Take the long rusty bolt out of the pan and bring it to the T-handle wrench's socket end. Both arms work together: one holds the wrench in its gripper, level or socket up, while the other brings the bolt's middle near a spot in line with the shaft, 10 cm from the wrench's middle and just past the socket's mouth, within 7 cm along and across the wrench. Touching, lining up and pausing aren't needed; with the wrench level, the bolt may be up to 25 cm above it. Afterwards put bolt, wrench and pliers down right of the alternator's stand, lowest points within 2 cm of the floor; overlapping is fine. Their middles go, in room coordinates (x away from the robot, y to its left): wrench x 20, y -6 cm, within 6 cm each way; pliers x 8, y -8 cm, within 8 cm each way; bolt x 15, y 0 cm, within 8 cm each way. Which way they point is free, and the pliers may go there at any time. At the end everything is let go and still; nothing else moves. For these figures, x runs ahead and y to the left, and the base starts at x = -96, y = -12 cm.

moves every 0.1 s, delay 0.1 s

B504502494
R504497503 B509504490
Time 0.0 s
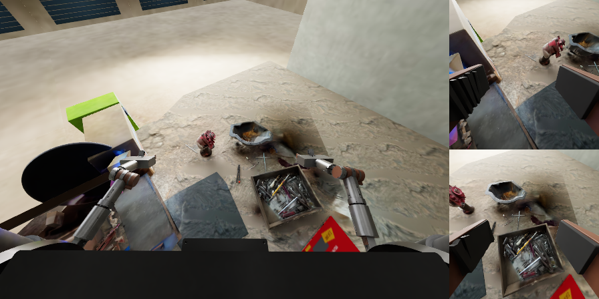C554 R617690377502567574600498500072e618646245 L382693376498567574600501501072e379645245 E500554

R504497503 B513506487
R502498501 B516508484
R502498501 B517509484
R502499502 B517509483
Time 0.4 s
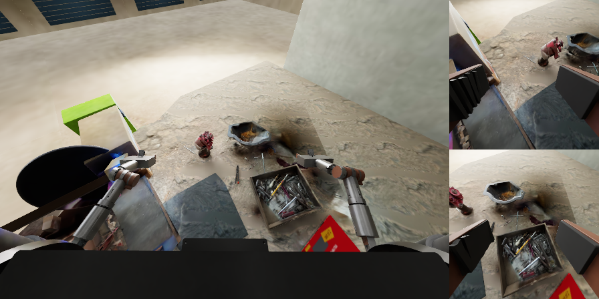C554 R617690377502567574600498500072e618646245 L382693376498567574600501501072e379645244 E500554

B517509483
B517509483
B517509483
B517509483
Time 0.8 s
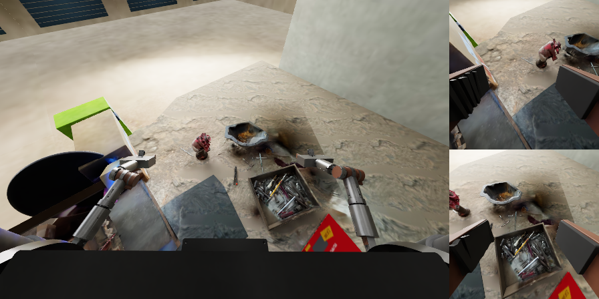C554 R617690377502567574600498500072e618646245 L382693376498567574600501501072e379645244 E500554

B517509483
B517509483
B517509483
B517509483
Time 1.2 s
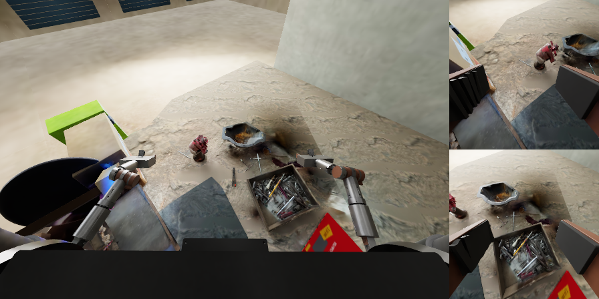C554 R617690377502567574600498500072e618646245 L382693376498567574600501501072e379645244 E500554

B517509483
B517509483
B517509483
B517510483
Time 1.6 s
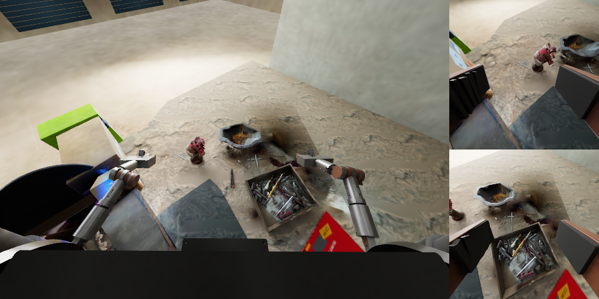C554 R617690377502567574600498500072e618646245 L382693376498567574600501501072e379645244 E500554

B517510483
B517510483
B517509483
B517509483
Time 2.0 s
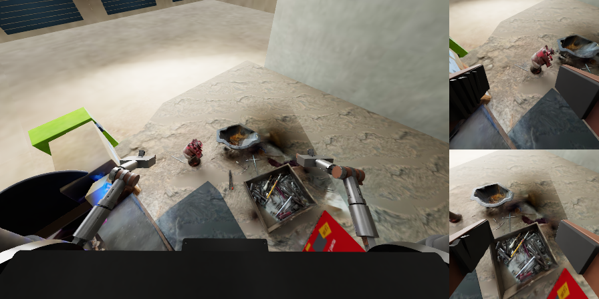C554 R617690377502567574600498500072e618646245 L382693376498567574600501501072e379645244 E500554

B517509483
B517509483
B517509483
B517509483
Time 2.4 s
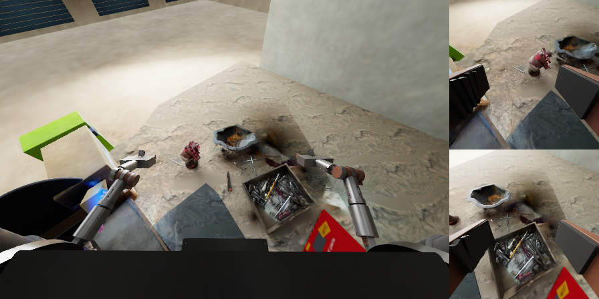C554 R617690377502567574600498500072e618646245 L382693376498567574600501501072e379645244 E500554

B517509483
B517509483
B517509483
B517509483
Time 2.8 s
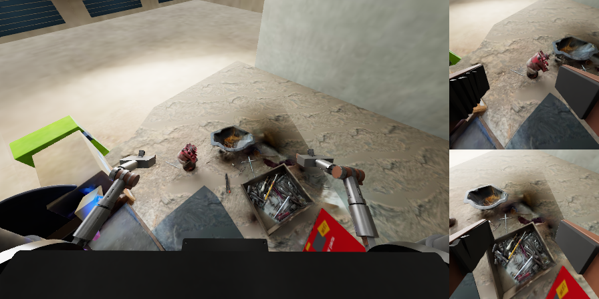C554 R617690377502567574600498500072e618646245 L382693376498567574600501501072e379645244 E500554

B517509483
B517510483
B517510483
B517510483
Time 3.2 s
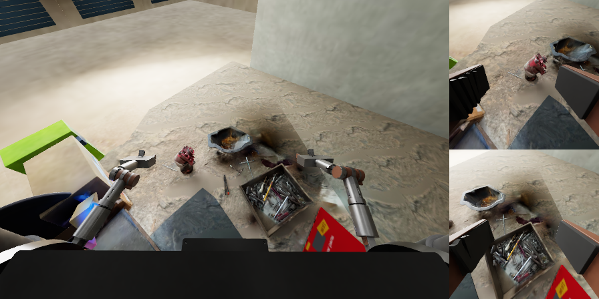C554 R617690377502567574600498500072e618646245 L382693376498567574600501501072e379645244 E500554

B517509483
B517509483
B517509483
B517509483
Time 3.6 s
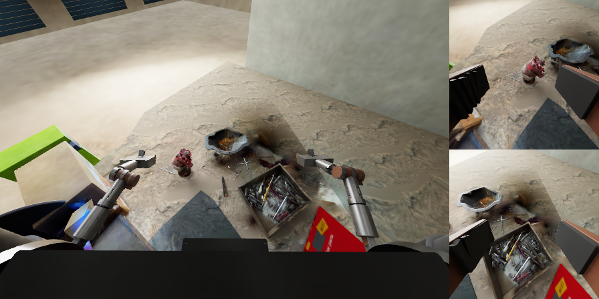C554 R617690377502567574600498500072e618646245 L382693376498567574600501501072e379645244 E500554

B517509483
B517509483
B517509483
B517509483
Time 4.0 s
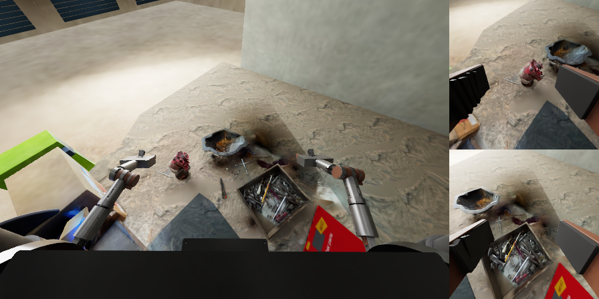C554 R617690377502567574600498500072e618646245 L382693376498567574600501501072e379645244 E500554

B517510483
B517510482
B516510483
B516509483
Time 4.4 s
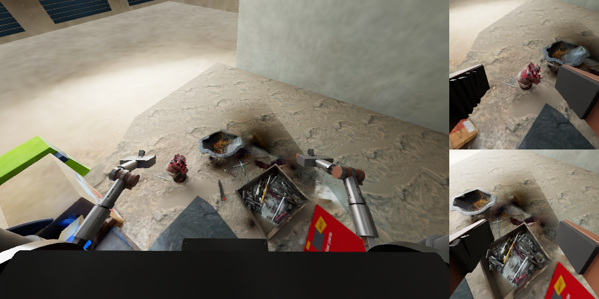C554 R617690377502567574600498500072e618646245 L382693376498567574600501501072e379645244 E500554

B516509483
B517509483
B517509483
B517509483
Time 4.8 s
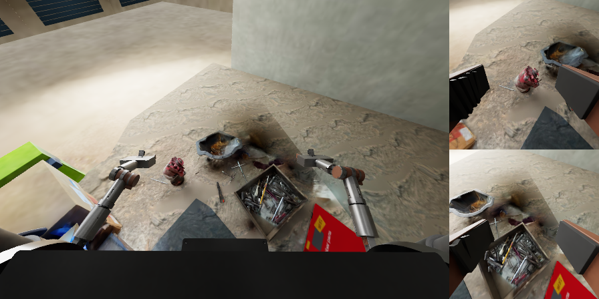C554 R617690377502567574600498500072e618646245 L382693376498567574600501501072e379645244 E500554

B517509483
B517509483
B516510483
B516510483
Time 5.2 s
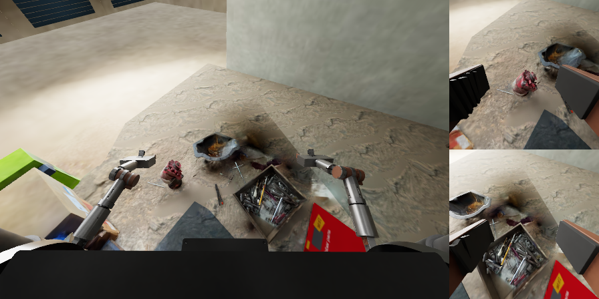C554 R617690377502567574600498500072e618646245 L382693376498567574600501501072e379645244 E500554

B516510483
B517509483
B517509483
B517509483
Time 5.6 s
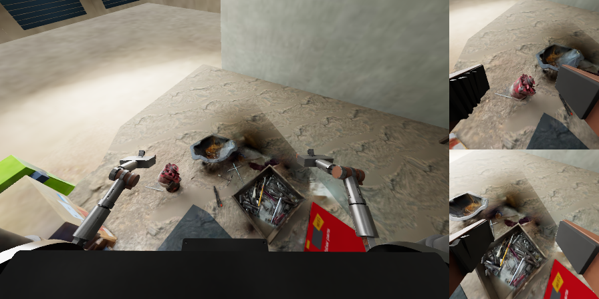C554 R617690377502567574600498500072e618646245 L382693376498567574600501501072e379645244 E500554

B517509483
B517509483
B517509483
B517509483
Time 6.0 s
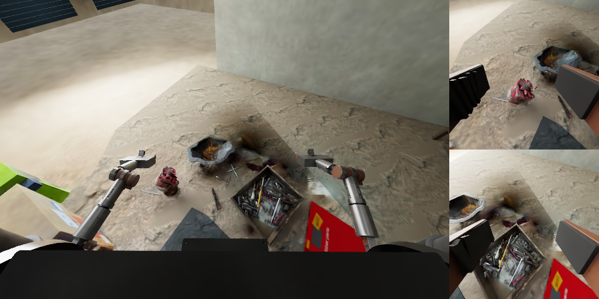C554 R617690377502567574600498500072e618646245 L382693376498567574600501501072e379645244 E500554

B516509482
B516509482
B516509483
B517509483
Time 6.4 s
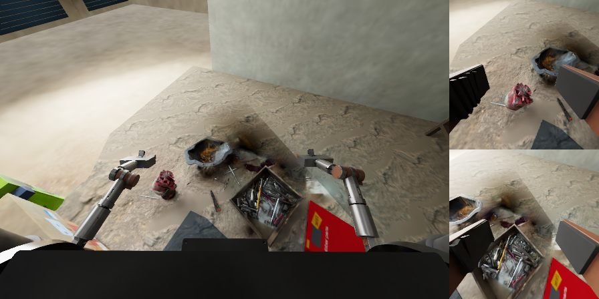C554 R617690377502567574600498500072e618646245 L382693376498567574600501501072e379645244 E500554

B517509483
B517509483
B517508483
B517508483
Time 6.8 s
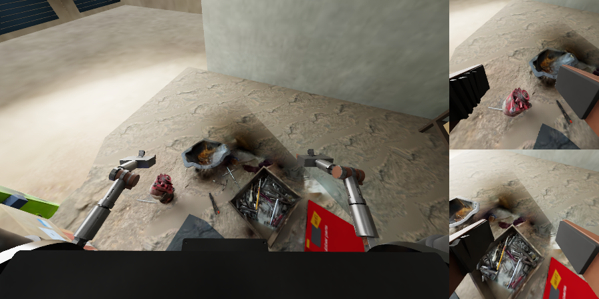C554 R617690377502567574600498500072e618646245 L382693376498567574600501501072e379645244 E500554

B517508483
B518507483
B518507483
B518507483
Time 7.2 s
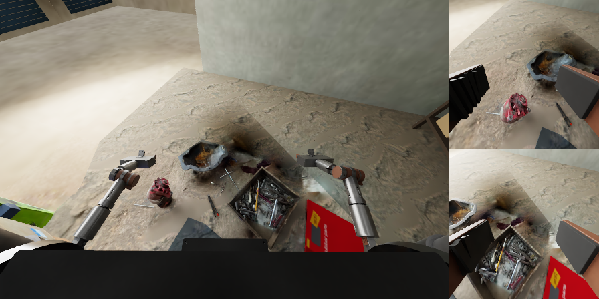C554 R617690377502567574600498500072e618646245 L382693376498567574600501501072e379645244 E500554

B518507483
B518508483
B518508483
B518508483
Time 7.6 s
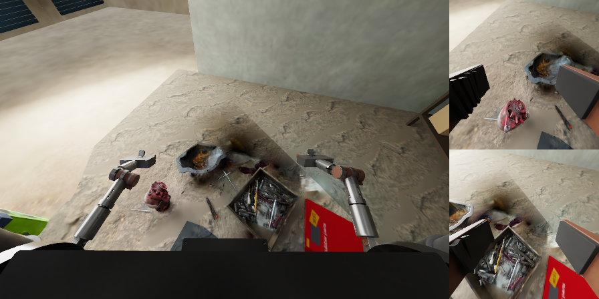C554 R617690377502567574600498500072e618646245 L382693376498567574600501501072e379645244 E500554

B517507483
B517507483
B517507483
B518507483
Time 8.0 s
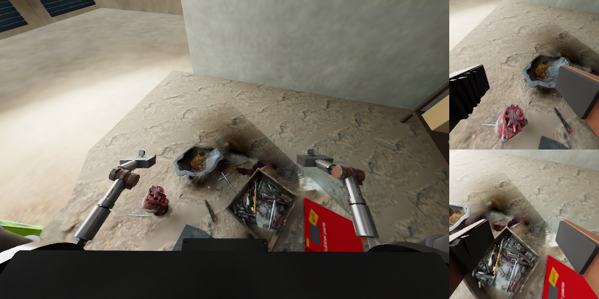C554 R617690377502567574600498500072e618646245 L382693376498567574600501501072e379645244 E500554

B518507483
B518507483
B518508483
B518508483
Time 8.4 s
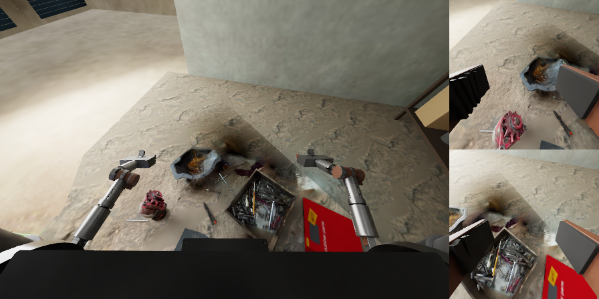C554 R617690377502567574600498500072e618646245 L382693376498567574600501501072e379645244 E500554

B518508483
B518507483
B518507483
B517507483
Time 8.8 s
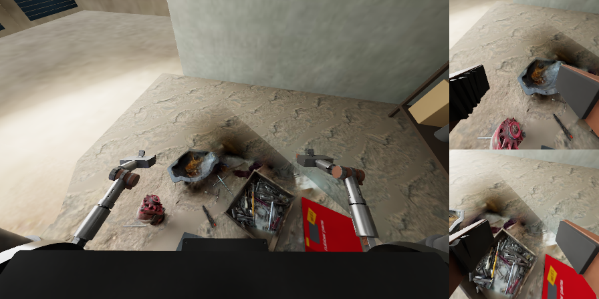C554 R617690377502567574600498500072e618646245 L382693376498567574600501501072e379645244 E500554

B517508483
B517508483
B518508483
B518507483
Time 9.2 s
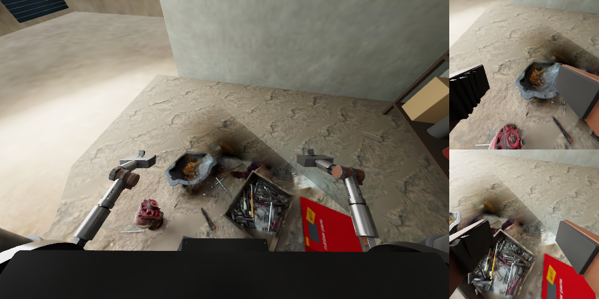C554 R617690377502567574600498500072e618646245 L382693376498567574600501501072e379645244 E500554

B518507483
B518507483
B518508483
B513506487
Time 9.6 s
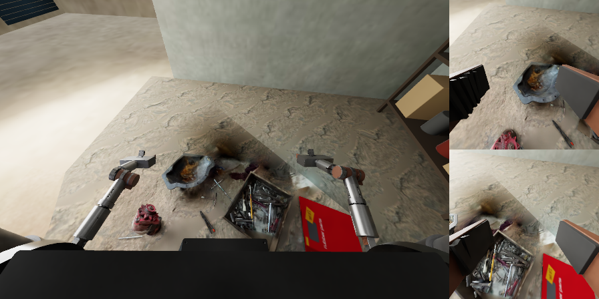C554 R617690377502567574600498500072e618646245 L382693376498567574600501501072e379645244 E500554

B509504492
hold
hold
hold
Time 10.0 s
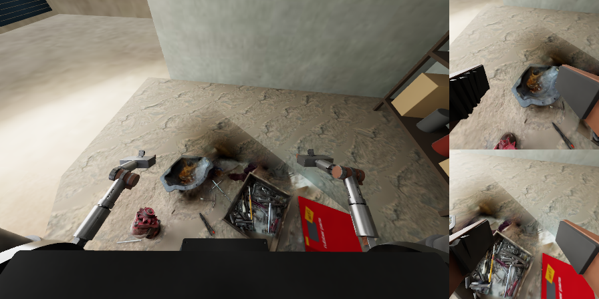C554 R617690377502567574600498500072e618646245 L382693376498567574600501501072e379645244 E500554

hold
hold
R497500490496501501500 L511502497497507504460
R493501481492501501500 L523503494494513507460
R489501472488501502500 L535503493491519511481
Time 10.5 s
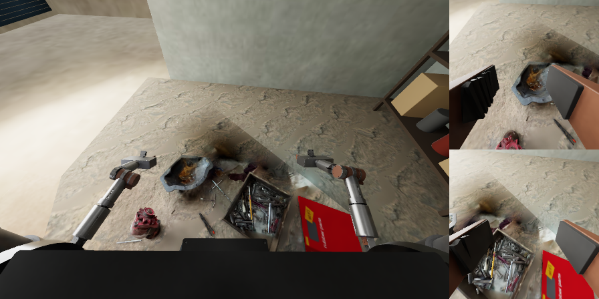C554 R615690374501571571600498499072e617646245 L386694375501570572600505494043e377645246 E500554

R487502465485502503500 L544505491489525514500
R486502461484503502500 L547504491489527515500
R484501458482503502500 L547504490488527516500
R483501457482503503500 L549504490488527515500
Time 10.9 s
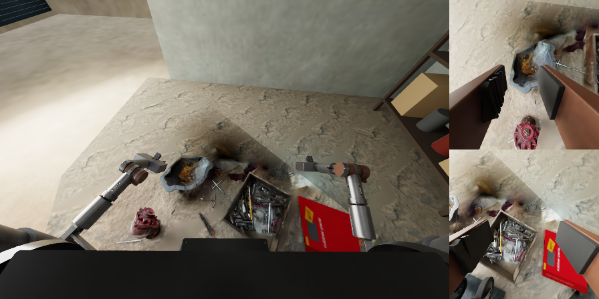C554 R610692357501586551600501496072e613646245 L404697370508582556587521456033e370643257 E500554

R484501458482503503500 L549503492488527515500
R484501457482503502500 L548503492490529511500
R483500458482503502500 L549503492492531505500
R483501458481503502500 L547504491491531504500
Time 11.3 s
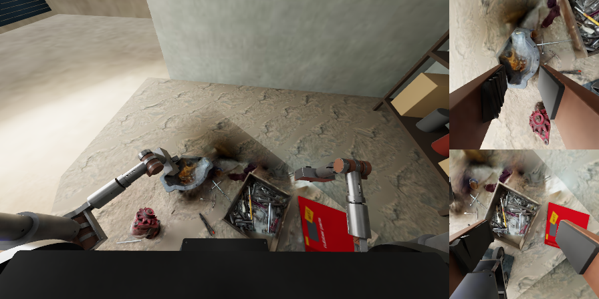C554 R603693337500597523599503490072e608647246 L426699365513592537554524419033e372638276 E500554

R484501458482503501500 L548504491491531504500
R484501460483503501500 L547503492491531504500
R485501463484503501500 L546502492492530504500
R489501472488502501500 L537501494494524503500
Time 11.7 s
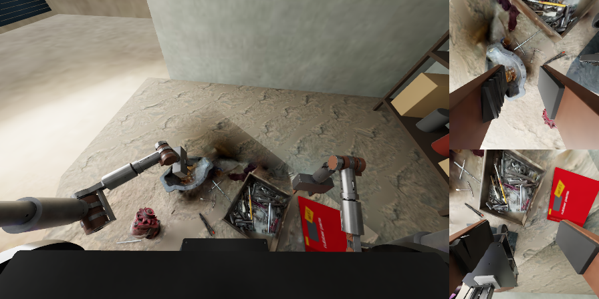C554 R597693318498600495599501485072e604646249 L446702360519597515507513401033e378632293 E500554

R491501478491502501500e501500501 L528501496495518502500
R495500489495501500500e503500501 L516500498497509501500
L504499500
hold
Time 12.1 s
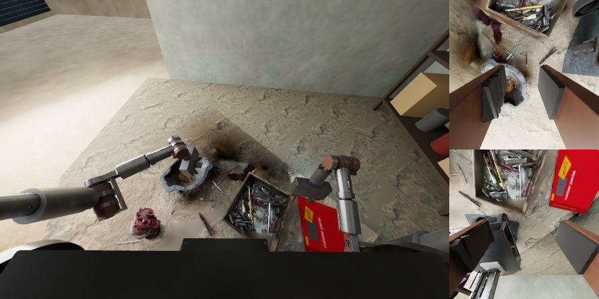C554 R593693310497599484598500482072e603647249 L457702358519598504485507401033e387627301 E500554

hold
R500507500e500507499 L500507501e500507500
R500514500e500514499 L500514500e500514500
R500518500e500518499 L500518500e499518499
R500518500e500518499 L500518500e499518500
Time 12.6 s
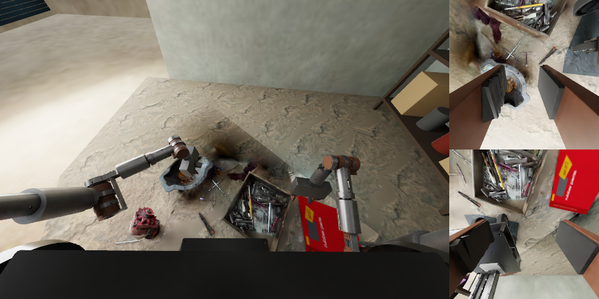C554 R593693310497599484598500482072e603646249 L456702358518598504485507401033e387627301 E500554

R500518500e500518499 L500517500e499518500
R500518500e500518499 L500518500e499518499
R500517500e500518499 L500518500e500518499
R500517500e500518499 L500517500e499518499
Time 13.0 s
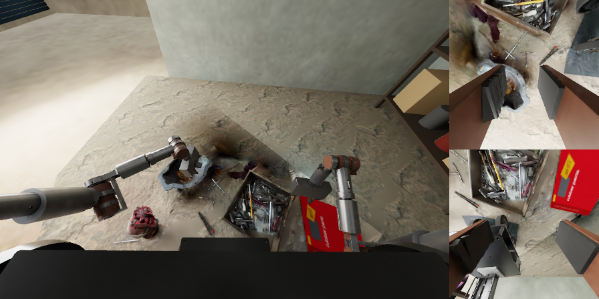C554 R593693310497599484598500483072e603646249 L456702358518598504485507401033e387627301 E500554

R500518500e500518499 L500517500e499518500
R500518500e500517499 L500518500e499518500
R500518500e500517499 L500518500e499518499
R500517500e500517499 L500518500e499518499
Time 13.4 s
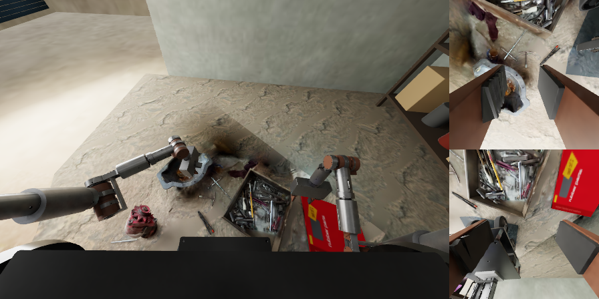C554 R593693310497599484598500483072e603646249 L456702358518598504485507401033e387627301 E500554

R500517500e501518500 L500518500e499518499
R500518500e501518499 L500517500e499518499
R500518500e500518499 L500517500e499518499
R500518500e500517499 L500518500e499518499
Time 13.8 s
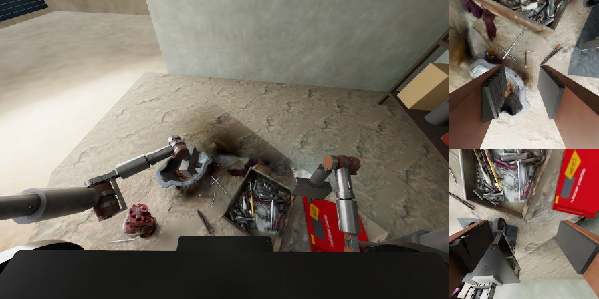C554 R593693310498599484598500483072e603646250 L456702358518598504485507401033e387627301 E500554

R500518500e500518499 L499518500e499518500
R500517500e500518499 L499517500e498518500
R500517500e500517499 L500518500e499518500
R500518500e500517499 L500518500e500518499
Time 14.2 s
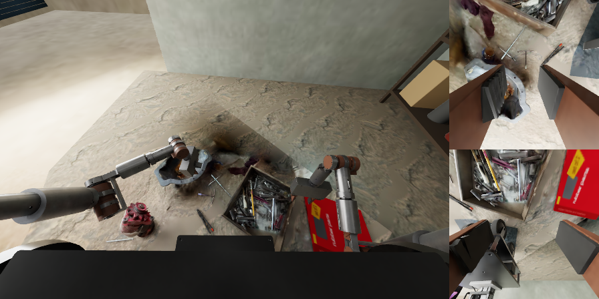C554 R593693310498599484598500483072e603646250 L456702358518598504485507401033e387627301 E500554

R500518500e500518499 L500518500e499518499
R500518500e500518499 L500518500e499518500
R500518500e500518499 L500517500e499518500
R500517500e500517499 L500517500e499518499
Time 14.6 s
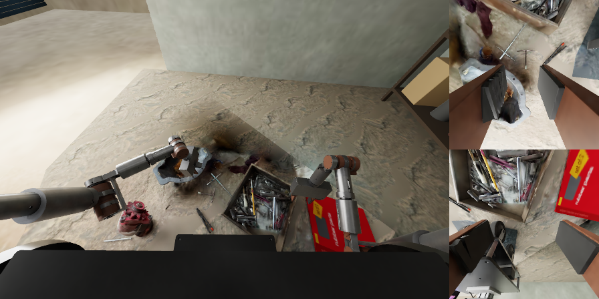C554 R593693310498599484598500483072e603646250 L456702358518598504485507401033e387627301 E500554

R500517500e500517499 L500518500e499518499
R500518500e500518499 L500518500e499518500
R500518500e500518499 L500517500e499518500
R500518500e500517499 L500517500e499518499
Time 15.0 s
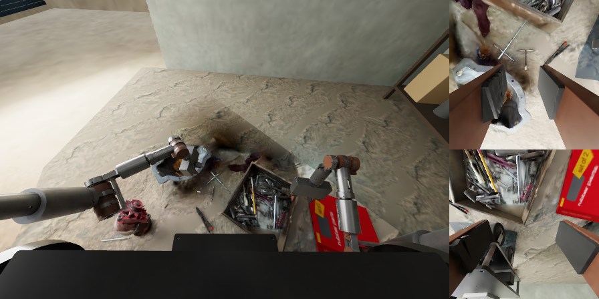C554 R593693310498599484598500483072e603646250 L456702358518598504485507401033e387627301 E500554

R500517500e500517499 L500518500e499518499
R500517500e500518499 L500518500e499518499
R500518500e501518499 L500518500e499518500
R500518500e501518499 L500518500e499518500
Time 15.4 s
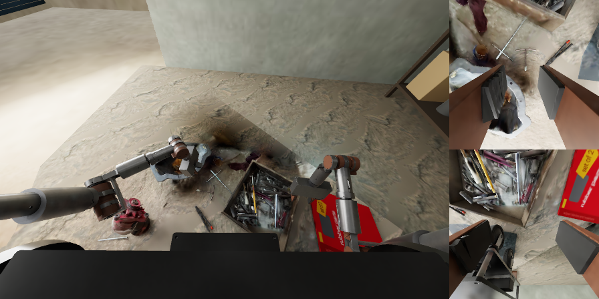C554 R593693310498599484598500483072e603646250 L456702358518598504485507401033e387627301 E500554

R500517500e500517499 L500517500e499518499
R500518500e500517499 L500517500e499518499
R500518500e500518499 L500518500e499518500
R500517500e500518499 L500518500e499518500
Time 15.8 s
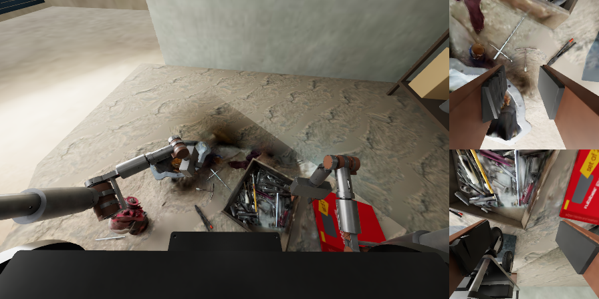C554 R593693310498599484598500483072e603646250 L456702358518598504485507401033e387627301 E500554

R500517500e500517499 L499517500e499518499
R500518500e500517499 L499517500e499518499
R500518500e500518499 L500518500e499518500
R500518500e500518499 L500518500e499518500
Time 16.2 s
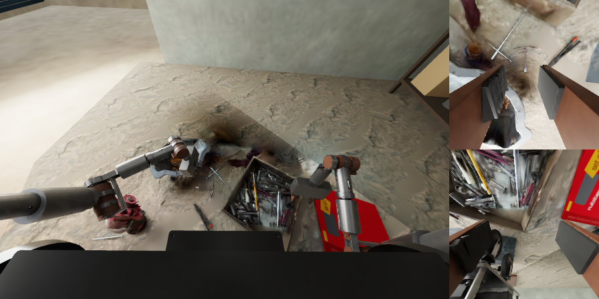C554 R593693310498599484598500483072e603646250 L456702358518598504485507401033e387627301 E500554

R500518500e500518499 L500518500e499518499
R500517500e500517499 L500518500e499518499
R500517500e500517499 L500518500e499518499
R500518499e501518499 L500517500e499518500
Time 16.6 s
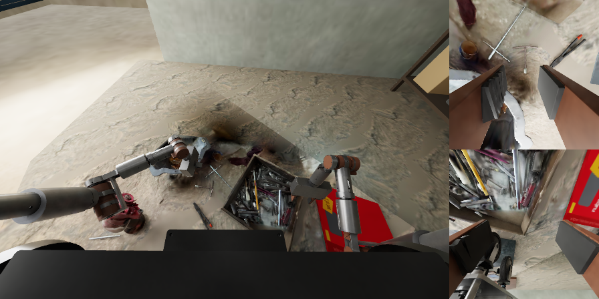C554 R593693310498599484598500483072e603646250 L456702358518598504485507401033e387627301 E500554

R500518500e501518499 L500517500e499518500
R501518500e500517500 L500518500e499518499
R500518500e500517499 L500518500e499518499
R500518500e500518499 L500518500e499518499
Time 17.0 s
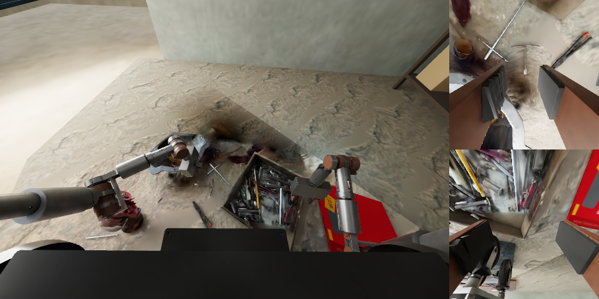C554 R593693310498599484598500483072e603646250 L456702358518598504485507401033e387627301 E500554

R500517500e500518499 L500518500e499518499
R500517500e500518499 L500517500e499518499
R500518500e500517499 L500517500e499518500
R500518500e500518499 L500518500e499518500
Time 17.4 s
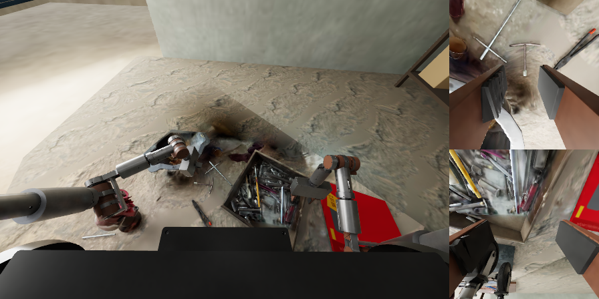C554 R593693310498599484598500483072e603646250 L456702358518598504485507401033e387627301 E500554

R500517500e500518499 L500518500e499518499
R500517500e500517499 L500518500e499518499
R500518500e500517499 L500518500e499518499
R500512500e500512499 L500511500e499512500
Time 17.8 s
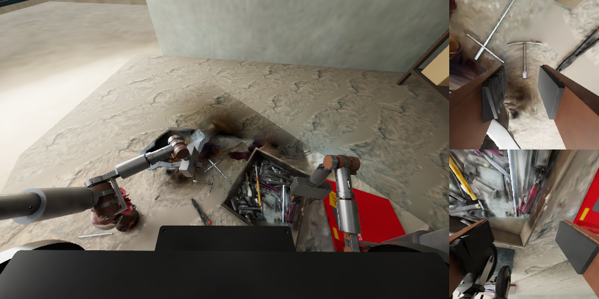C554 R593693310498599484598500483072e603646250 L456702358518598504485507401033e387626301 E500554

R500506500e500506499 L500505500e498506500
R500503500e500504500 L500503500e498504500
R500503500e500504500 L500503500e498505500
R500503500e500505500 L500503500e498505500
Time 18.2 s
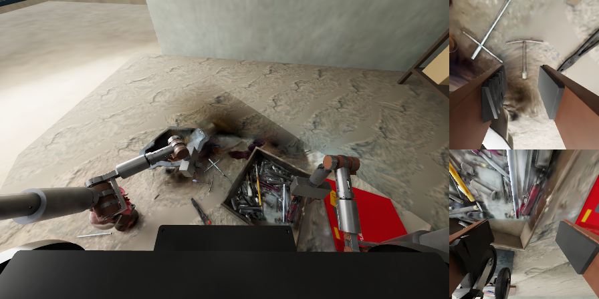C554 R593694311497599484598500483072e603647250 L456703358518598504485507401033e387627301 E500554

R500502500e500506501 L500503500e498506500
R500503500e500505500 L500503500e499505499
R500503500e500504500 L500502500e498504500
R500503500e500505500 L500503500e498504500
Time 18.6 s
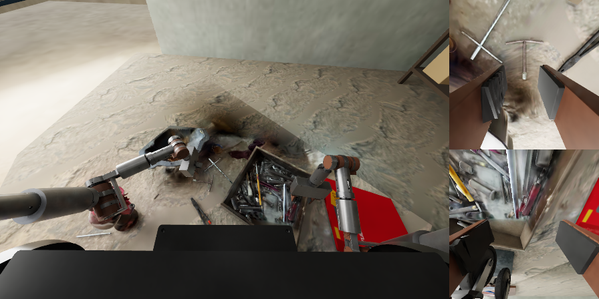C554 R593694311497599484598500483072e603646250 L456703358518598504485507401033e387627301 E500554

R500503500e500506500 L500503500e498506500
R500503500e501504500 L500504500e499505499
R500503500e501503500 L500503500e499504500
R500503500e500504500 L500502500e498504500
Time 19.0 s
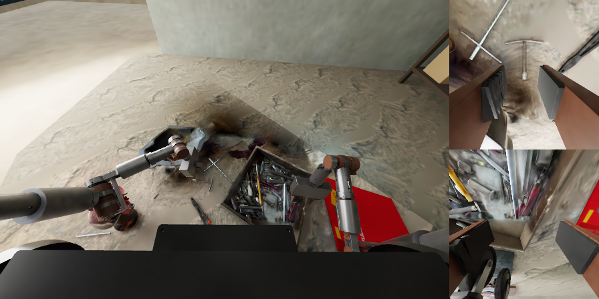C554 R593694311498599484598500483072e603647250 L456703358518598504485507401033e387627301 E500554

R500502500e500505500 L500502500e498505500
R500503500e500506501 L500503500e498506500
R500503501e500504500 L500503500e498504500
Re500502500 Le498502500
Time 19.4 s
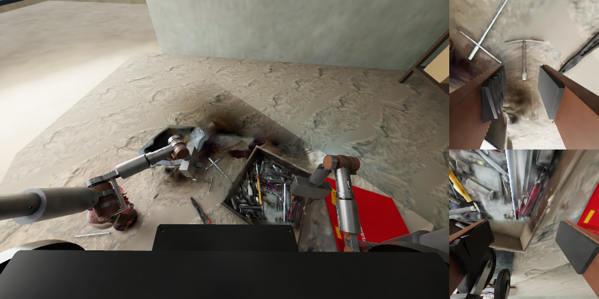C554 R593693310497599484598500483072e603646250 L456702358518598504485507401033e387627301 E500554

Re500502500 Le499502500
Re500502499 Le499502500
Re500502499 Le499502500
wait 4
L501508490
L503516481501500500500
L505529473502499499500
L507538469
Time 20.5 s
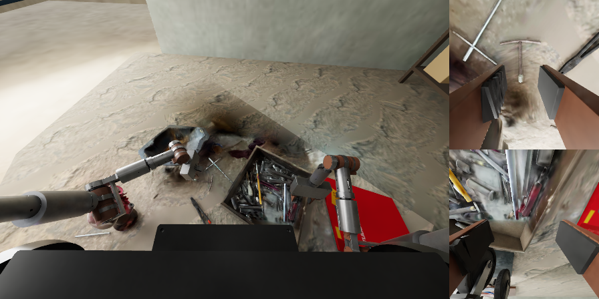C554 R593693310497599484598500483072e603646250 L457707353519598506485509401033e387630298 E500554

L507541492501499500500
L508541519502499500500
L506530525
L505520522501499500500
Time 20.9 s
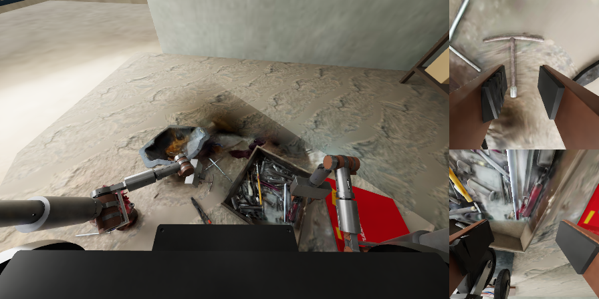C554 R593693310497599484598500483072e603646250 L460724352519598508487511401032e392632294 E500554

L502509512
L501502502
L501501500
hold
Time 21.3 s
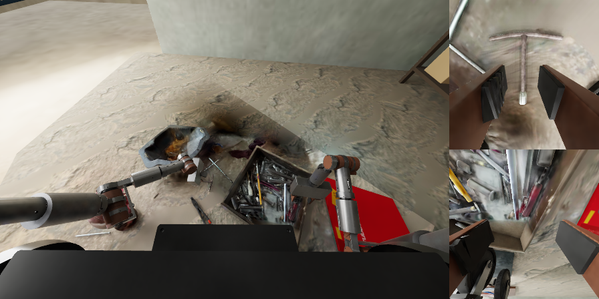C554 R593693310497599484598500483072e603646250 L461728357519598510488512402032e397630297 E500554

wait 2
L500511501500501500494
L500522502500501500494
L502523502
L504521502
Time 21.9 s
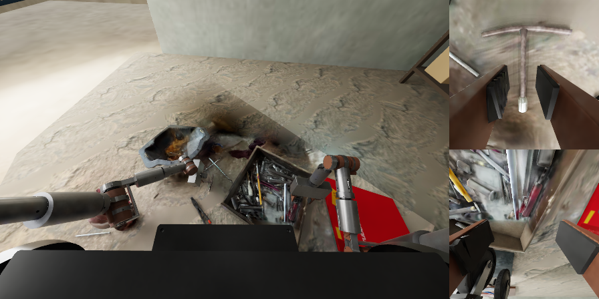C554 R593693310497599484598500483072e603646250 L461734358519598510487512402028e401629297 E500554

L503515502
L502509501
L502507501
L502506500
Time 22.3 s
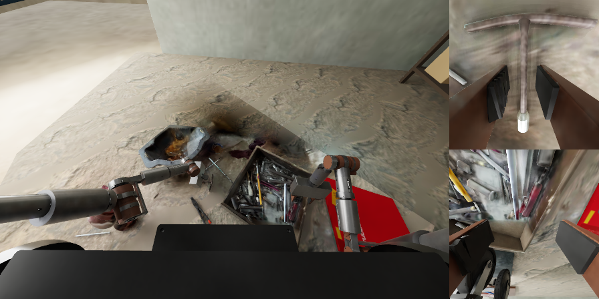C554 R593693310497599484598500483072e603646250 L462740358519598510487512402027e408627299 E500554

L501503500
hold
hold
hold
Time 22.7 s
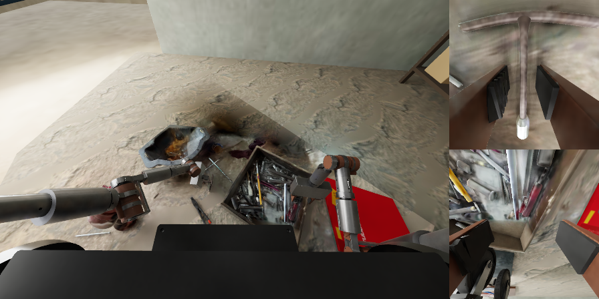C554 R593693310497599484598500483072e603646250 L462741358519598509487512402027e410626300 E500554

L500501501500500500473
L500501500500500500473
L500500500500500500492
L500501500500500500492
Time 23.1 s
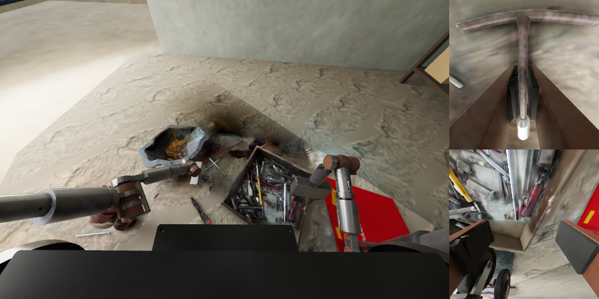C554 R593693310497599484598500483072e603646249 L463741359519598509487512402009e410625300 E500554

L500501500500500500492
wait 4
R491504489500500500476 L499487500
R481508480500500501476 L498474499
R470512469500500501493 L496462498
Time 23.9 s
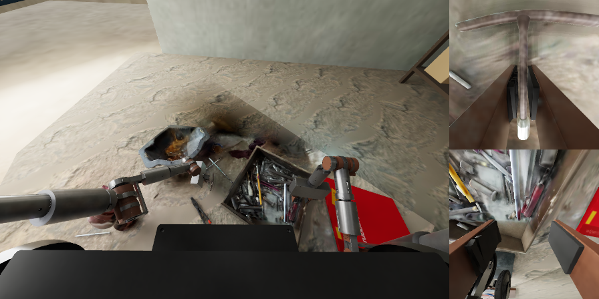C554 R591694309497599485599500483053e601646247 L464736358520598509487512402009e406627299 E500554

R464514462 L494453497
R469513465 L493448498
R476510473 L493444498
R487505486e503499489 L492444499501495500492
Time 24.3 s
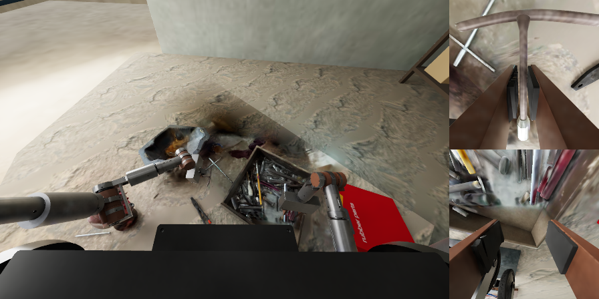C554 R577699295497599485599501483049e595646233 L461715357519598509487512402009e392630297 E500554

R498502496e510501500 L491444500502490501492
L490445500502484502492
L489445501503479502492
L489445500503477502492
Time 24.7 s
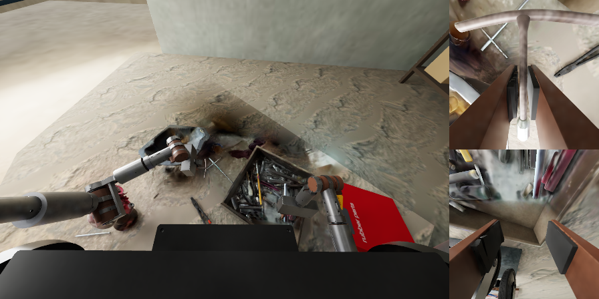C554 R576700292497599484599500483049e596645230 L456690357514598515507514401009e387630297 E500554

L488445500502477501492
L489445500504478500492
Re507501503 L489444501505478500492
Re509501503 L490447501505479499492
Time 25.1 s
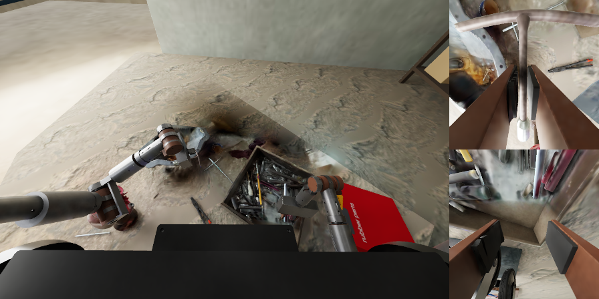C554 R576700292497599484598500482049e596645230 L449666356504597522541519411009e391629298 E500554

L490448501505479499492
L493458501504483500492
L496468501503488500492
L498484500502494500492
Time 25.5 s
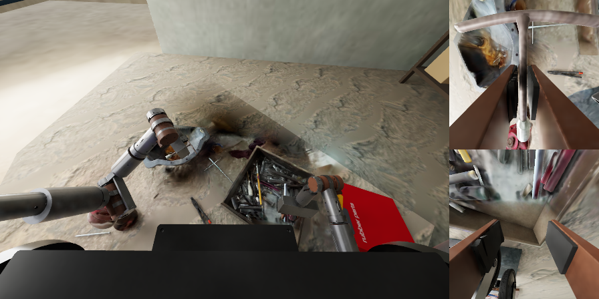C554 R576700292497599484598500482049e598645231 L444646356496596528565524427009e398626301 E500554

L501497501
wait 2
B501501506
B502503511
B503504516
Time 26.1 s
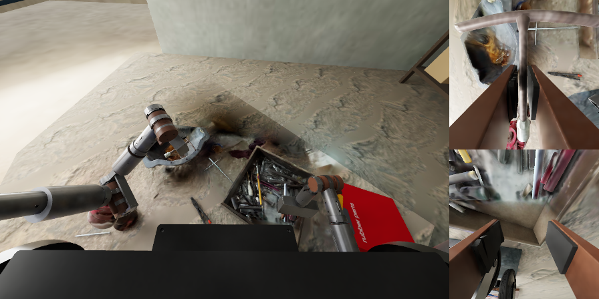C554 R576700292497599484598500482049e598645231 L444643357496595530567525430009e400625302 E500554

B503505519
B503506521
B502506521
B502507521
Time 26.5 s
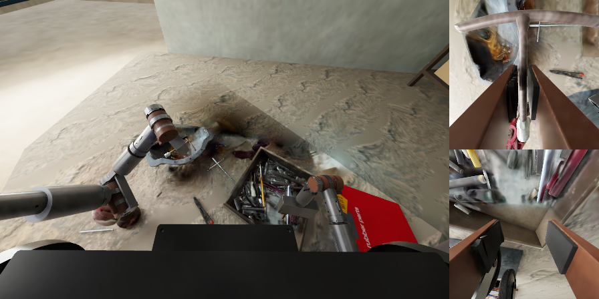C554 R576700292497599484598500482049e598645231 L444643357496595530567525430009e400625302 E500554

B502507521
B502507521
B502507521
B502507522
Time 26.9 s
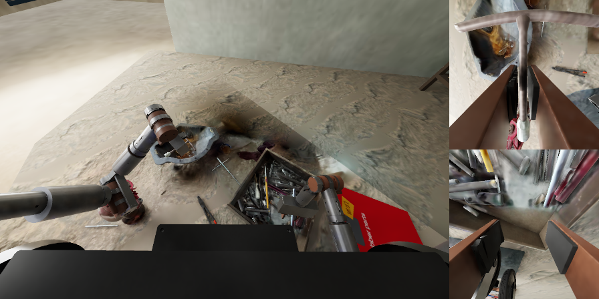C554 R576700292497599484598500482049e598645231 L444643357496595530567525430009e400625302 E500554

B502507522
B502507522
B502507522
B503507521
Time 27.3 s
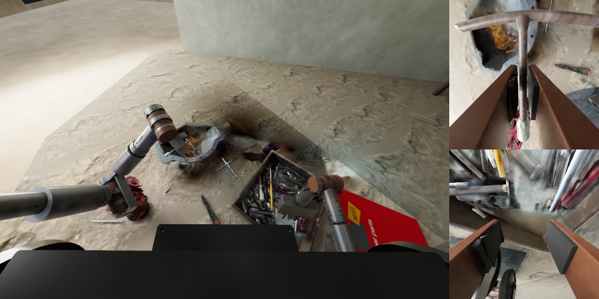C554 R576700292497599484598500482049e598645231 L444643357496595530567525430009e400625302 E500554

B503507521
B503507521
B502507521
B502507521
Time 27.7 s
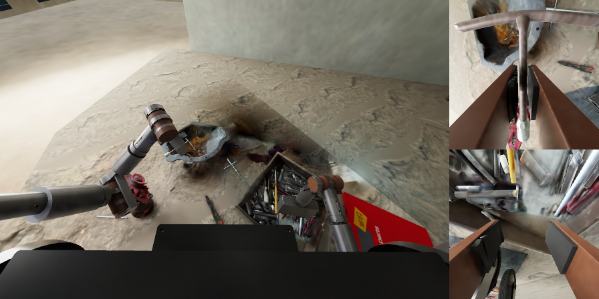C554 R576700292497599484598500482049e598645231 L444643357496595530567525430009e400625302 E500554

B502507522
B502507522
B502506522
B502506521
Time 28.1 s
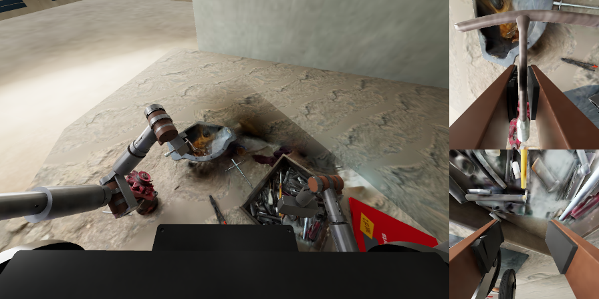C554 R576700292497599484598500482049e598645231 L444643357496595530567525430009e400625302 E500554

B502507521
B502507521
B503507521
B503507522
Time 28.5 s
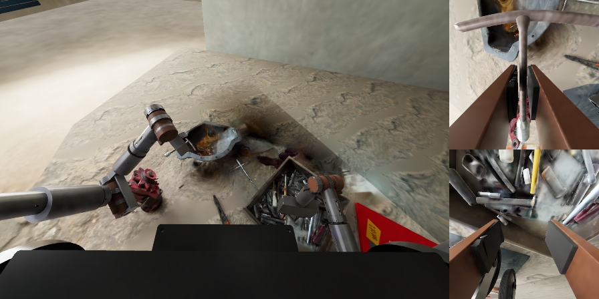C554 R576700292497599484598500482049e598645231 L444643357496595530567525430009e400625302 E500554

B503507522
B502507522
B502507521
B502507521
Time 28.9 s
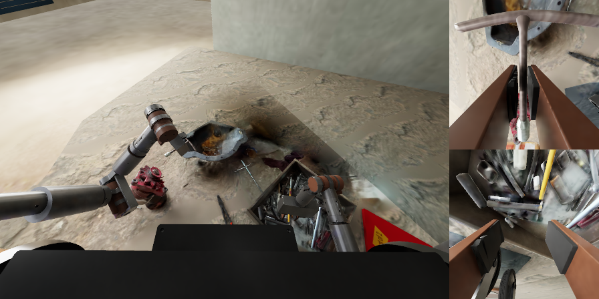C554 R576700292497599484598500482049e598645231 L444643357496595530567525430009e400625302 E500554

B502507521
B503507521
B503507522
B503507522
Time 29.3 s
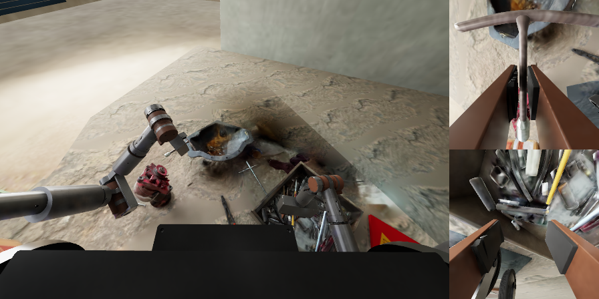C554 R576700292497599484598500482049e598645231 L444643357496595530567525430009e400625302 E500554

B502507522
B502506521
B502506521
B503506521
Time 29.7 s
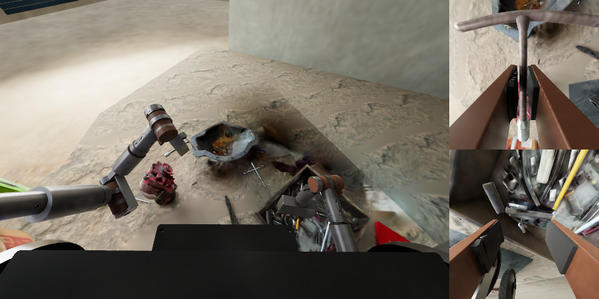C554 R576700292497599484598500482049e598645231 L444643357496595530567525430009e400625302 E500554

B503507521
B503507521
B503507522
B502507522
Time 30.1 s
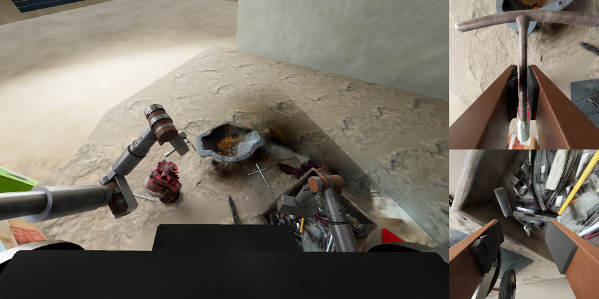C554 R576700292497599484598500482049e598645231 L444643357496595530567525430009e400625302 E500554

B502507522
B502507521
B503507521
B503507521
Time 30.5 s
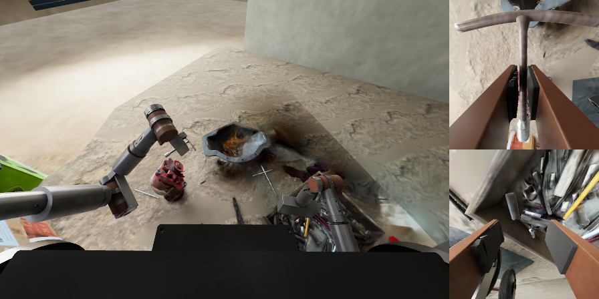C554 R576700292497599484598500482049e598645231 L444643357496595530567525430009e400625302 E500554

B503507521
B503507521
B503507522
B503507522
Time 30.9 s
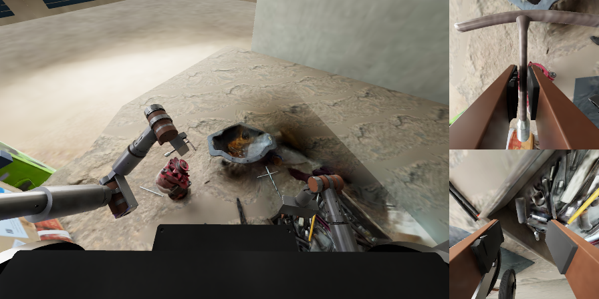C554 R576700292497599484598500482049e598645231 L444643357496595530567525430009e400625302 E500554

B503506522
B502506521
B502506521
B502507521
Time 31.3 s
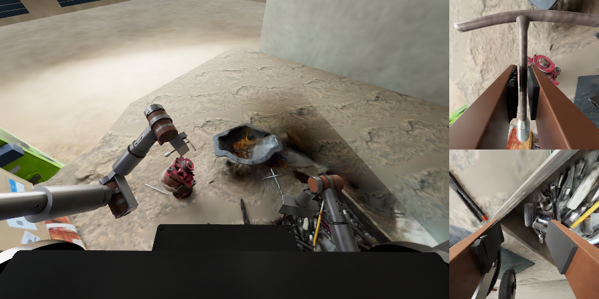C554 R576700292497599484598500482049e598645231 L444643357496595530567525430009e400625302 E500554

B503507521
B503507521
B503507522
B503507522
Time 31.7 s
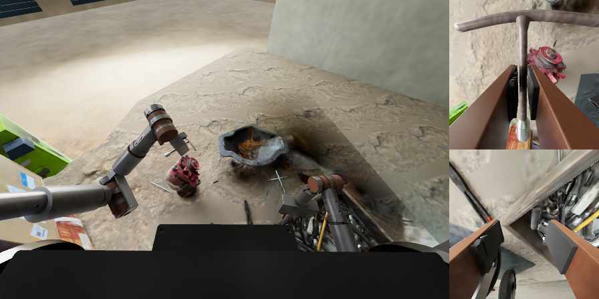C554 R576700292497599484598500482049e598645231 L444643357496595530567525430009e400625302 E500554

B503507522
B503507521
B503507521
B503506521
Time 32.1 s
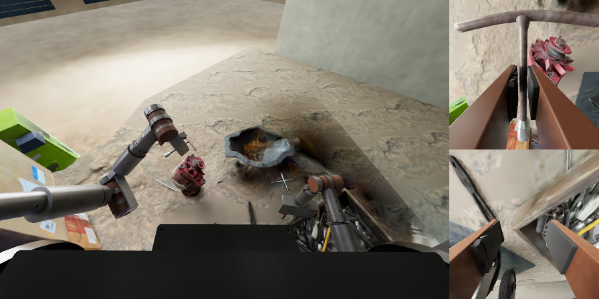C554 R576700292497599484598500482049e598645231 L444643357496595530567525430009e400625302 E500554

B503506521
B503506522
B503507522
B503507522
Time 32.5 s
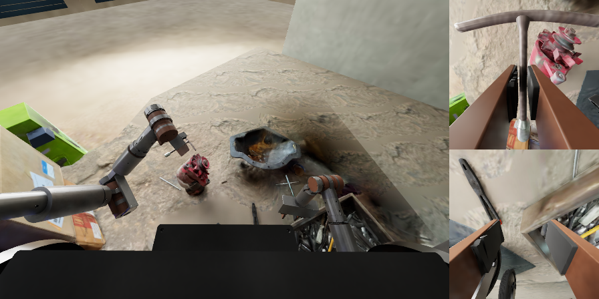C554 R576700292497599484598500482049e598645231 L444643357496595530567525430009e400625302 E500554

B503507521
B503507521
B503507521
B503507521
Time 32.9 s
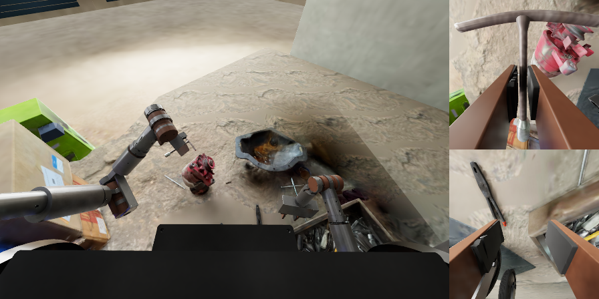C554 R576700292497599484598500482049e598645231 L444643357496595530567525430009e400625302 E500554

B503506522
B503506522
B503506522
B503507521
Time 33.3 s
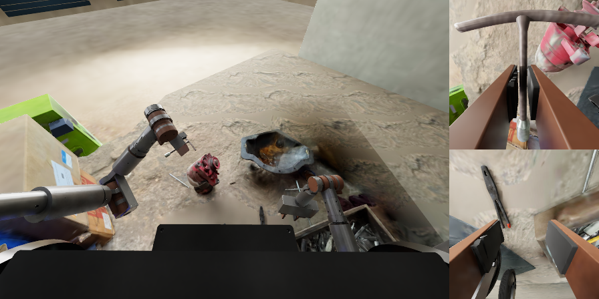C554 R576700292497599484598500482049e598645231 L444643357496595530567525430009e400625302 E500554

B503507521
B503507521
B503507521
B503507521
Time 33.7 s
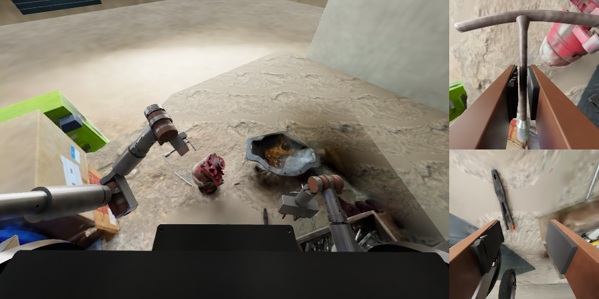C554 R576700292497599484598500482049e598645231 L444643357496595530567525430009e400625302 E500554

B503506521
B503506522
B503506522
B503507522
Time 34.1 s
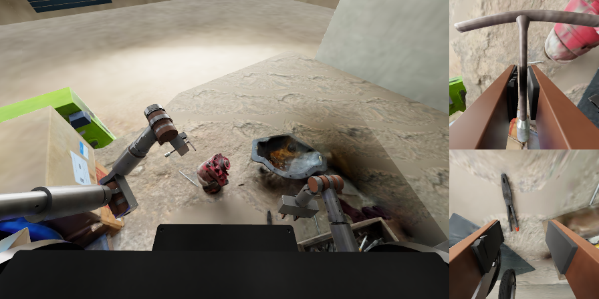C554 R576700292497599484598500482049e598645231 L444643357496595530567525430009e400625302 E500554

B503507522
B503507521
B503505515
B502503510
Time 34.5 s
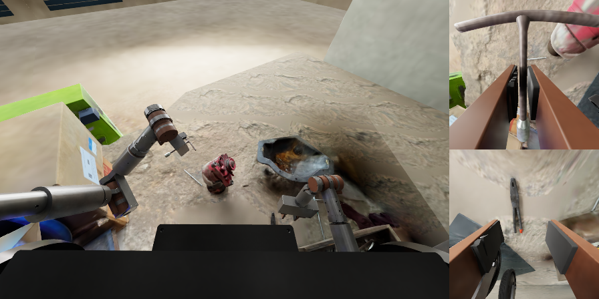C554 R576700292497599484598500482049e598645231 L444643357496595530567525430009e400625303 E500554

B501502505
hold
hold
hold
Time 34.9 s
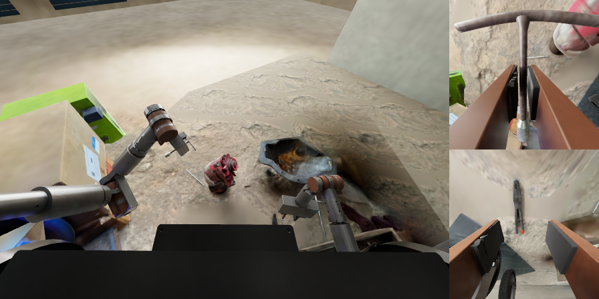C554 R576700292497599484598500482049e598645231 L444643357496595530567525430009e400625302 E500554

hold
R496514501
R493529501
R491542501
R489551501499499500500
R490544500
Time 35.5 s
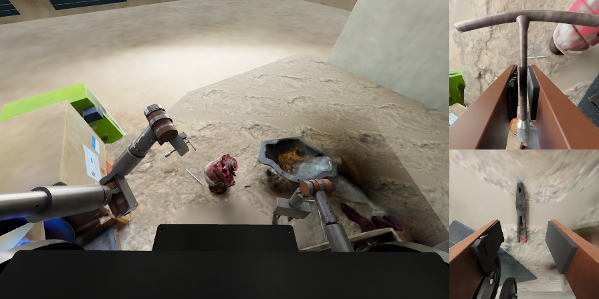C554 R573715293497599485599500483049e597645230 L444643357496595530567525430009e400625302 E500554

R493535500
R496518500
R499503500
hold
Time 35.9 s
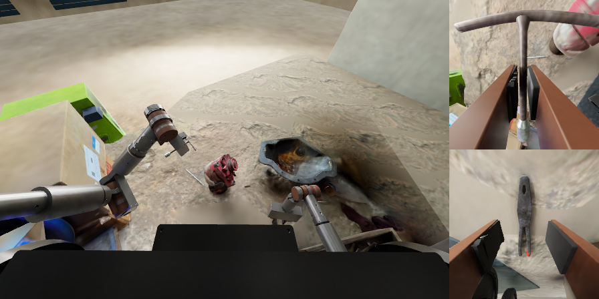C554 R570727293497599484599500483049e595645231 L444643357496595530567525430009e400625302 E500554

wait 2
R498510492
R497519483500499500500
R498522484
R499523488
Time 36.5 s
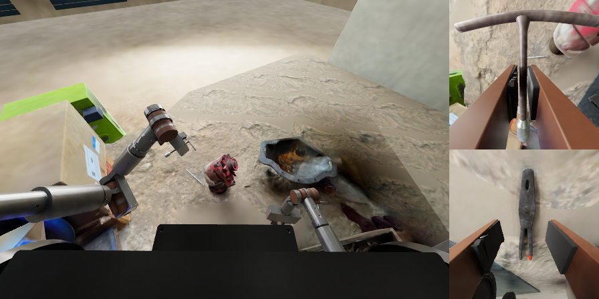C554 R569731291497599485599501484049e595645229 L444643357496595530567525430009e400625302 E500554

R500517493
R500511497
R500508499
R500507499
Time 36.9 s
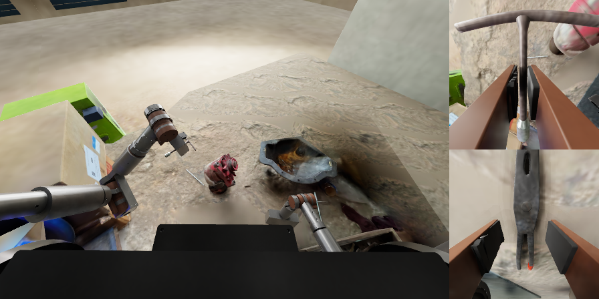C554 R569738288497599484599501484049e595645228 L444643357496595530567525430009e400625302 E500554

R500504499
hold
hold
hold
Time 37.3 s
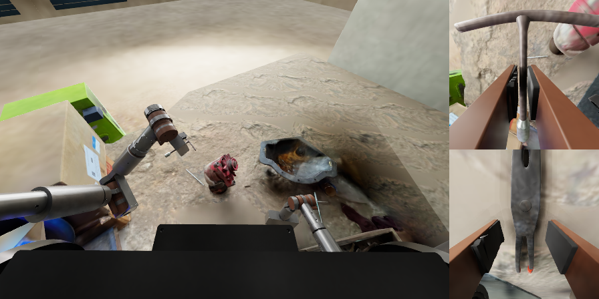C554 R569739287497599484599500484049e595645228 L444643357496595530567525430009e400625302 E500554

R500501500500500500460
R500501500500500499460
R500500500500500500473
R499500500500500500474
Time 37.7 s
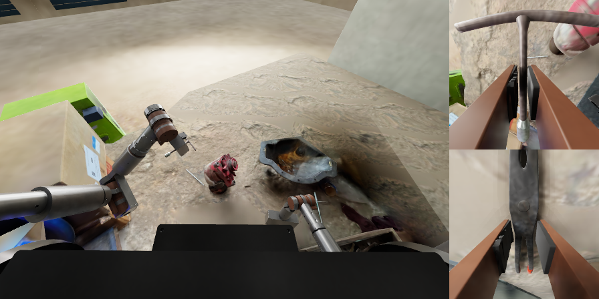C554 R569739287498599484599500484026e595645228 L444643357496595530567525430009e400625302 E500554

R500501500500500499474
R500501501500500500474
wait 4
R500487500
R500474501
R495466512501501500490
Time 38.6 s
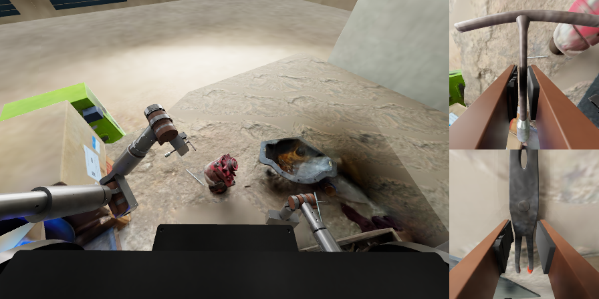C554 R569736287498599483599500484022e594645229 L444643357496595530567525430009e400625302 E500554

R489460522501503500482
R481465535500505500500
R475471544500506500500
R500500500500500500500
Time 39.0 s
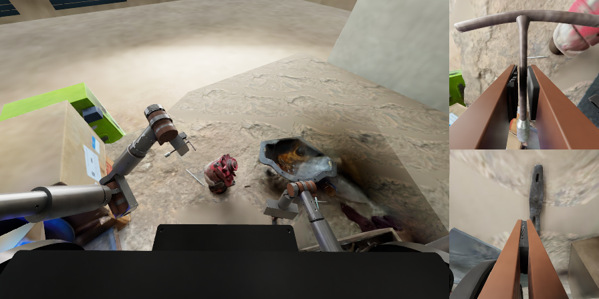C554 R563720297497599483598500480000e590645234 L444643357496595530567525430009e400625302 E500554

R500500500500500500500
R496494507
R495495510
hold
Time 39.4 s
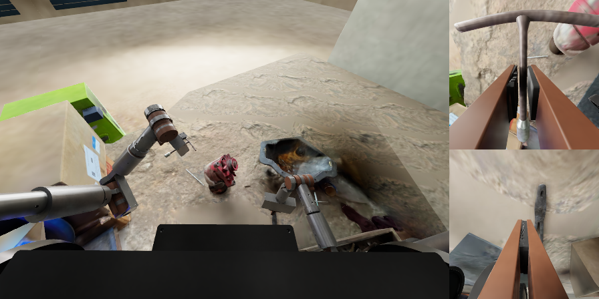C554 R562718301497599484598500478000e588645239 L444643357496595530567525430009e400625302 E500554

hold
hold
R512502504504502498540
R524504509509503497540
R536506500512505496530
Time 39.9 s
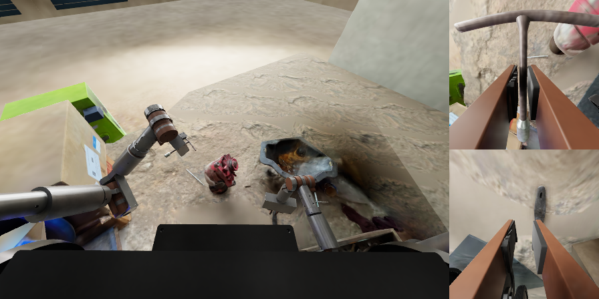C554 R564719302498599488597500477029e590644235 L444643357496595530567525430009e400625302 E500554

R545507490515506495508
R540508469513505496500e532491439
R533507454509504497500
R525505459506503498500
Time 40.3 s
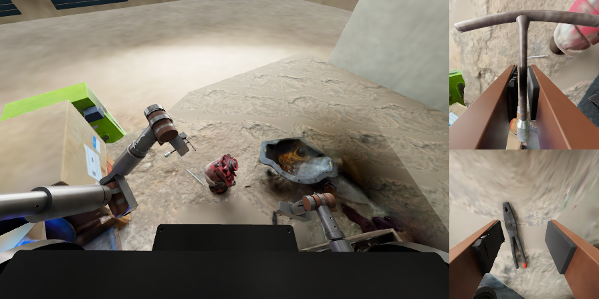C554 R582721297504599510595499468048e600642216 L444643357496595530567525430009e400625302 E500554

R518504468505502498500
R510503482503501499500
R503502492
hold
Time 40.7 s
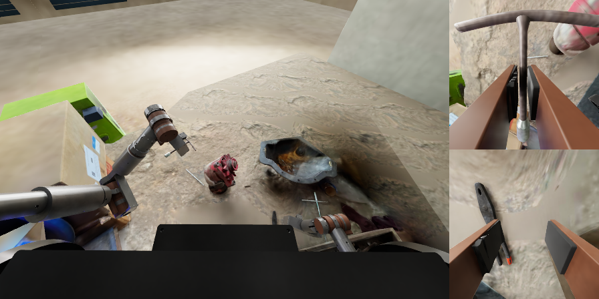C554 R588723285506599515594500466048e606637201 L444643357496595530567525430009e400625302 E500554

hold
B499502506
B497504512
B495505516
B493506519
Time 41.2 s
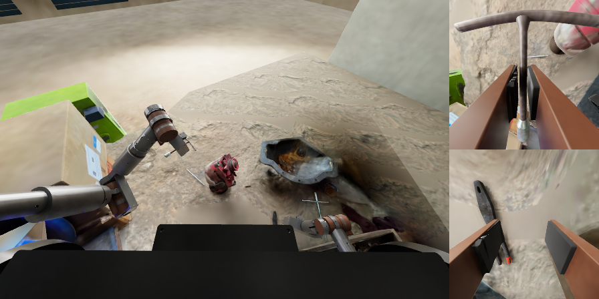C554 R588723284506599515594500466048e606636200 L444643357496595530567525430009e400625302 E500554

B492507520
B492507521
B492507521
B492506521
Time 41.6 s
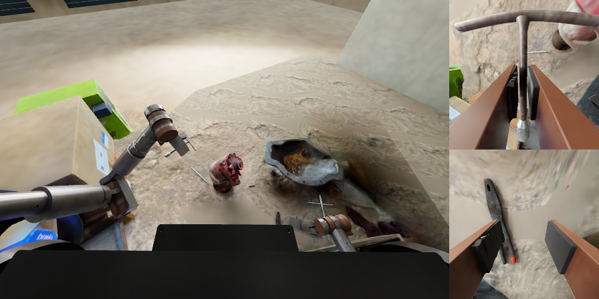C554 R588723284506599515594500466048e606636200 L444643357496595530567525430009e400625302 E500554

B492506521
B492507521
B492507521
B492507521
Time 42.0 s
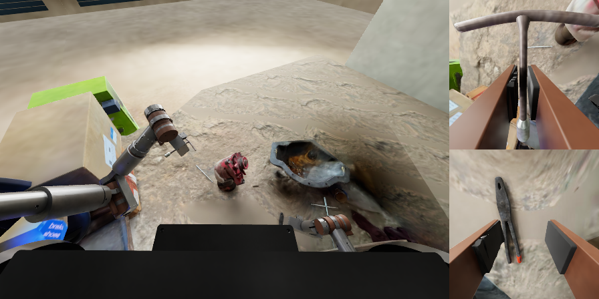C554 R588723284506599515594500466048e606636200 L444643357496595530567525430009e400625302 E500554

B492507521
B492507521
B492507521
B493506521
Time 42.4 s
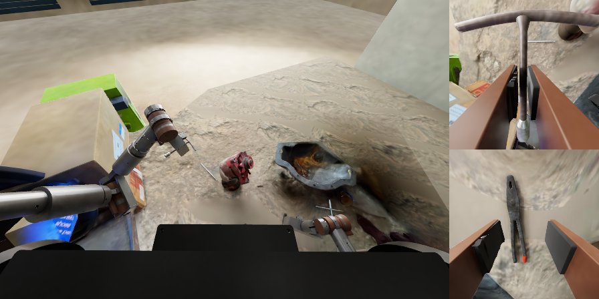C554 R588723284506599515594500466048e606636200 L444643357496595530567525430009e400625302 E500554

B495505515
B497503510
B498502506
hold
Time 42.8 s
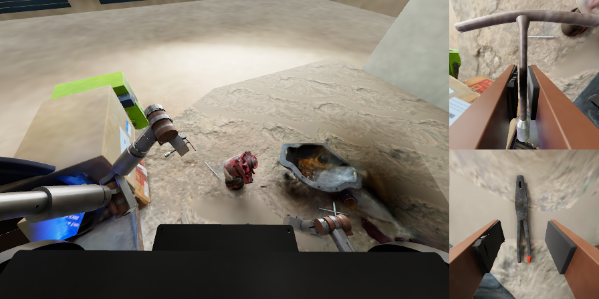C554 R588723284506599515594500466048e606636200 L444643357496595530567525430009e400625302 E500554

hold
hold
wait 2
R498515498500498500500
R496530496499497500500
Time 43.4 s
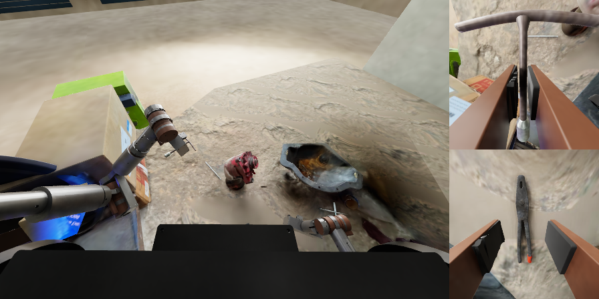C554 R588724285506599516594500466048e606637201 L444643357496595530567525430009e400625302 E500554

R497532497499498500500
R498530500500498500500
R500523501
R501515502
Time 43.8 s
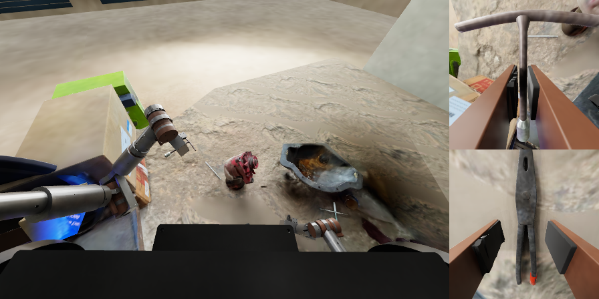C554 R587737284505599515595500468048e606638203 L444643357496595530567525430009e400625302 E500554

R501511502
R500509502
R500505501
hold
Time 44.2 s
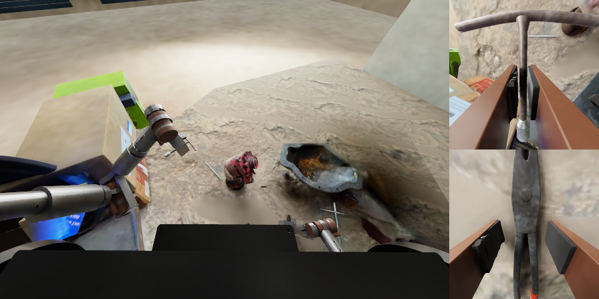C554 R587741285505599515595500469048e606639205 L444643357496595530567525430009e400625302 E500554

hold
hold
R500500500500500500460
R500500500500500500460
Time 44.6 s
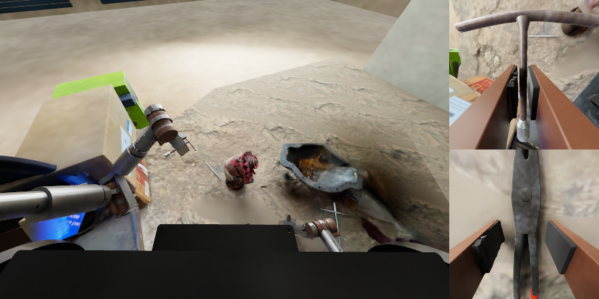C554 R587741285505599515595500469037e606639205 L444643357496595530567525430009e400625302 E500554

R500500500500500500473
R500501500500500500476
R500501500500500500476
R500500500500500500476
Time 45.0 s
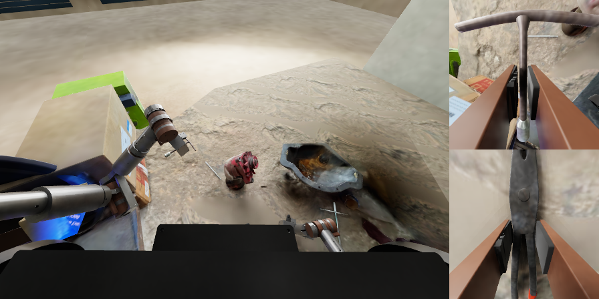C554 R587741285505599515595500469025e606639205 L444643357496595530567525430009e400625302 E500554

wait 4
R499486499
R499473497
R494472516
R489474533500499500490
R484484551501498500490
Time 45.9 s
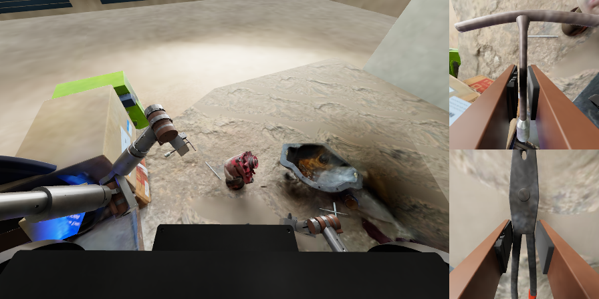C554 R585731288505599514595499470025e605639207 L444643357496595530567525430009e400625302 E500554

R482495559501498500490
R476497559501497500490
R470497555501496500490
R473508539501496500490
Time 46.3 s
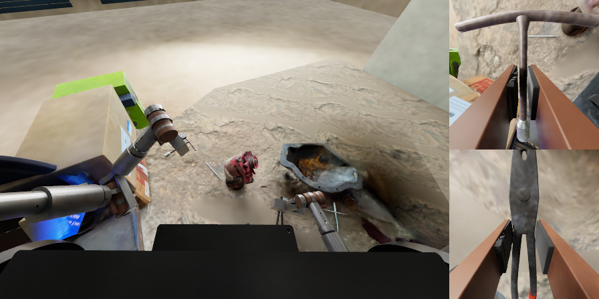C554 R577729311505599515596499473025e598645226 L444643357496595530567525430009e400625302 E500554

R476520523501497500490
R487521511
R497518504
R500515502
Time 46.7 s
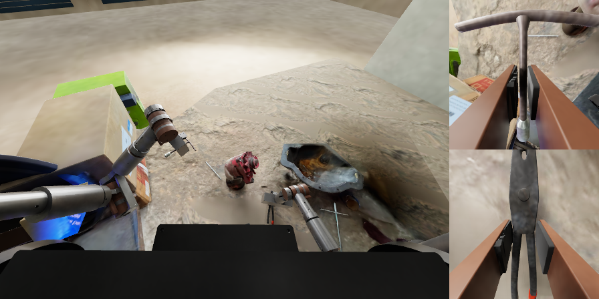C554 R569737319504599516597499478025e592645237 L444643357496595530567525430009e400625302 E500554

R500512501
R500506501
hold
hold
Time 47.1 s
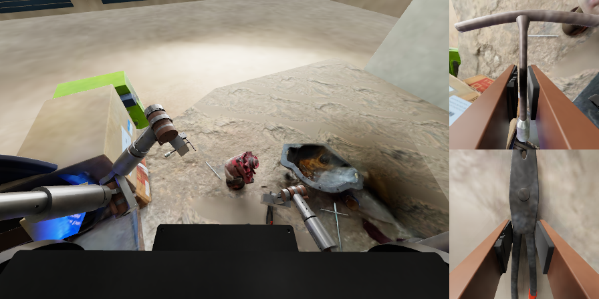C554 R568741320504599516597499478025e592645239 L444643357496595530567525430009e400625302 E500554

hold
R500500500500500500521
R501500500500500500521
R500500500500500500511
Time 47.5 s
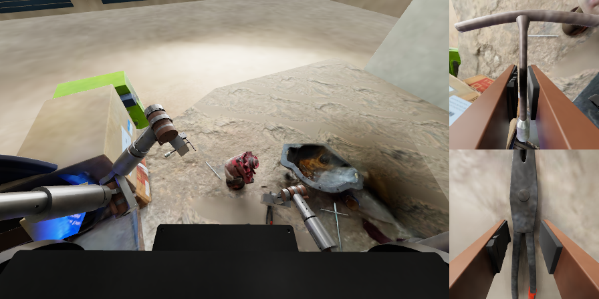C554 R568740320504599516597499477039e592645239 L444643357496595530567525430009e400625302 E500554

hold
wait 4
R500487498
R500473497
R501458499
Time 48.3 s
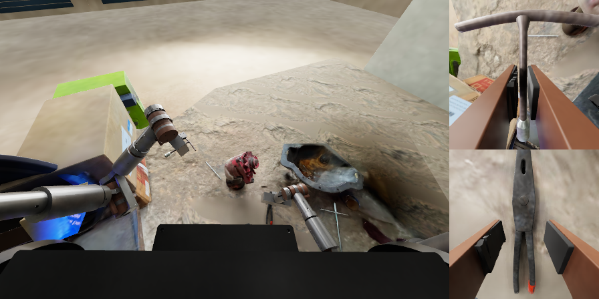C554 R569735321504598517597500477045e592645238 L444643357496595530567525430009e400625302 E500554

R503447500
R514448508501496501500
R524449518501493501500
R533455524501492500500
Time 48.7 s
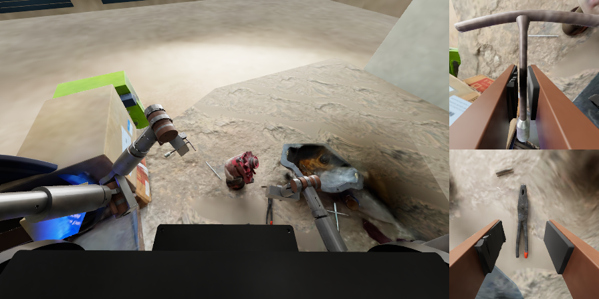C554 R572714322503599516598500481045e596646237 L444643357496595530567525430009e400625302 E500554

R535458530503492500500
R538459530503492500500
R539460530502491500500
R542467533502491500500
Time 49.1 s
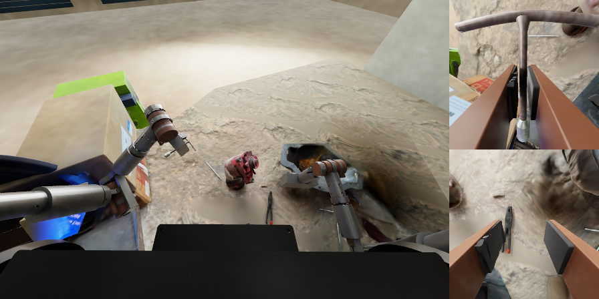C554 R588696333500598518600501494045e609646248 L444643357496595530567525430009e400625302 E500554

R545473536502491500500
R547486536502489500500
R549498538503488500500
R549511536502490499500
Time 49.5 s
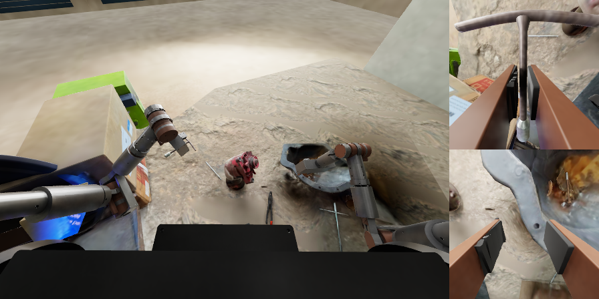C554 R607687348496598520599502512045e624642261 L444643357496595530567525430009e400625302 E500554

R547521533502490499500
R545525532502490500500
R544527531501490500500
R532536526501493500500
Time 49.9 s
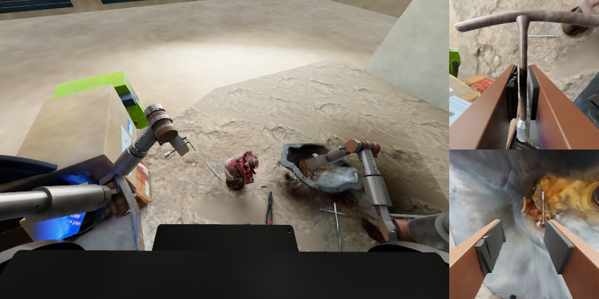C554 R627697362493597522596501528045e635637269 L444643357496595530567525430009e400625302 E500554

R521545520501496500500
R508540511
R500533505
R498518503
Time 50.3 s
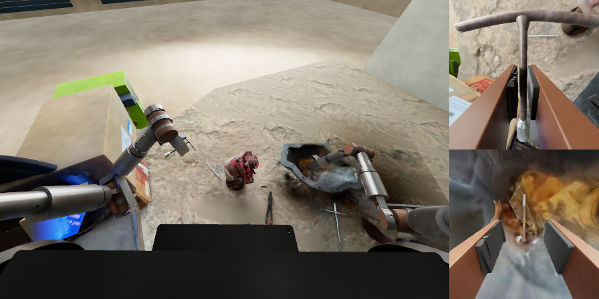C554 R636714370491597524594500533045e636635276 L444643357496595530567525430009e400625302 E500554

R499503501
R500500500
hold
hold
R499511505500500499472
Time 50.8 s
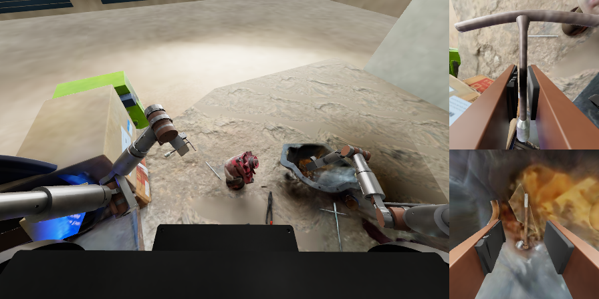C554 R635717370491597523594501533045e634635277 L444643357496595530567525430009e400625302 E500554

R499522510500500499472
R497519507500500500492
R497513504
R499510503
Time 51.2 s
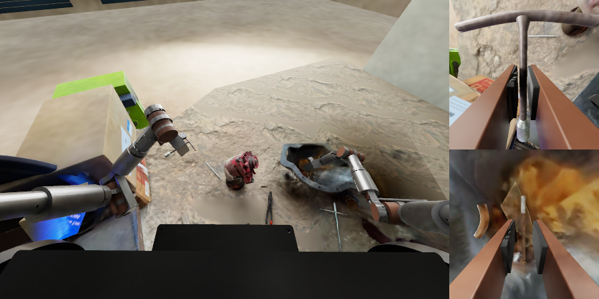C554 R635724373492597524595500533018e631634281 L444643357496595530567525430009e400625302 E500554

R499508502
R499504501
hold
hold
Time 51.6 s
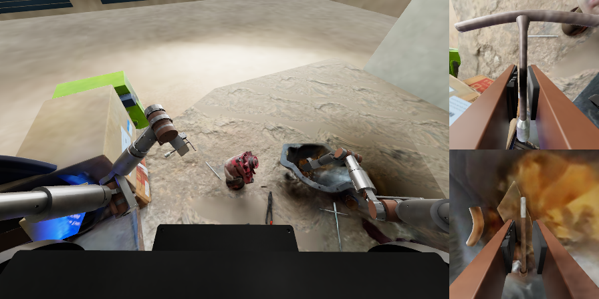C554 R635726374492597524595500533018e630633283 L444643357496595530567525430009e400625302 E500554

hold
R500501500500500500482
R500501500500500500482
R500500500500500500494
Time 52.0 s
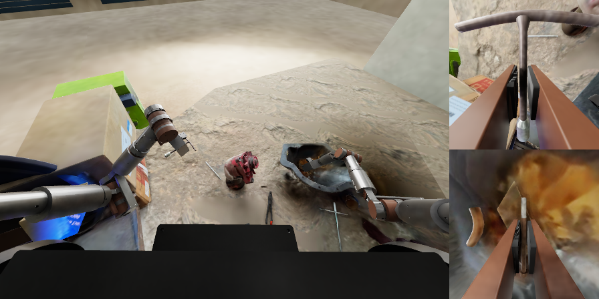C554 R634726374492597524595500533007e630633283 L444643357496595530567525430009e401625302 E500554

R500500500500500500494
R501500500500500500494
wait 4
R500487498 L507494500499492498492
R501473497 L514487499498484497492
R502460494 L522479498498477496492
R500448493 L528474498497471495492e542478510
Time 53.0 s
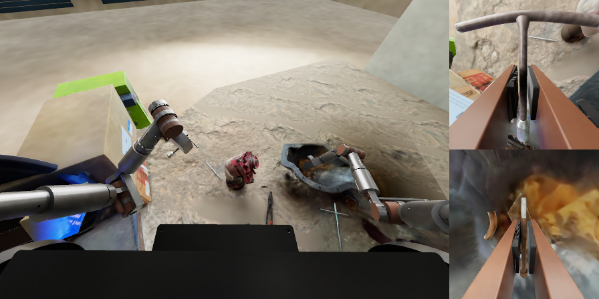C554 R634717374492597524594500534007e632634280 L448640356493596527579521443009e408623303 E500554

R488448490501498501494 L531479498497470494492e537477510
R475451488502496503494 L528484499498469494492
R464459486502495504494 L531504497498468495492
R456465485502495505494 L534522496498468497492
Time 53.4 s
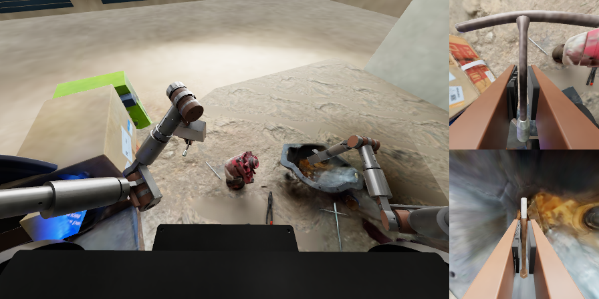C554 R626695369488596525593502537007e637635274 L460633355490598519598512487009e425615305 E500554

R453467485503494506494 L530542495498471498492e513501490
R453467485503494505494 L526555496498473498492e502506493
R453467484502495505494 L522558497498474500492
R452467485502494506494 L522556496498475500492
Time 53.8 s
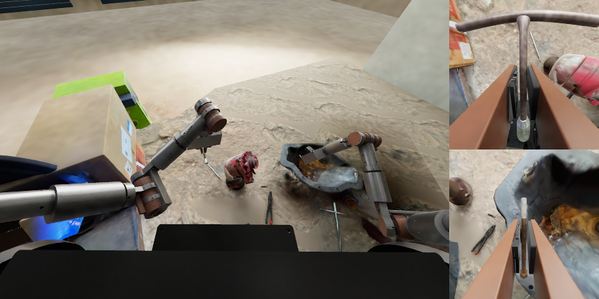C554 R606680363478594527589508545007e634637271 L473651355487598512594509533009e432615300 E500554

R451469485503494506494 L518544496499480500492
R450470485503495505494 L513534498499485500492
R447474484502494505494 L507517499500493500492
R445478484503494506494 L500503499
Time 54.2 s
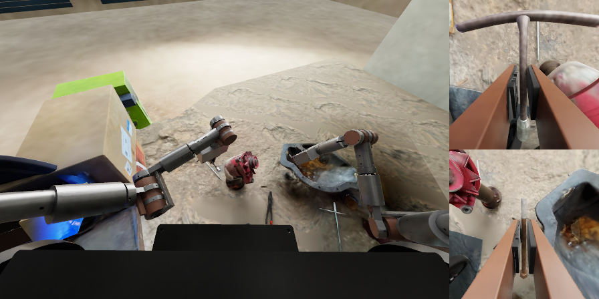C554 R584667355468591527584514552007e627639270 L480670353485599506581509558009e434614300 E500554

R444484483503494507494 Le488496513
R443488482504493507494 Le485494517
R442493481505494506494 L497499503
R442498480504494507494
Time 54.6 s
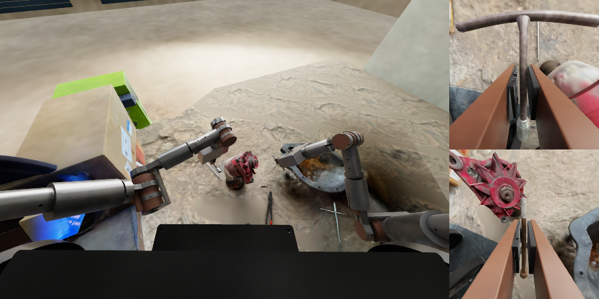C554 R559660348456585529576519562007e616642268 L480670353485599506581509558009e431613303 E500554

R441504480504494507494
R442508480504494506494 Le486492517
R442511479504494506494e483504480 Le485490519
R443512480504494506494e484503480 L497501501
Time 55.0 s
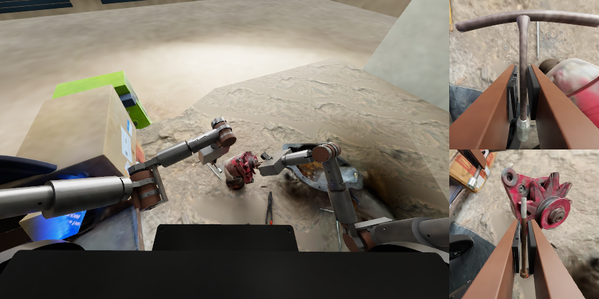C554 R534661340445578531569521570007e605644260 L481670352485599506581509558009e429612306 E500554

R445512479503494506494
R446511480503494506494
R457509484503495505494 Le489491514
R467507487502497504494 Le490491514
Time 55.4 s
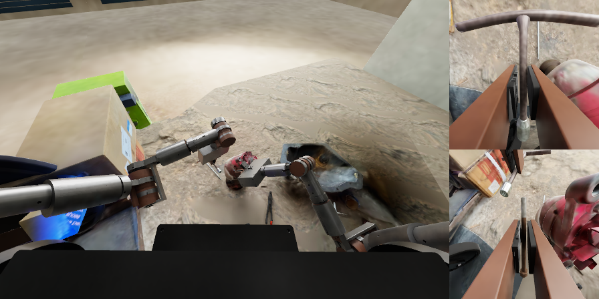C554 R510665333436570530560522577007e598645252 L481670352485599505581509558009e428611307 E500554

R483504493 L498500501
R496501497
R500501499
hold
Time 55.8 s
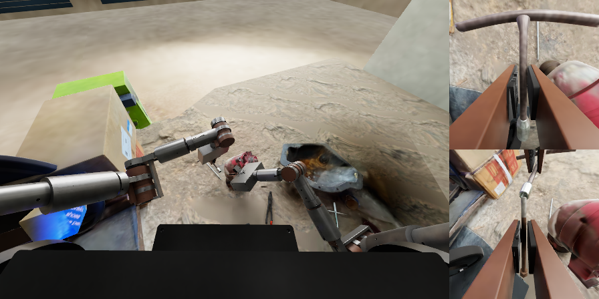C554 R503667330433568530558523578007e595645249 L481670352485599506581509558009e426610310 E500554

hold
hold
hold
hold
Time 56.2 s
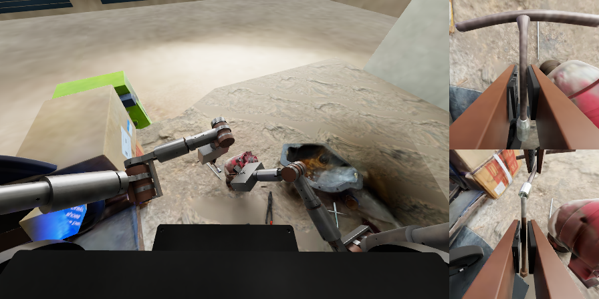C554 R503667330433568530558523578007e595645249 L481670352485599506581509558009e426609310 E500554

hold
R512508494499502497494
R524515489498504494494
R537524483497506492494
R547531479497507490494
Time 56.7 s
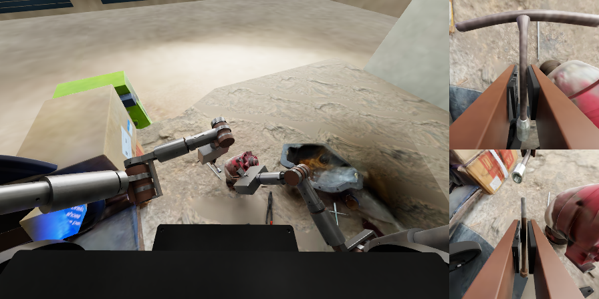C554 R510671327439573531562521575007e598645245 L481670352485599506581509558009e426609310 E500554

R552535485496508488494
R554536493496509488494
R553534507497510489494
R552534518497510489494
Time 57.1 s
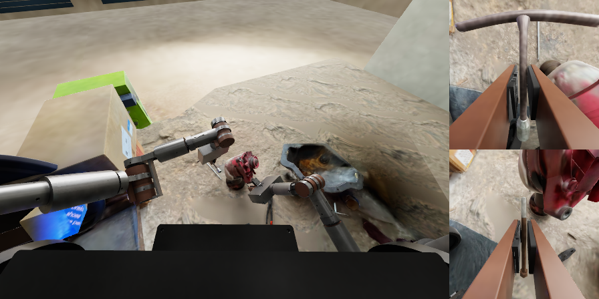C554 R533686322457584533575513565007e606646236 L481670352485599506581509558009e426609310 E500554

R546536525498509489494e510501514
R540539529498509489494e503501518
R527540524499505493494
R514540518500502497494
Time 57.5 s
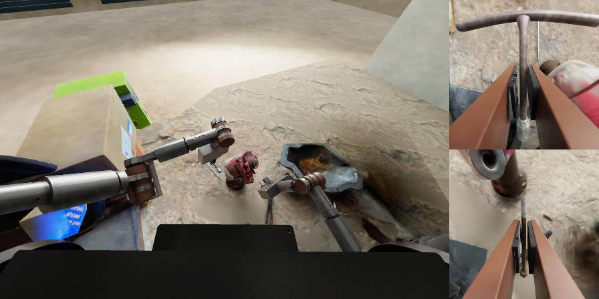C554 R553703332476590535584501554007e609646240 L481670352485599506581509558009e426609310 E500554

R506543513
R500544511
R496544508
R495544507
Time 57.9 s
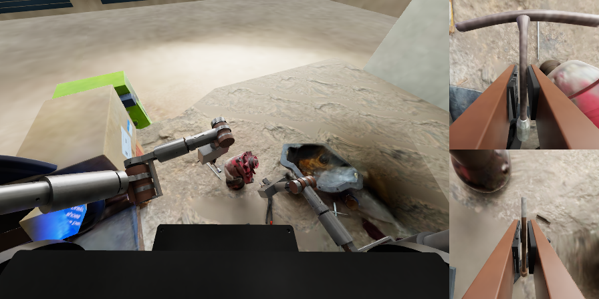C554 R556722339479591536585499553007e608646244 L481670352485599506581509558009e426609310 E500554

R496534506
R497524505
R497517503
R498512502
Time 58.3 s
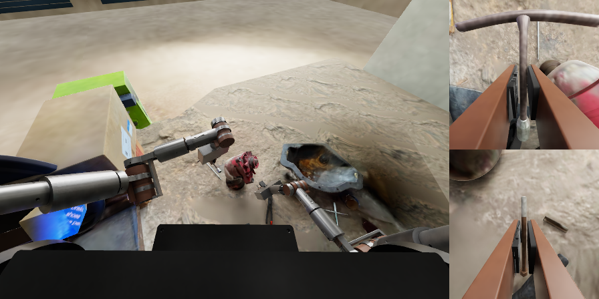C554 R554736341479591536585499553007e605646249 L481670352485599506581509558009e426609310 E500554

R499506501
hold
hold
hold
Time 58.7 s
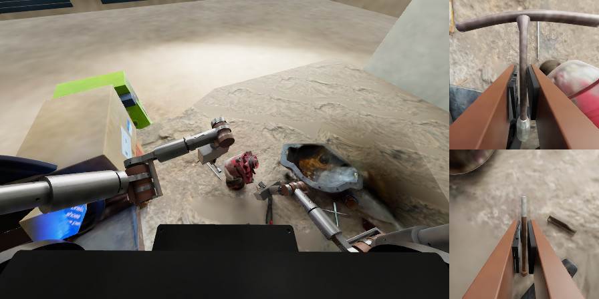C554 R554738341479591535585499553007e604646250 L481670352485599506581509558009e425609311 E500554

R500500501500500500518 L494491501
R500500501500500500518 L488482502
R500500500500500501506 L482472503
L477464504
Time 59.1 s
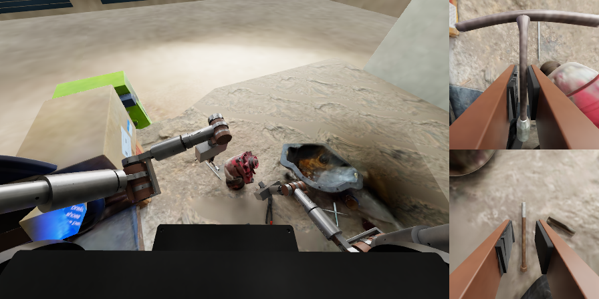C554 R553738341478591536585500553024e604646250 L477664353485599506581509557009e423609312 E500554

R502489498 L476462505
R502476496 L476463504e479489516
R505464493 L480470504e481488515
R506455491 L484477505
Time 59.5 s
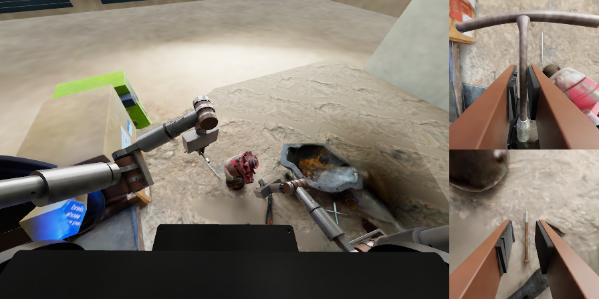C554 R552729341477590536585501553024e605646248 L467648354485599506581509558009e415606317 E500554

R503450488498500499500 L493489502
R501449485496500498500 L499498501
R497451485495500498500 Le494494506
R495453483494500497500 Le493493507
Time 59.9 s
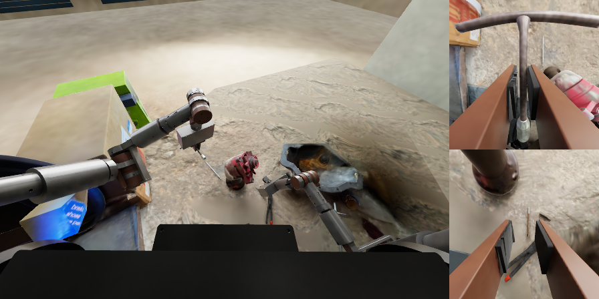C554 R554708334480593531585501553024e607646245 L464644355485599506581509558009e413604319 E500554

R495463487495500498500
R495472491496499499500
R497485496
R498496501
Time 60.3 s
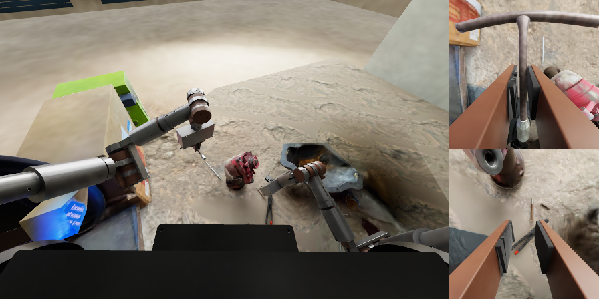C554 R554694328483596523585502553024e605646247 L464644355485599506581509558009e411603320 E500554

hold
hold
hold
B500500494
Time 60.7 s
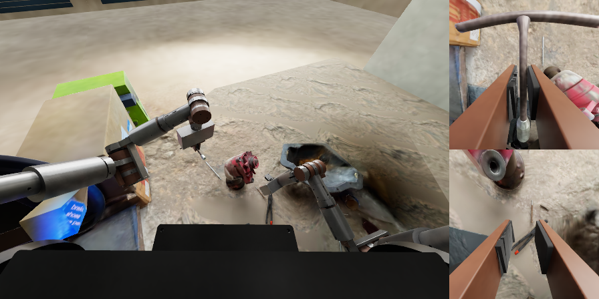C554 R554693329483596524585502553024e605646248 L464644355485599506581509558009e412602321 E500554

B500498488
B500497483
B500496481
B500495480
B500494479
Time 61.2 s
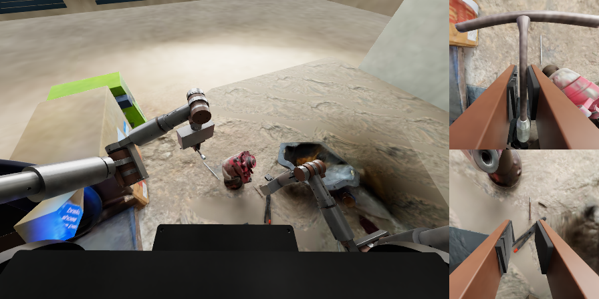C554 R554693329483596524585502553024e604646248 L464644355485599506581509558009e411602321 E500554

B500494479
B500494479
B500494479
B500494479
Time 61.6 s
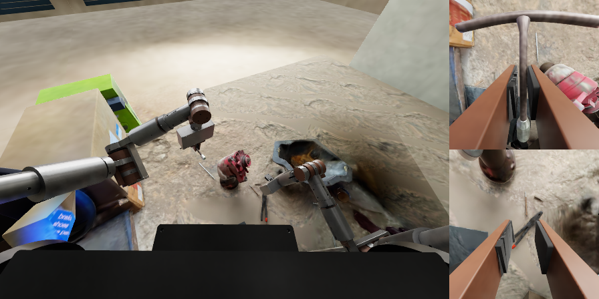C554 R554693329483596524585502553024e604646248 L464644355485599506581509558009e411602321 E500554

B500494479
B500494479
B500494478
B500494478
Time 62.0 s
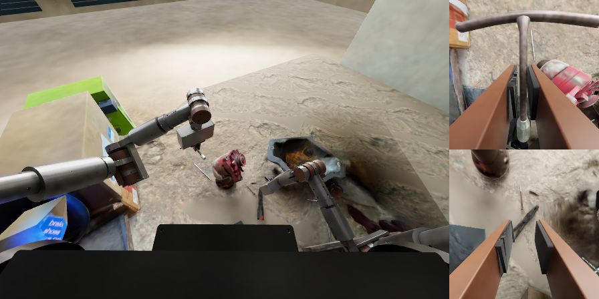C554 R554693329483596524585502553024e604646248 L464644355485599506581509558009e411602321 E500554

B501494479
B501494479
B501494479
B500494479
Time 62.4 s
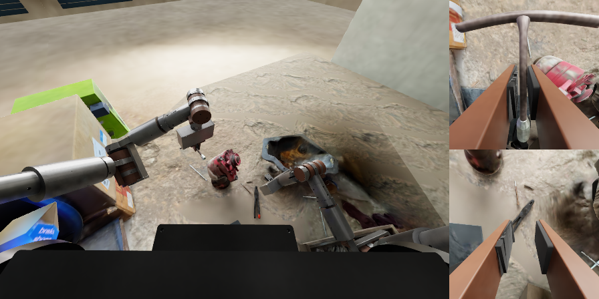C554 R554693329483596524585502553024e604646248 L464644355485599506581509558009e411602321 E500554

B500494479
B500494478
B500494479
B500494479
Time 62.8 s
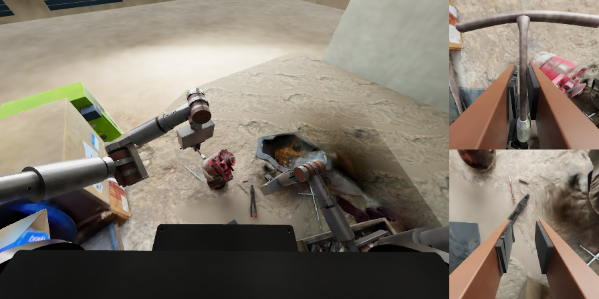C554 R554693329483596524585502553024e604646248 L464644355485599506581509558009e411602321 E500554

B500494478
B500494479
B500495479
B500495479
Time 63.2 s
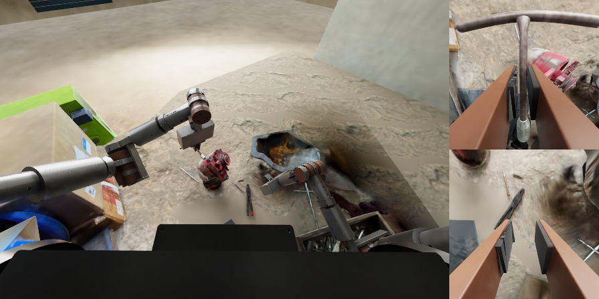C554 R554693329483596524585502553024e604646248 L464644355485599506581509558009e411602321 E500554

B500495479
B500494479
B500494478
B500494478
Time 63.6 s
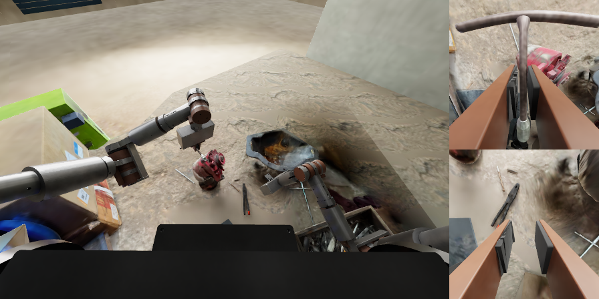C554 R554693329483596524585502553024e604646248 L464644355485599506581509558009e411602321 E500554

B500494479
B499494479
B499494479
B499494479
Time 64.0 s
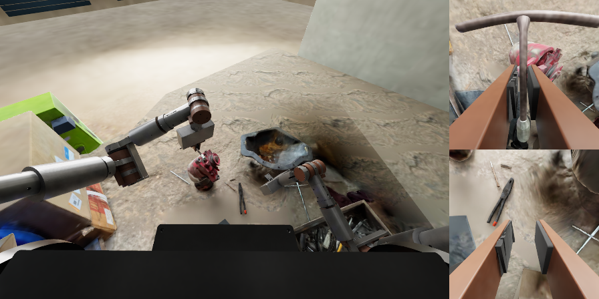C554 R554693329483596524585502553024e604646248 L464644355485599506581509558009e411602321 E500554

B499494479
B499494478
B499494478
B499494479
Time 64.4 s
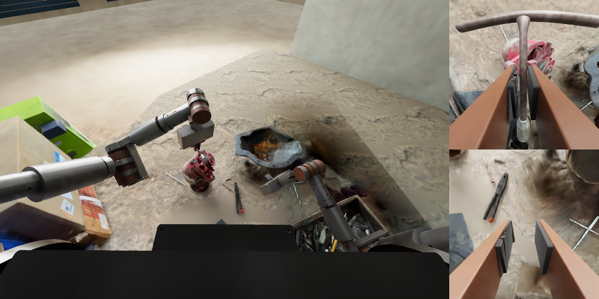C554 R554693329483596524585502553024e604646248 L464644355485599506581509558009e411602321 E500554

B499494479
B499494479
B499494479
B499494479
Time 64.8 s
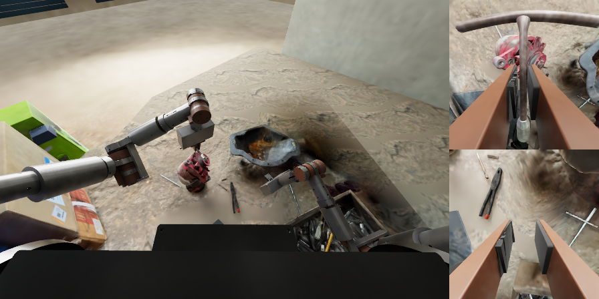C554 R554693329483596524585502553024e604646248 L464644355485599506581509558009e411602321 E500554

B499494479
B499494479
B499494478
B499494478
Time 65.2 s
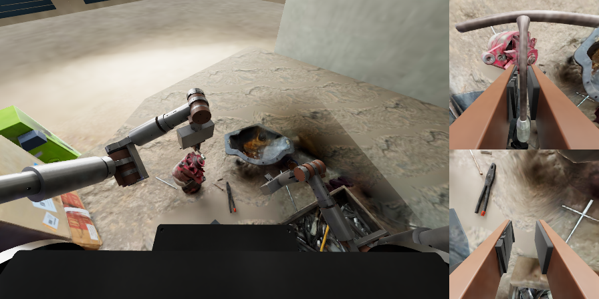C554 R554693329483596524585502553024e604646248 L464644355485599506581509558009e411602321 E500554

B499494478
B499494479
B499494479
B499494479
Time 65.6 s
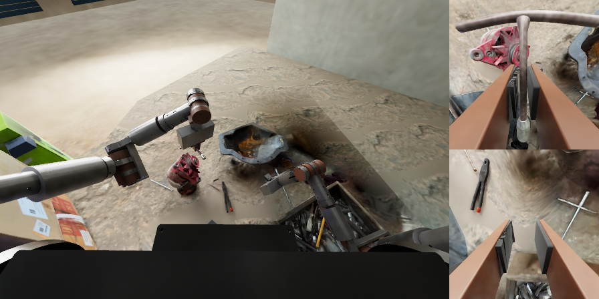C554 R554693329483596524585502553024e604646248 L464644355485599506581509558009e411602321 E500554

B499494479
B499494479
B499494479
B499494479
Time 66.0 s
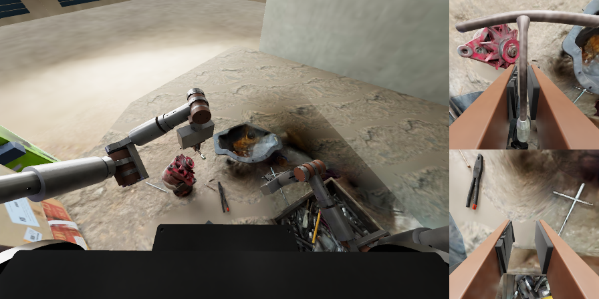C554 R554693329483596524585502553024e604646248 L464644355485599506581509558009e411602321 E500554

B499494478
B499494478
B499494478
B499494479
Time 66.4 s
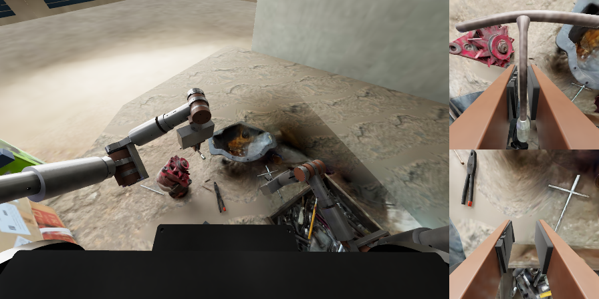C554 R554693329483596524585502553024e604646248 L464644355485599506581509558009e411602321 E500554

B499494479
B499494479
B499494479
B499494479
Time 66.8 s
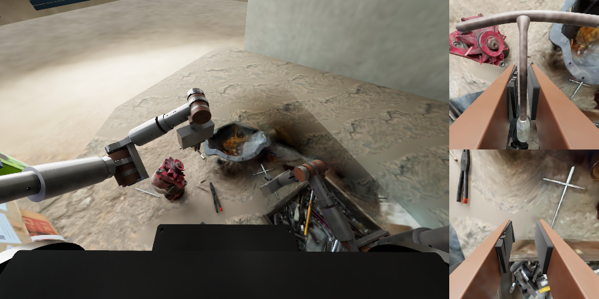C554 R554693329483596524585502553024e604646248 L464644355485599506581509558009e411602321 E500554

B499494479
B499494479
B500494479
B500494479
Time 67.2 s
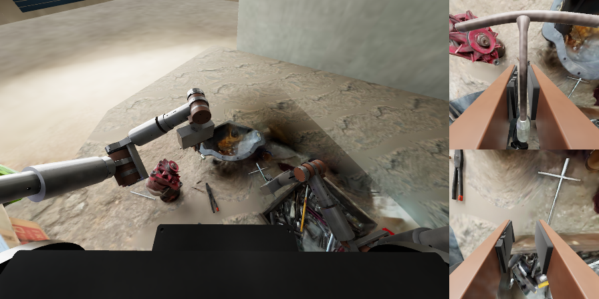C554 R554693329483596524585502553024e604646248 L464644355485599506581509558009e411602321 E500554

B500494479
B499494478
B499494478
B499494479
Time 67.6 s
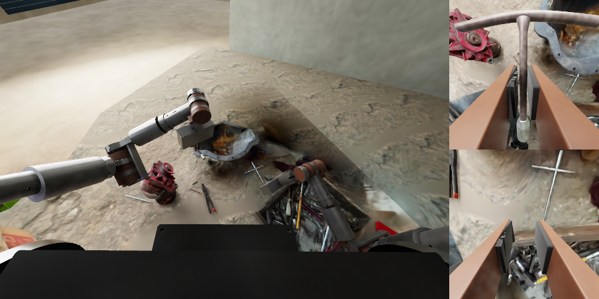C554 R554693329483596524585502553024e604646248 L464644355485599506581509558009e411602321 E500554

B499494479
B499494479
B500495484
B500496490
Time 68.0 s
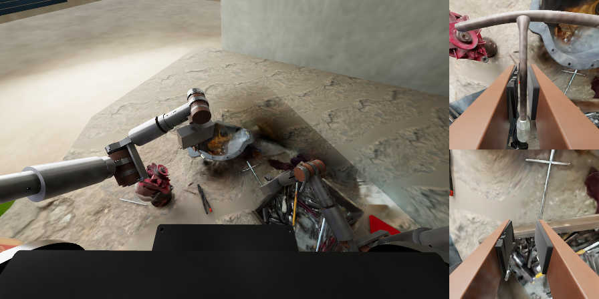C554 R554693329483596524585502553024e604646248 L464644355485599506581509558009e411602321 E500554

B500497494
hold
hold
hold
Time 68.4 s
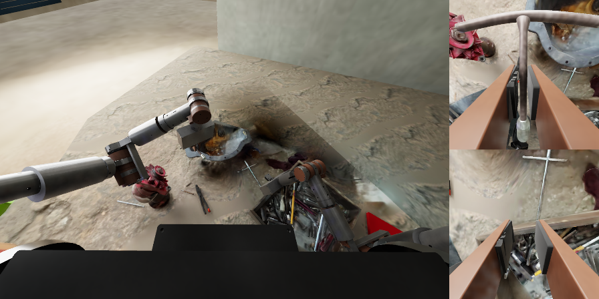C554 R554693329483596524585502553024e604646248 L464644355485599506581509558009e411603321 E500554

hold
L496513496500505500492
L491526492500510501492
L485541488500516502492
L482551485500520502492
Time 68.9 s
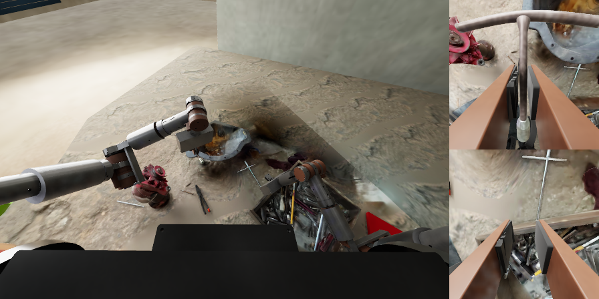C554 R554693329483596524585502553024e604646248 L462651353485599508587509548009e406607318 E500554

L479556484500521502492e473538473
L478558486501522502492e474539468
L480560490500522502492
L478560495500523503492
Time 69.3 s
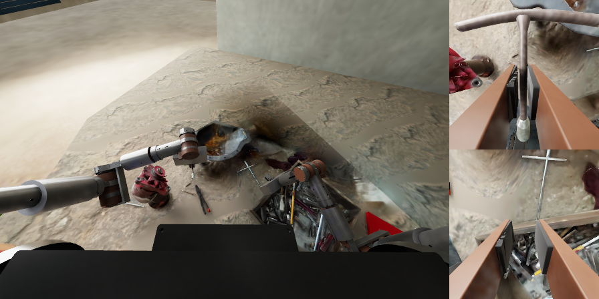C554 R554693329483596524585502553024e604646248 L454675347487598514598510516009e394620309 E500554

L477558503501522504492e481522475
L477558509501521505492e489523473
L479558513500520505492
L478555519501520505492
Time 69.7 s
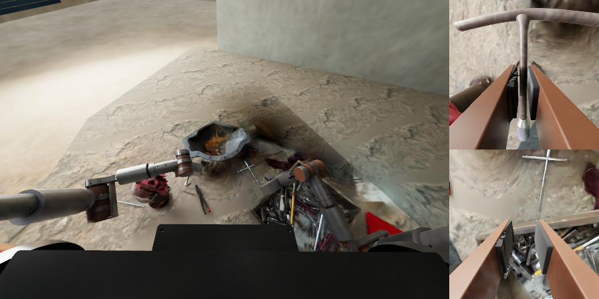C554 R554693329483596524585502553024e604646248 L446701350489597520597515481009e386628300 E500554

L479554522501520505492e500510487
L480553522501521505492e508512484
L486549514500513503492
L489543509500506502492
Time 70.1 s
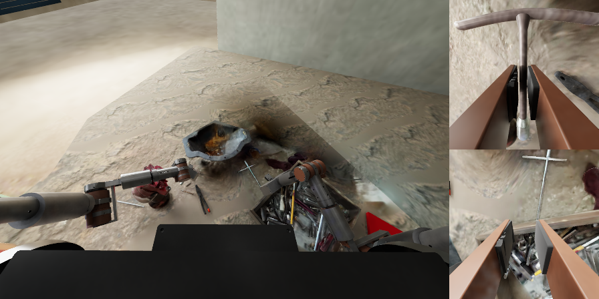C554 R554693329483596524585502553024e604646248 L437724360489596526586522453009e386630297 E500554

L495532506500503501492e519507491
L498522503e520507490
L500516500
L500512501
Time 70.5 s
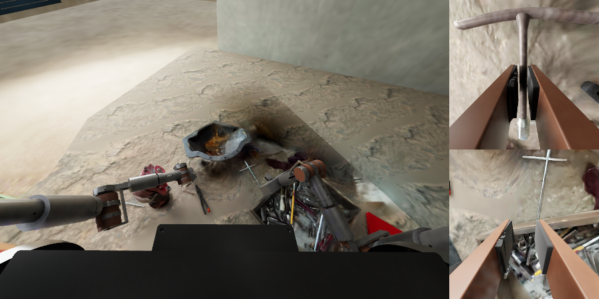C554 R554693329483596524585502553024e604646248 L435736363489596527583523450009e393632295 E500554

L500507500
hold
hold
hold
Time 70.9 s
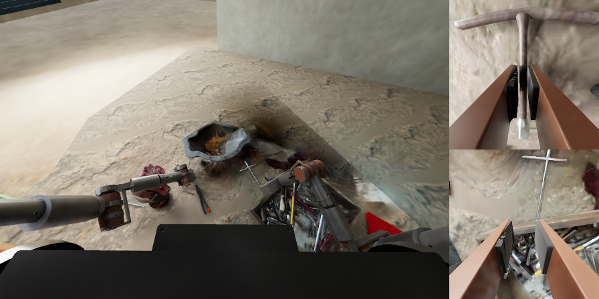C554 R554693329483596524585502553024e604646248 L435739363489596526583523450009e395632295 E500554

L500500500500500500518
L500500500500500500518
L500500500500500500506
hold
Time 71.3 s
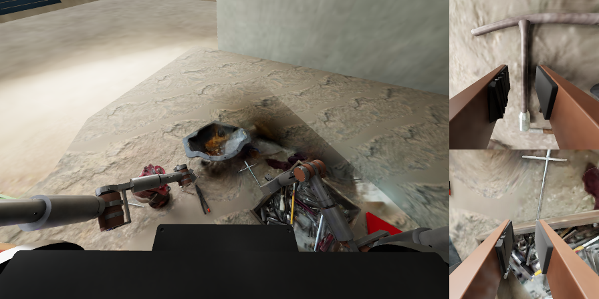C554 R554693329483596524585502553024e604646248 L435739363489596526583523450026e395632295 E500554

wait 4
L500489499
L501478497
L505467492
L506460487
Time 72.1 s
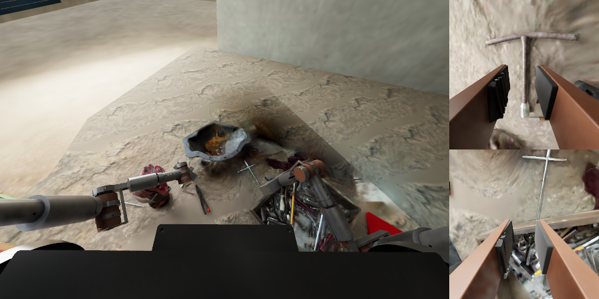C554 R554693329483596524585502553024e604646248 L437731363489596527583524450026e392632294 E500554

L511465478e489512481
L516471469e497515475
L515480472
L512485479
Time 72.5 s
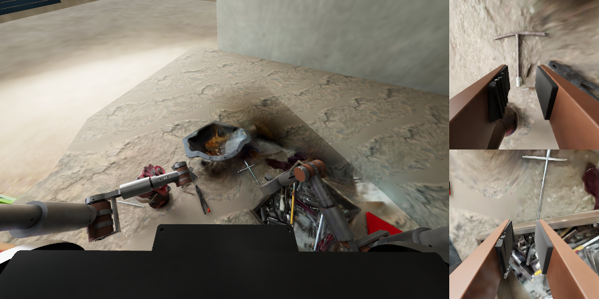C554 R554693329483596524585502553024e604646248 L441716353489596527583524450026e387636288 E500554

L506493489
L502499497e501503494
hold
hold
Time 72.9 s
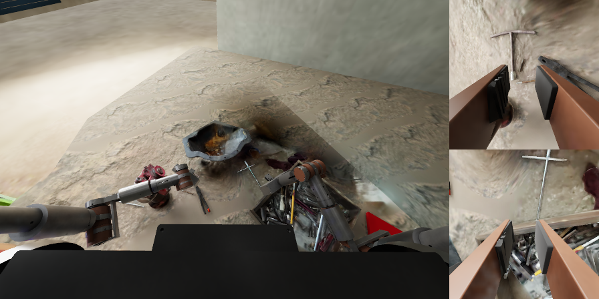C554 R554693329483596524585502553024e604646248 L443713348489596527583524450026e387637285 E500554

hold
hold
hold
hold
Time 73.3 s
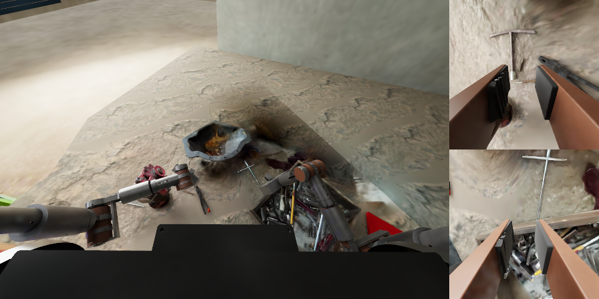C554 R554693329483596524585502553024e604646248 L443713348489596527583523450026e387637285 E500554

hold
hold
hold
hold
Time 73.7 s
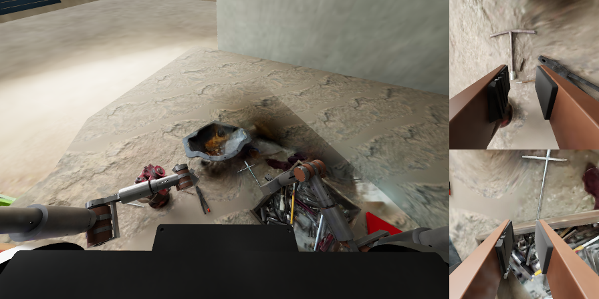C554 R554693329483596524585502553024e604646248 L443713348489596527583523450026e387637285 E500554

hold
hold
hold
hold
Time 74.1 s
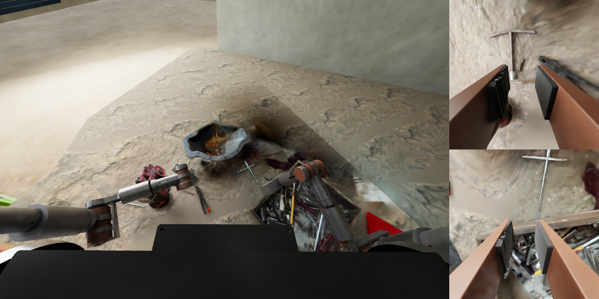C554 R554693329483596524585502553024e604646248 L443713348489596527583523450026e387637285 E500554

done
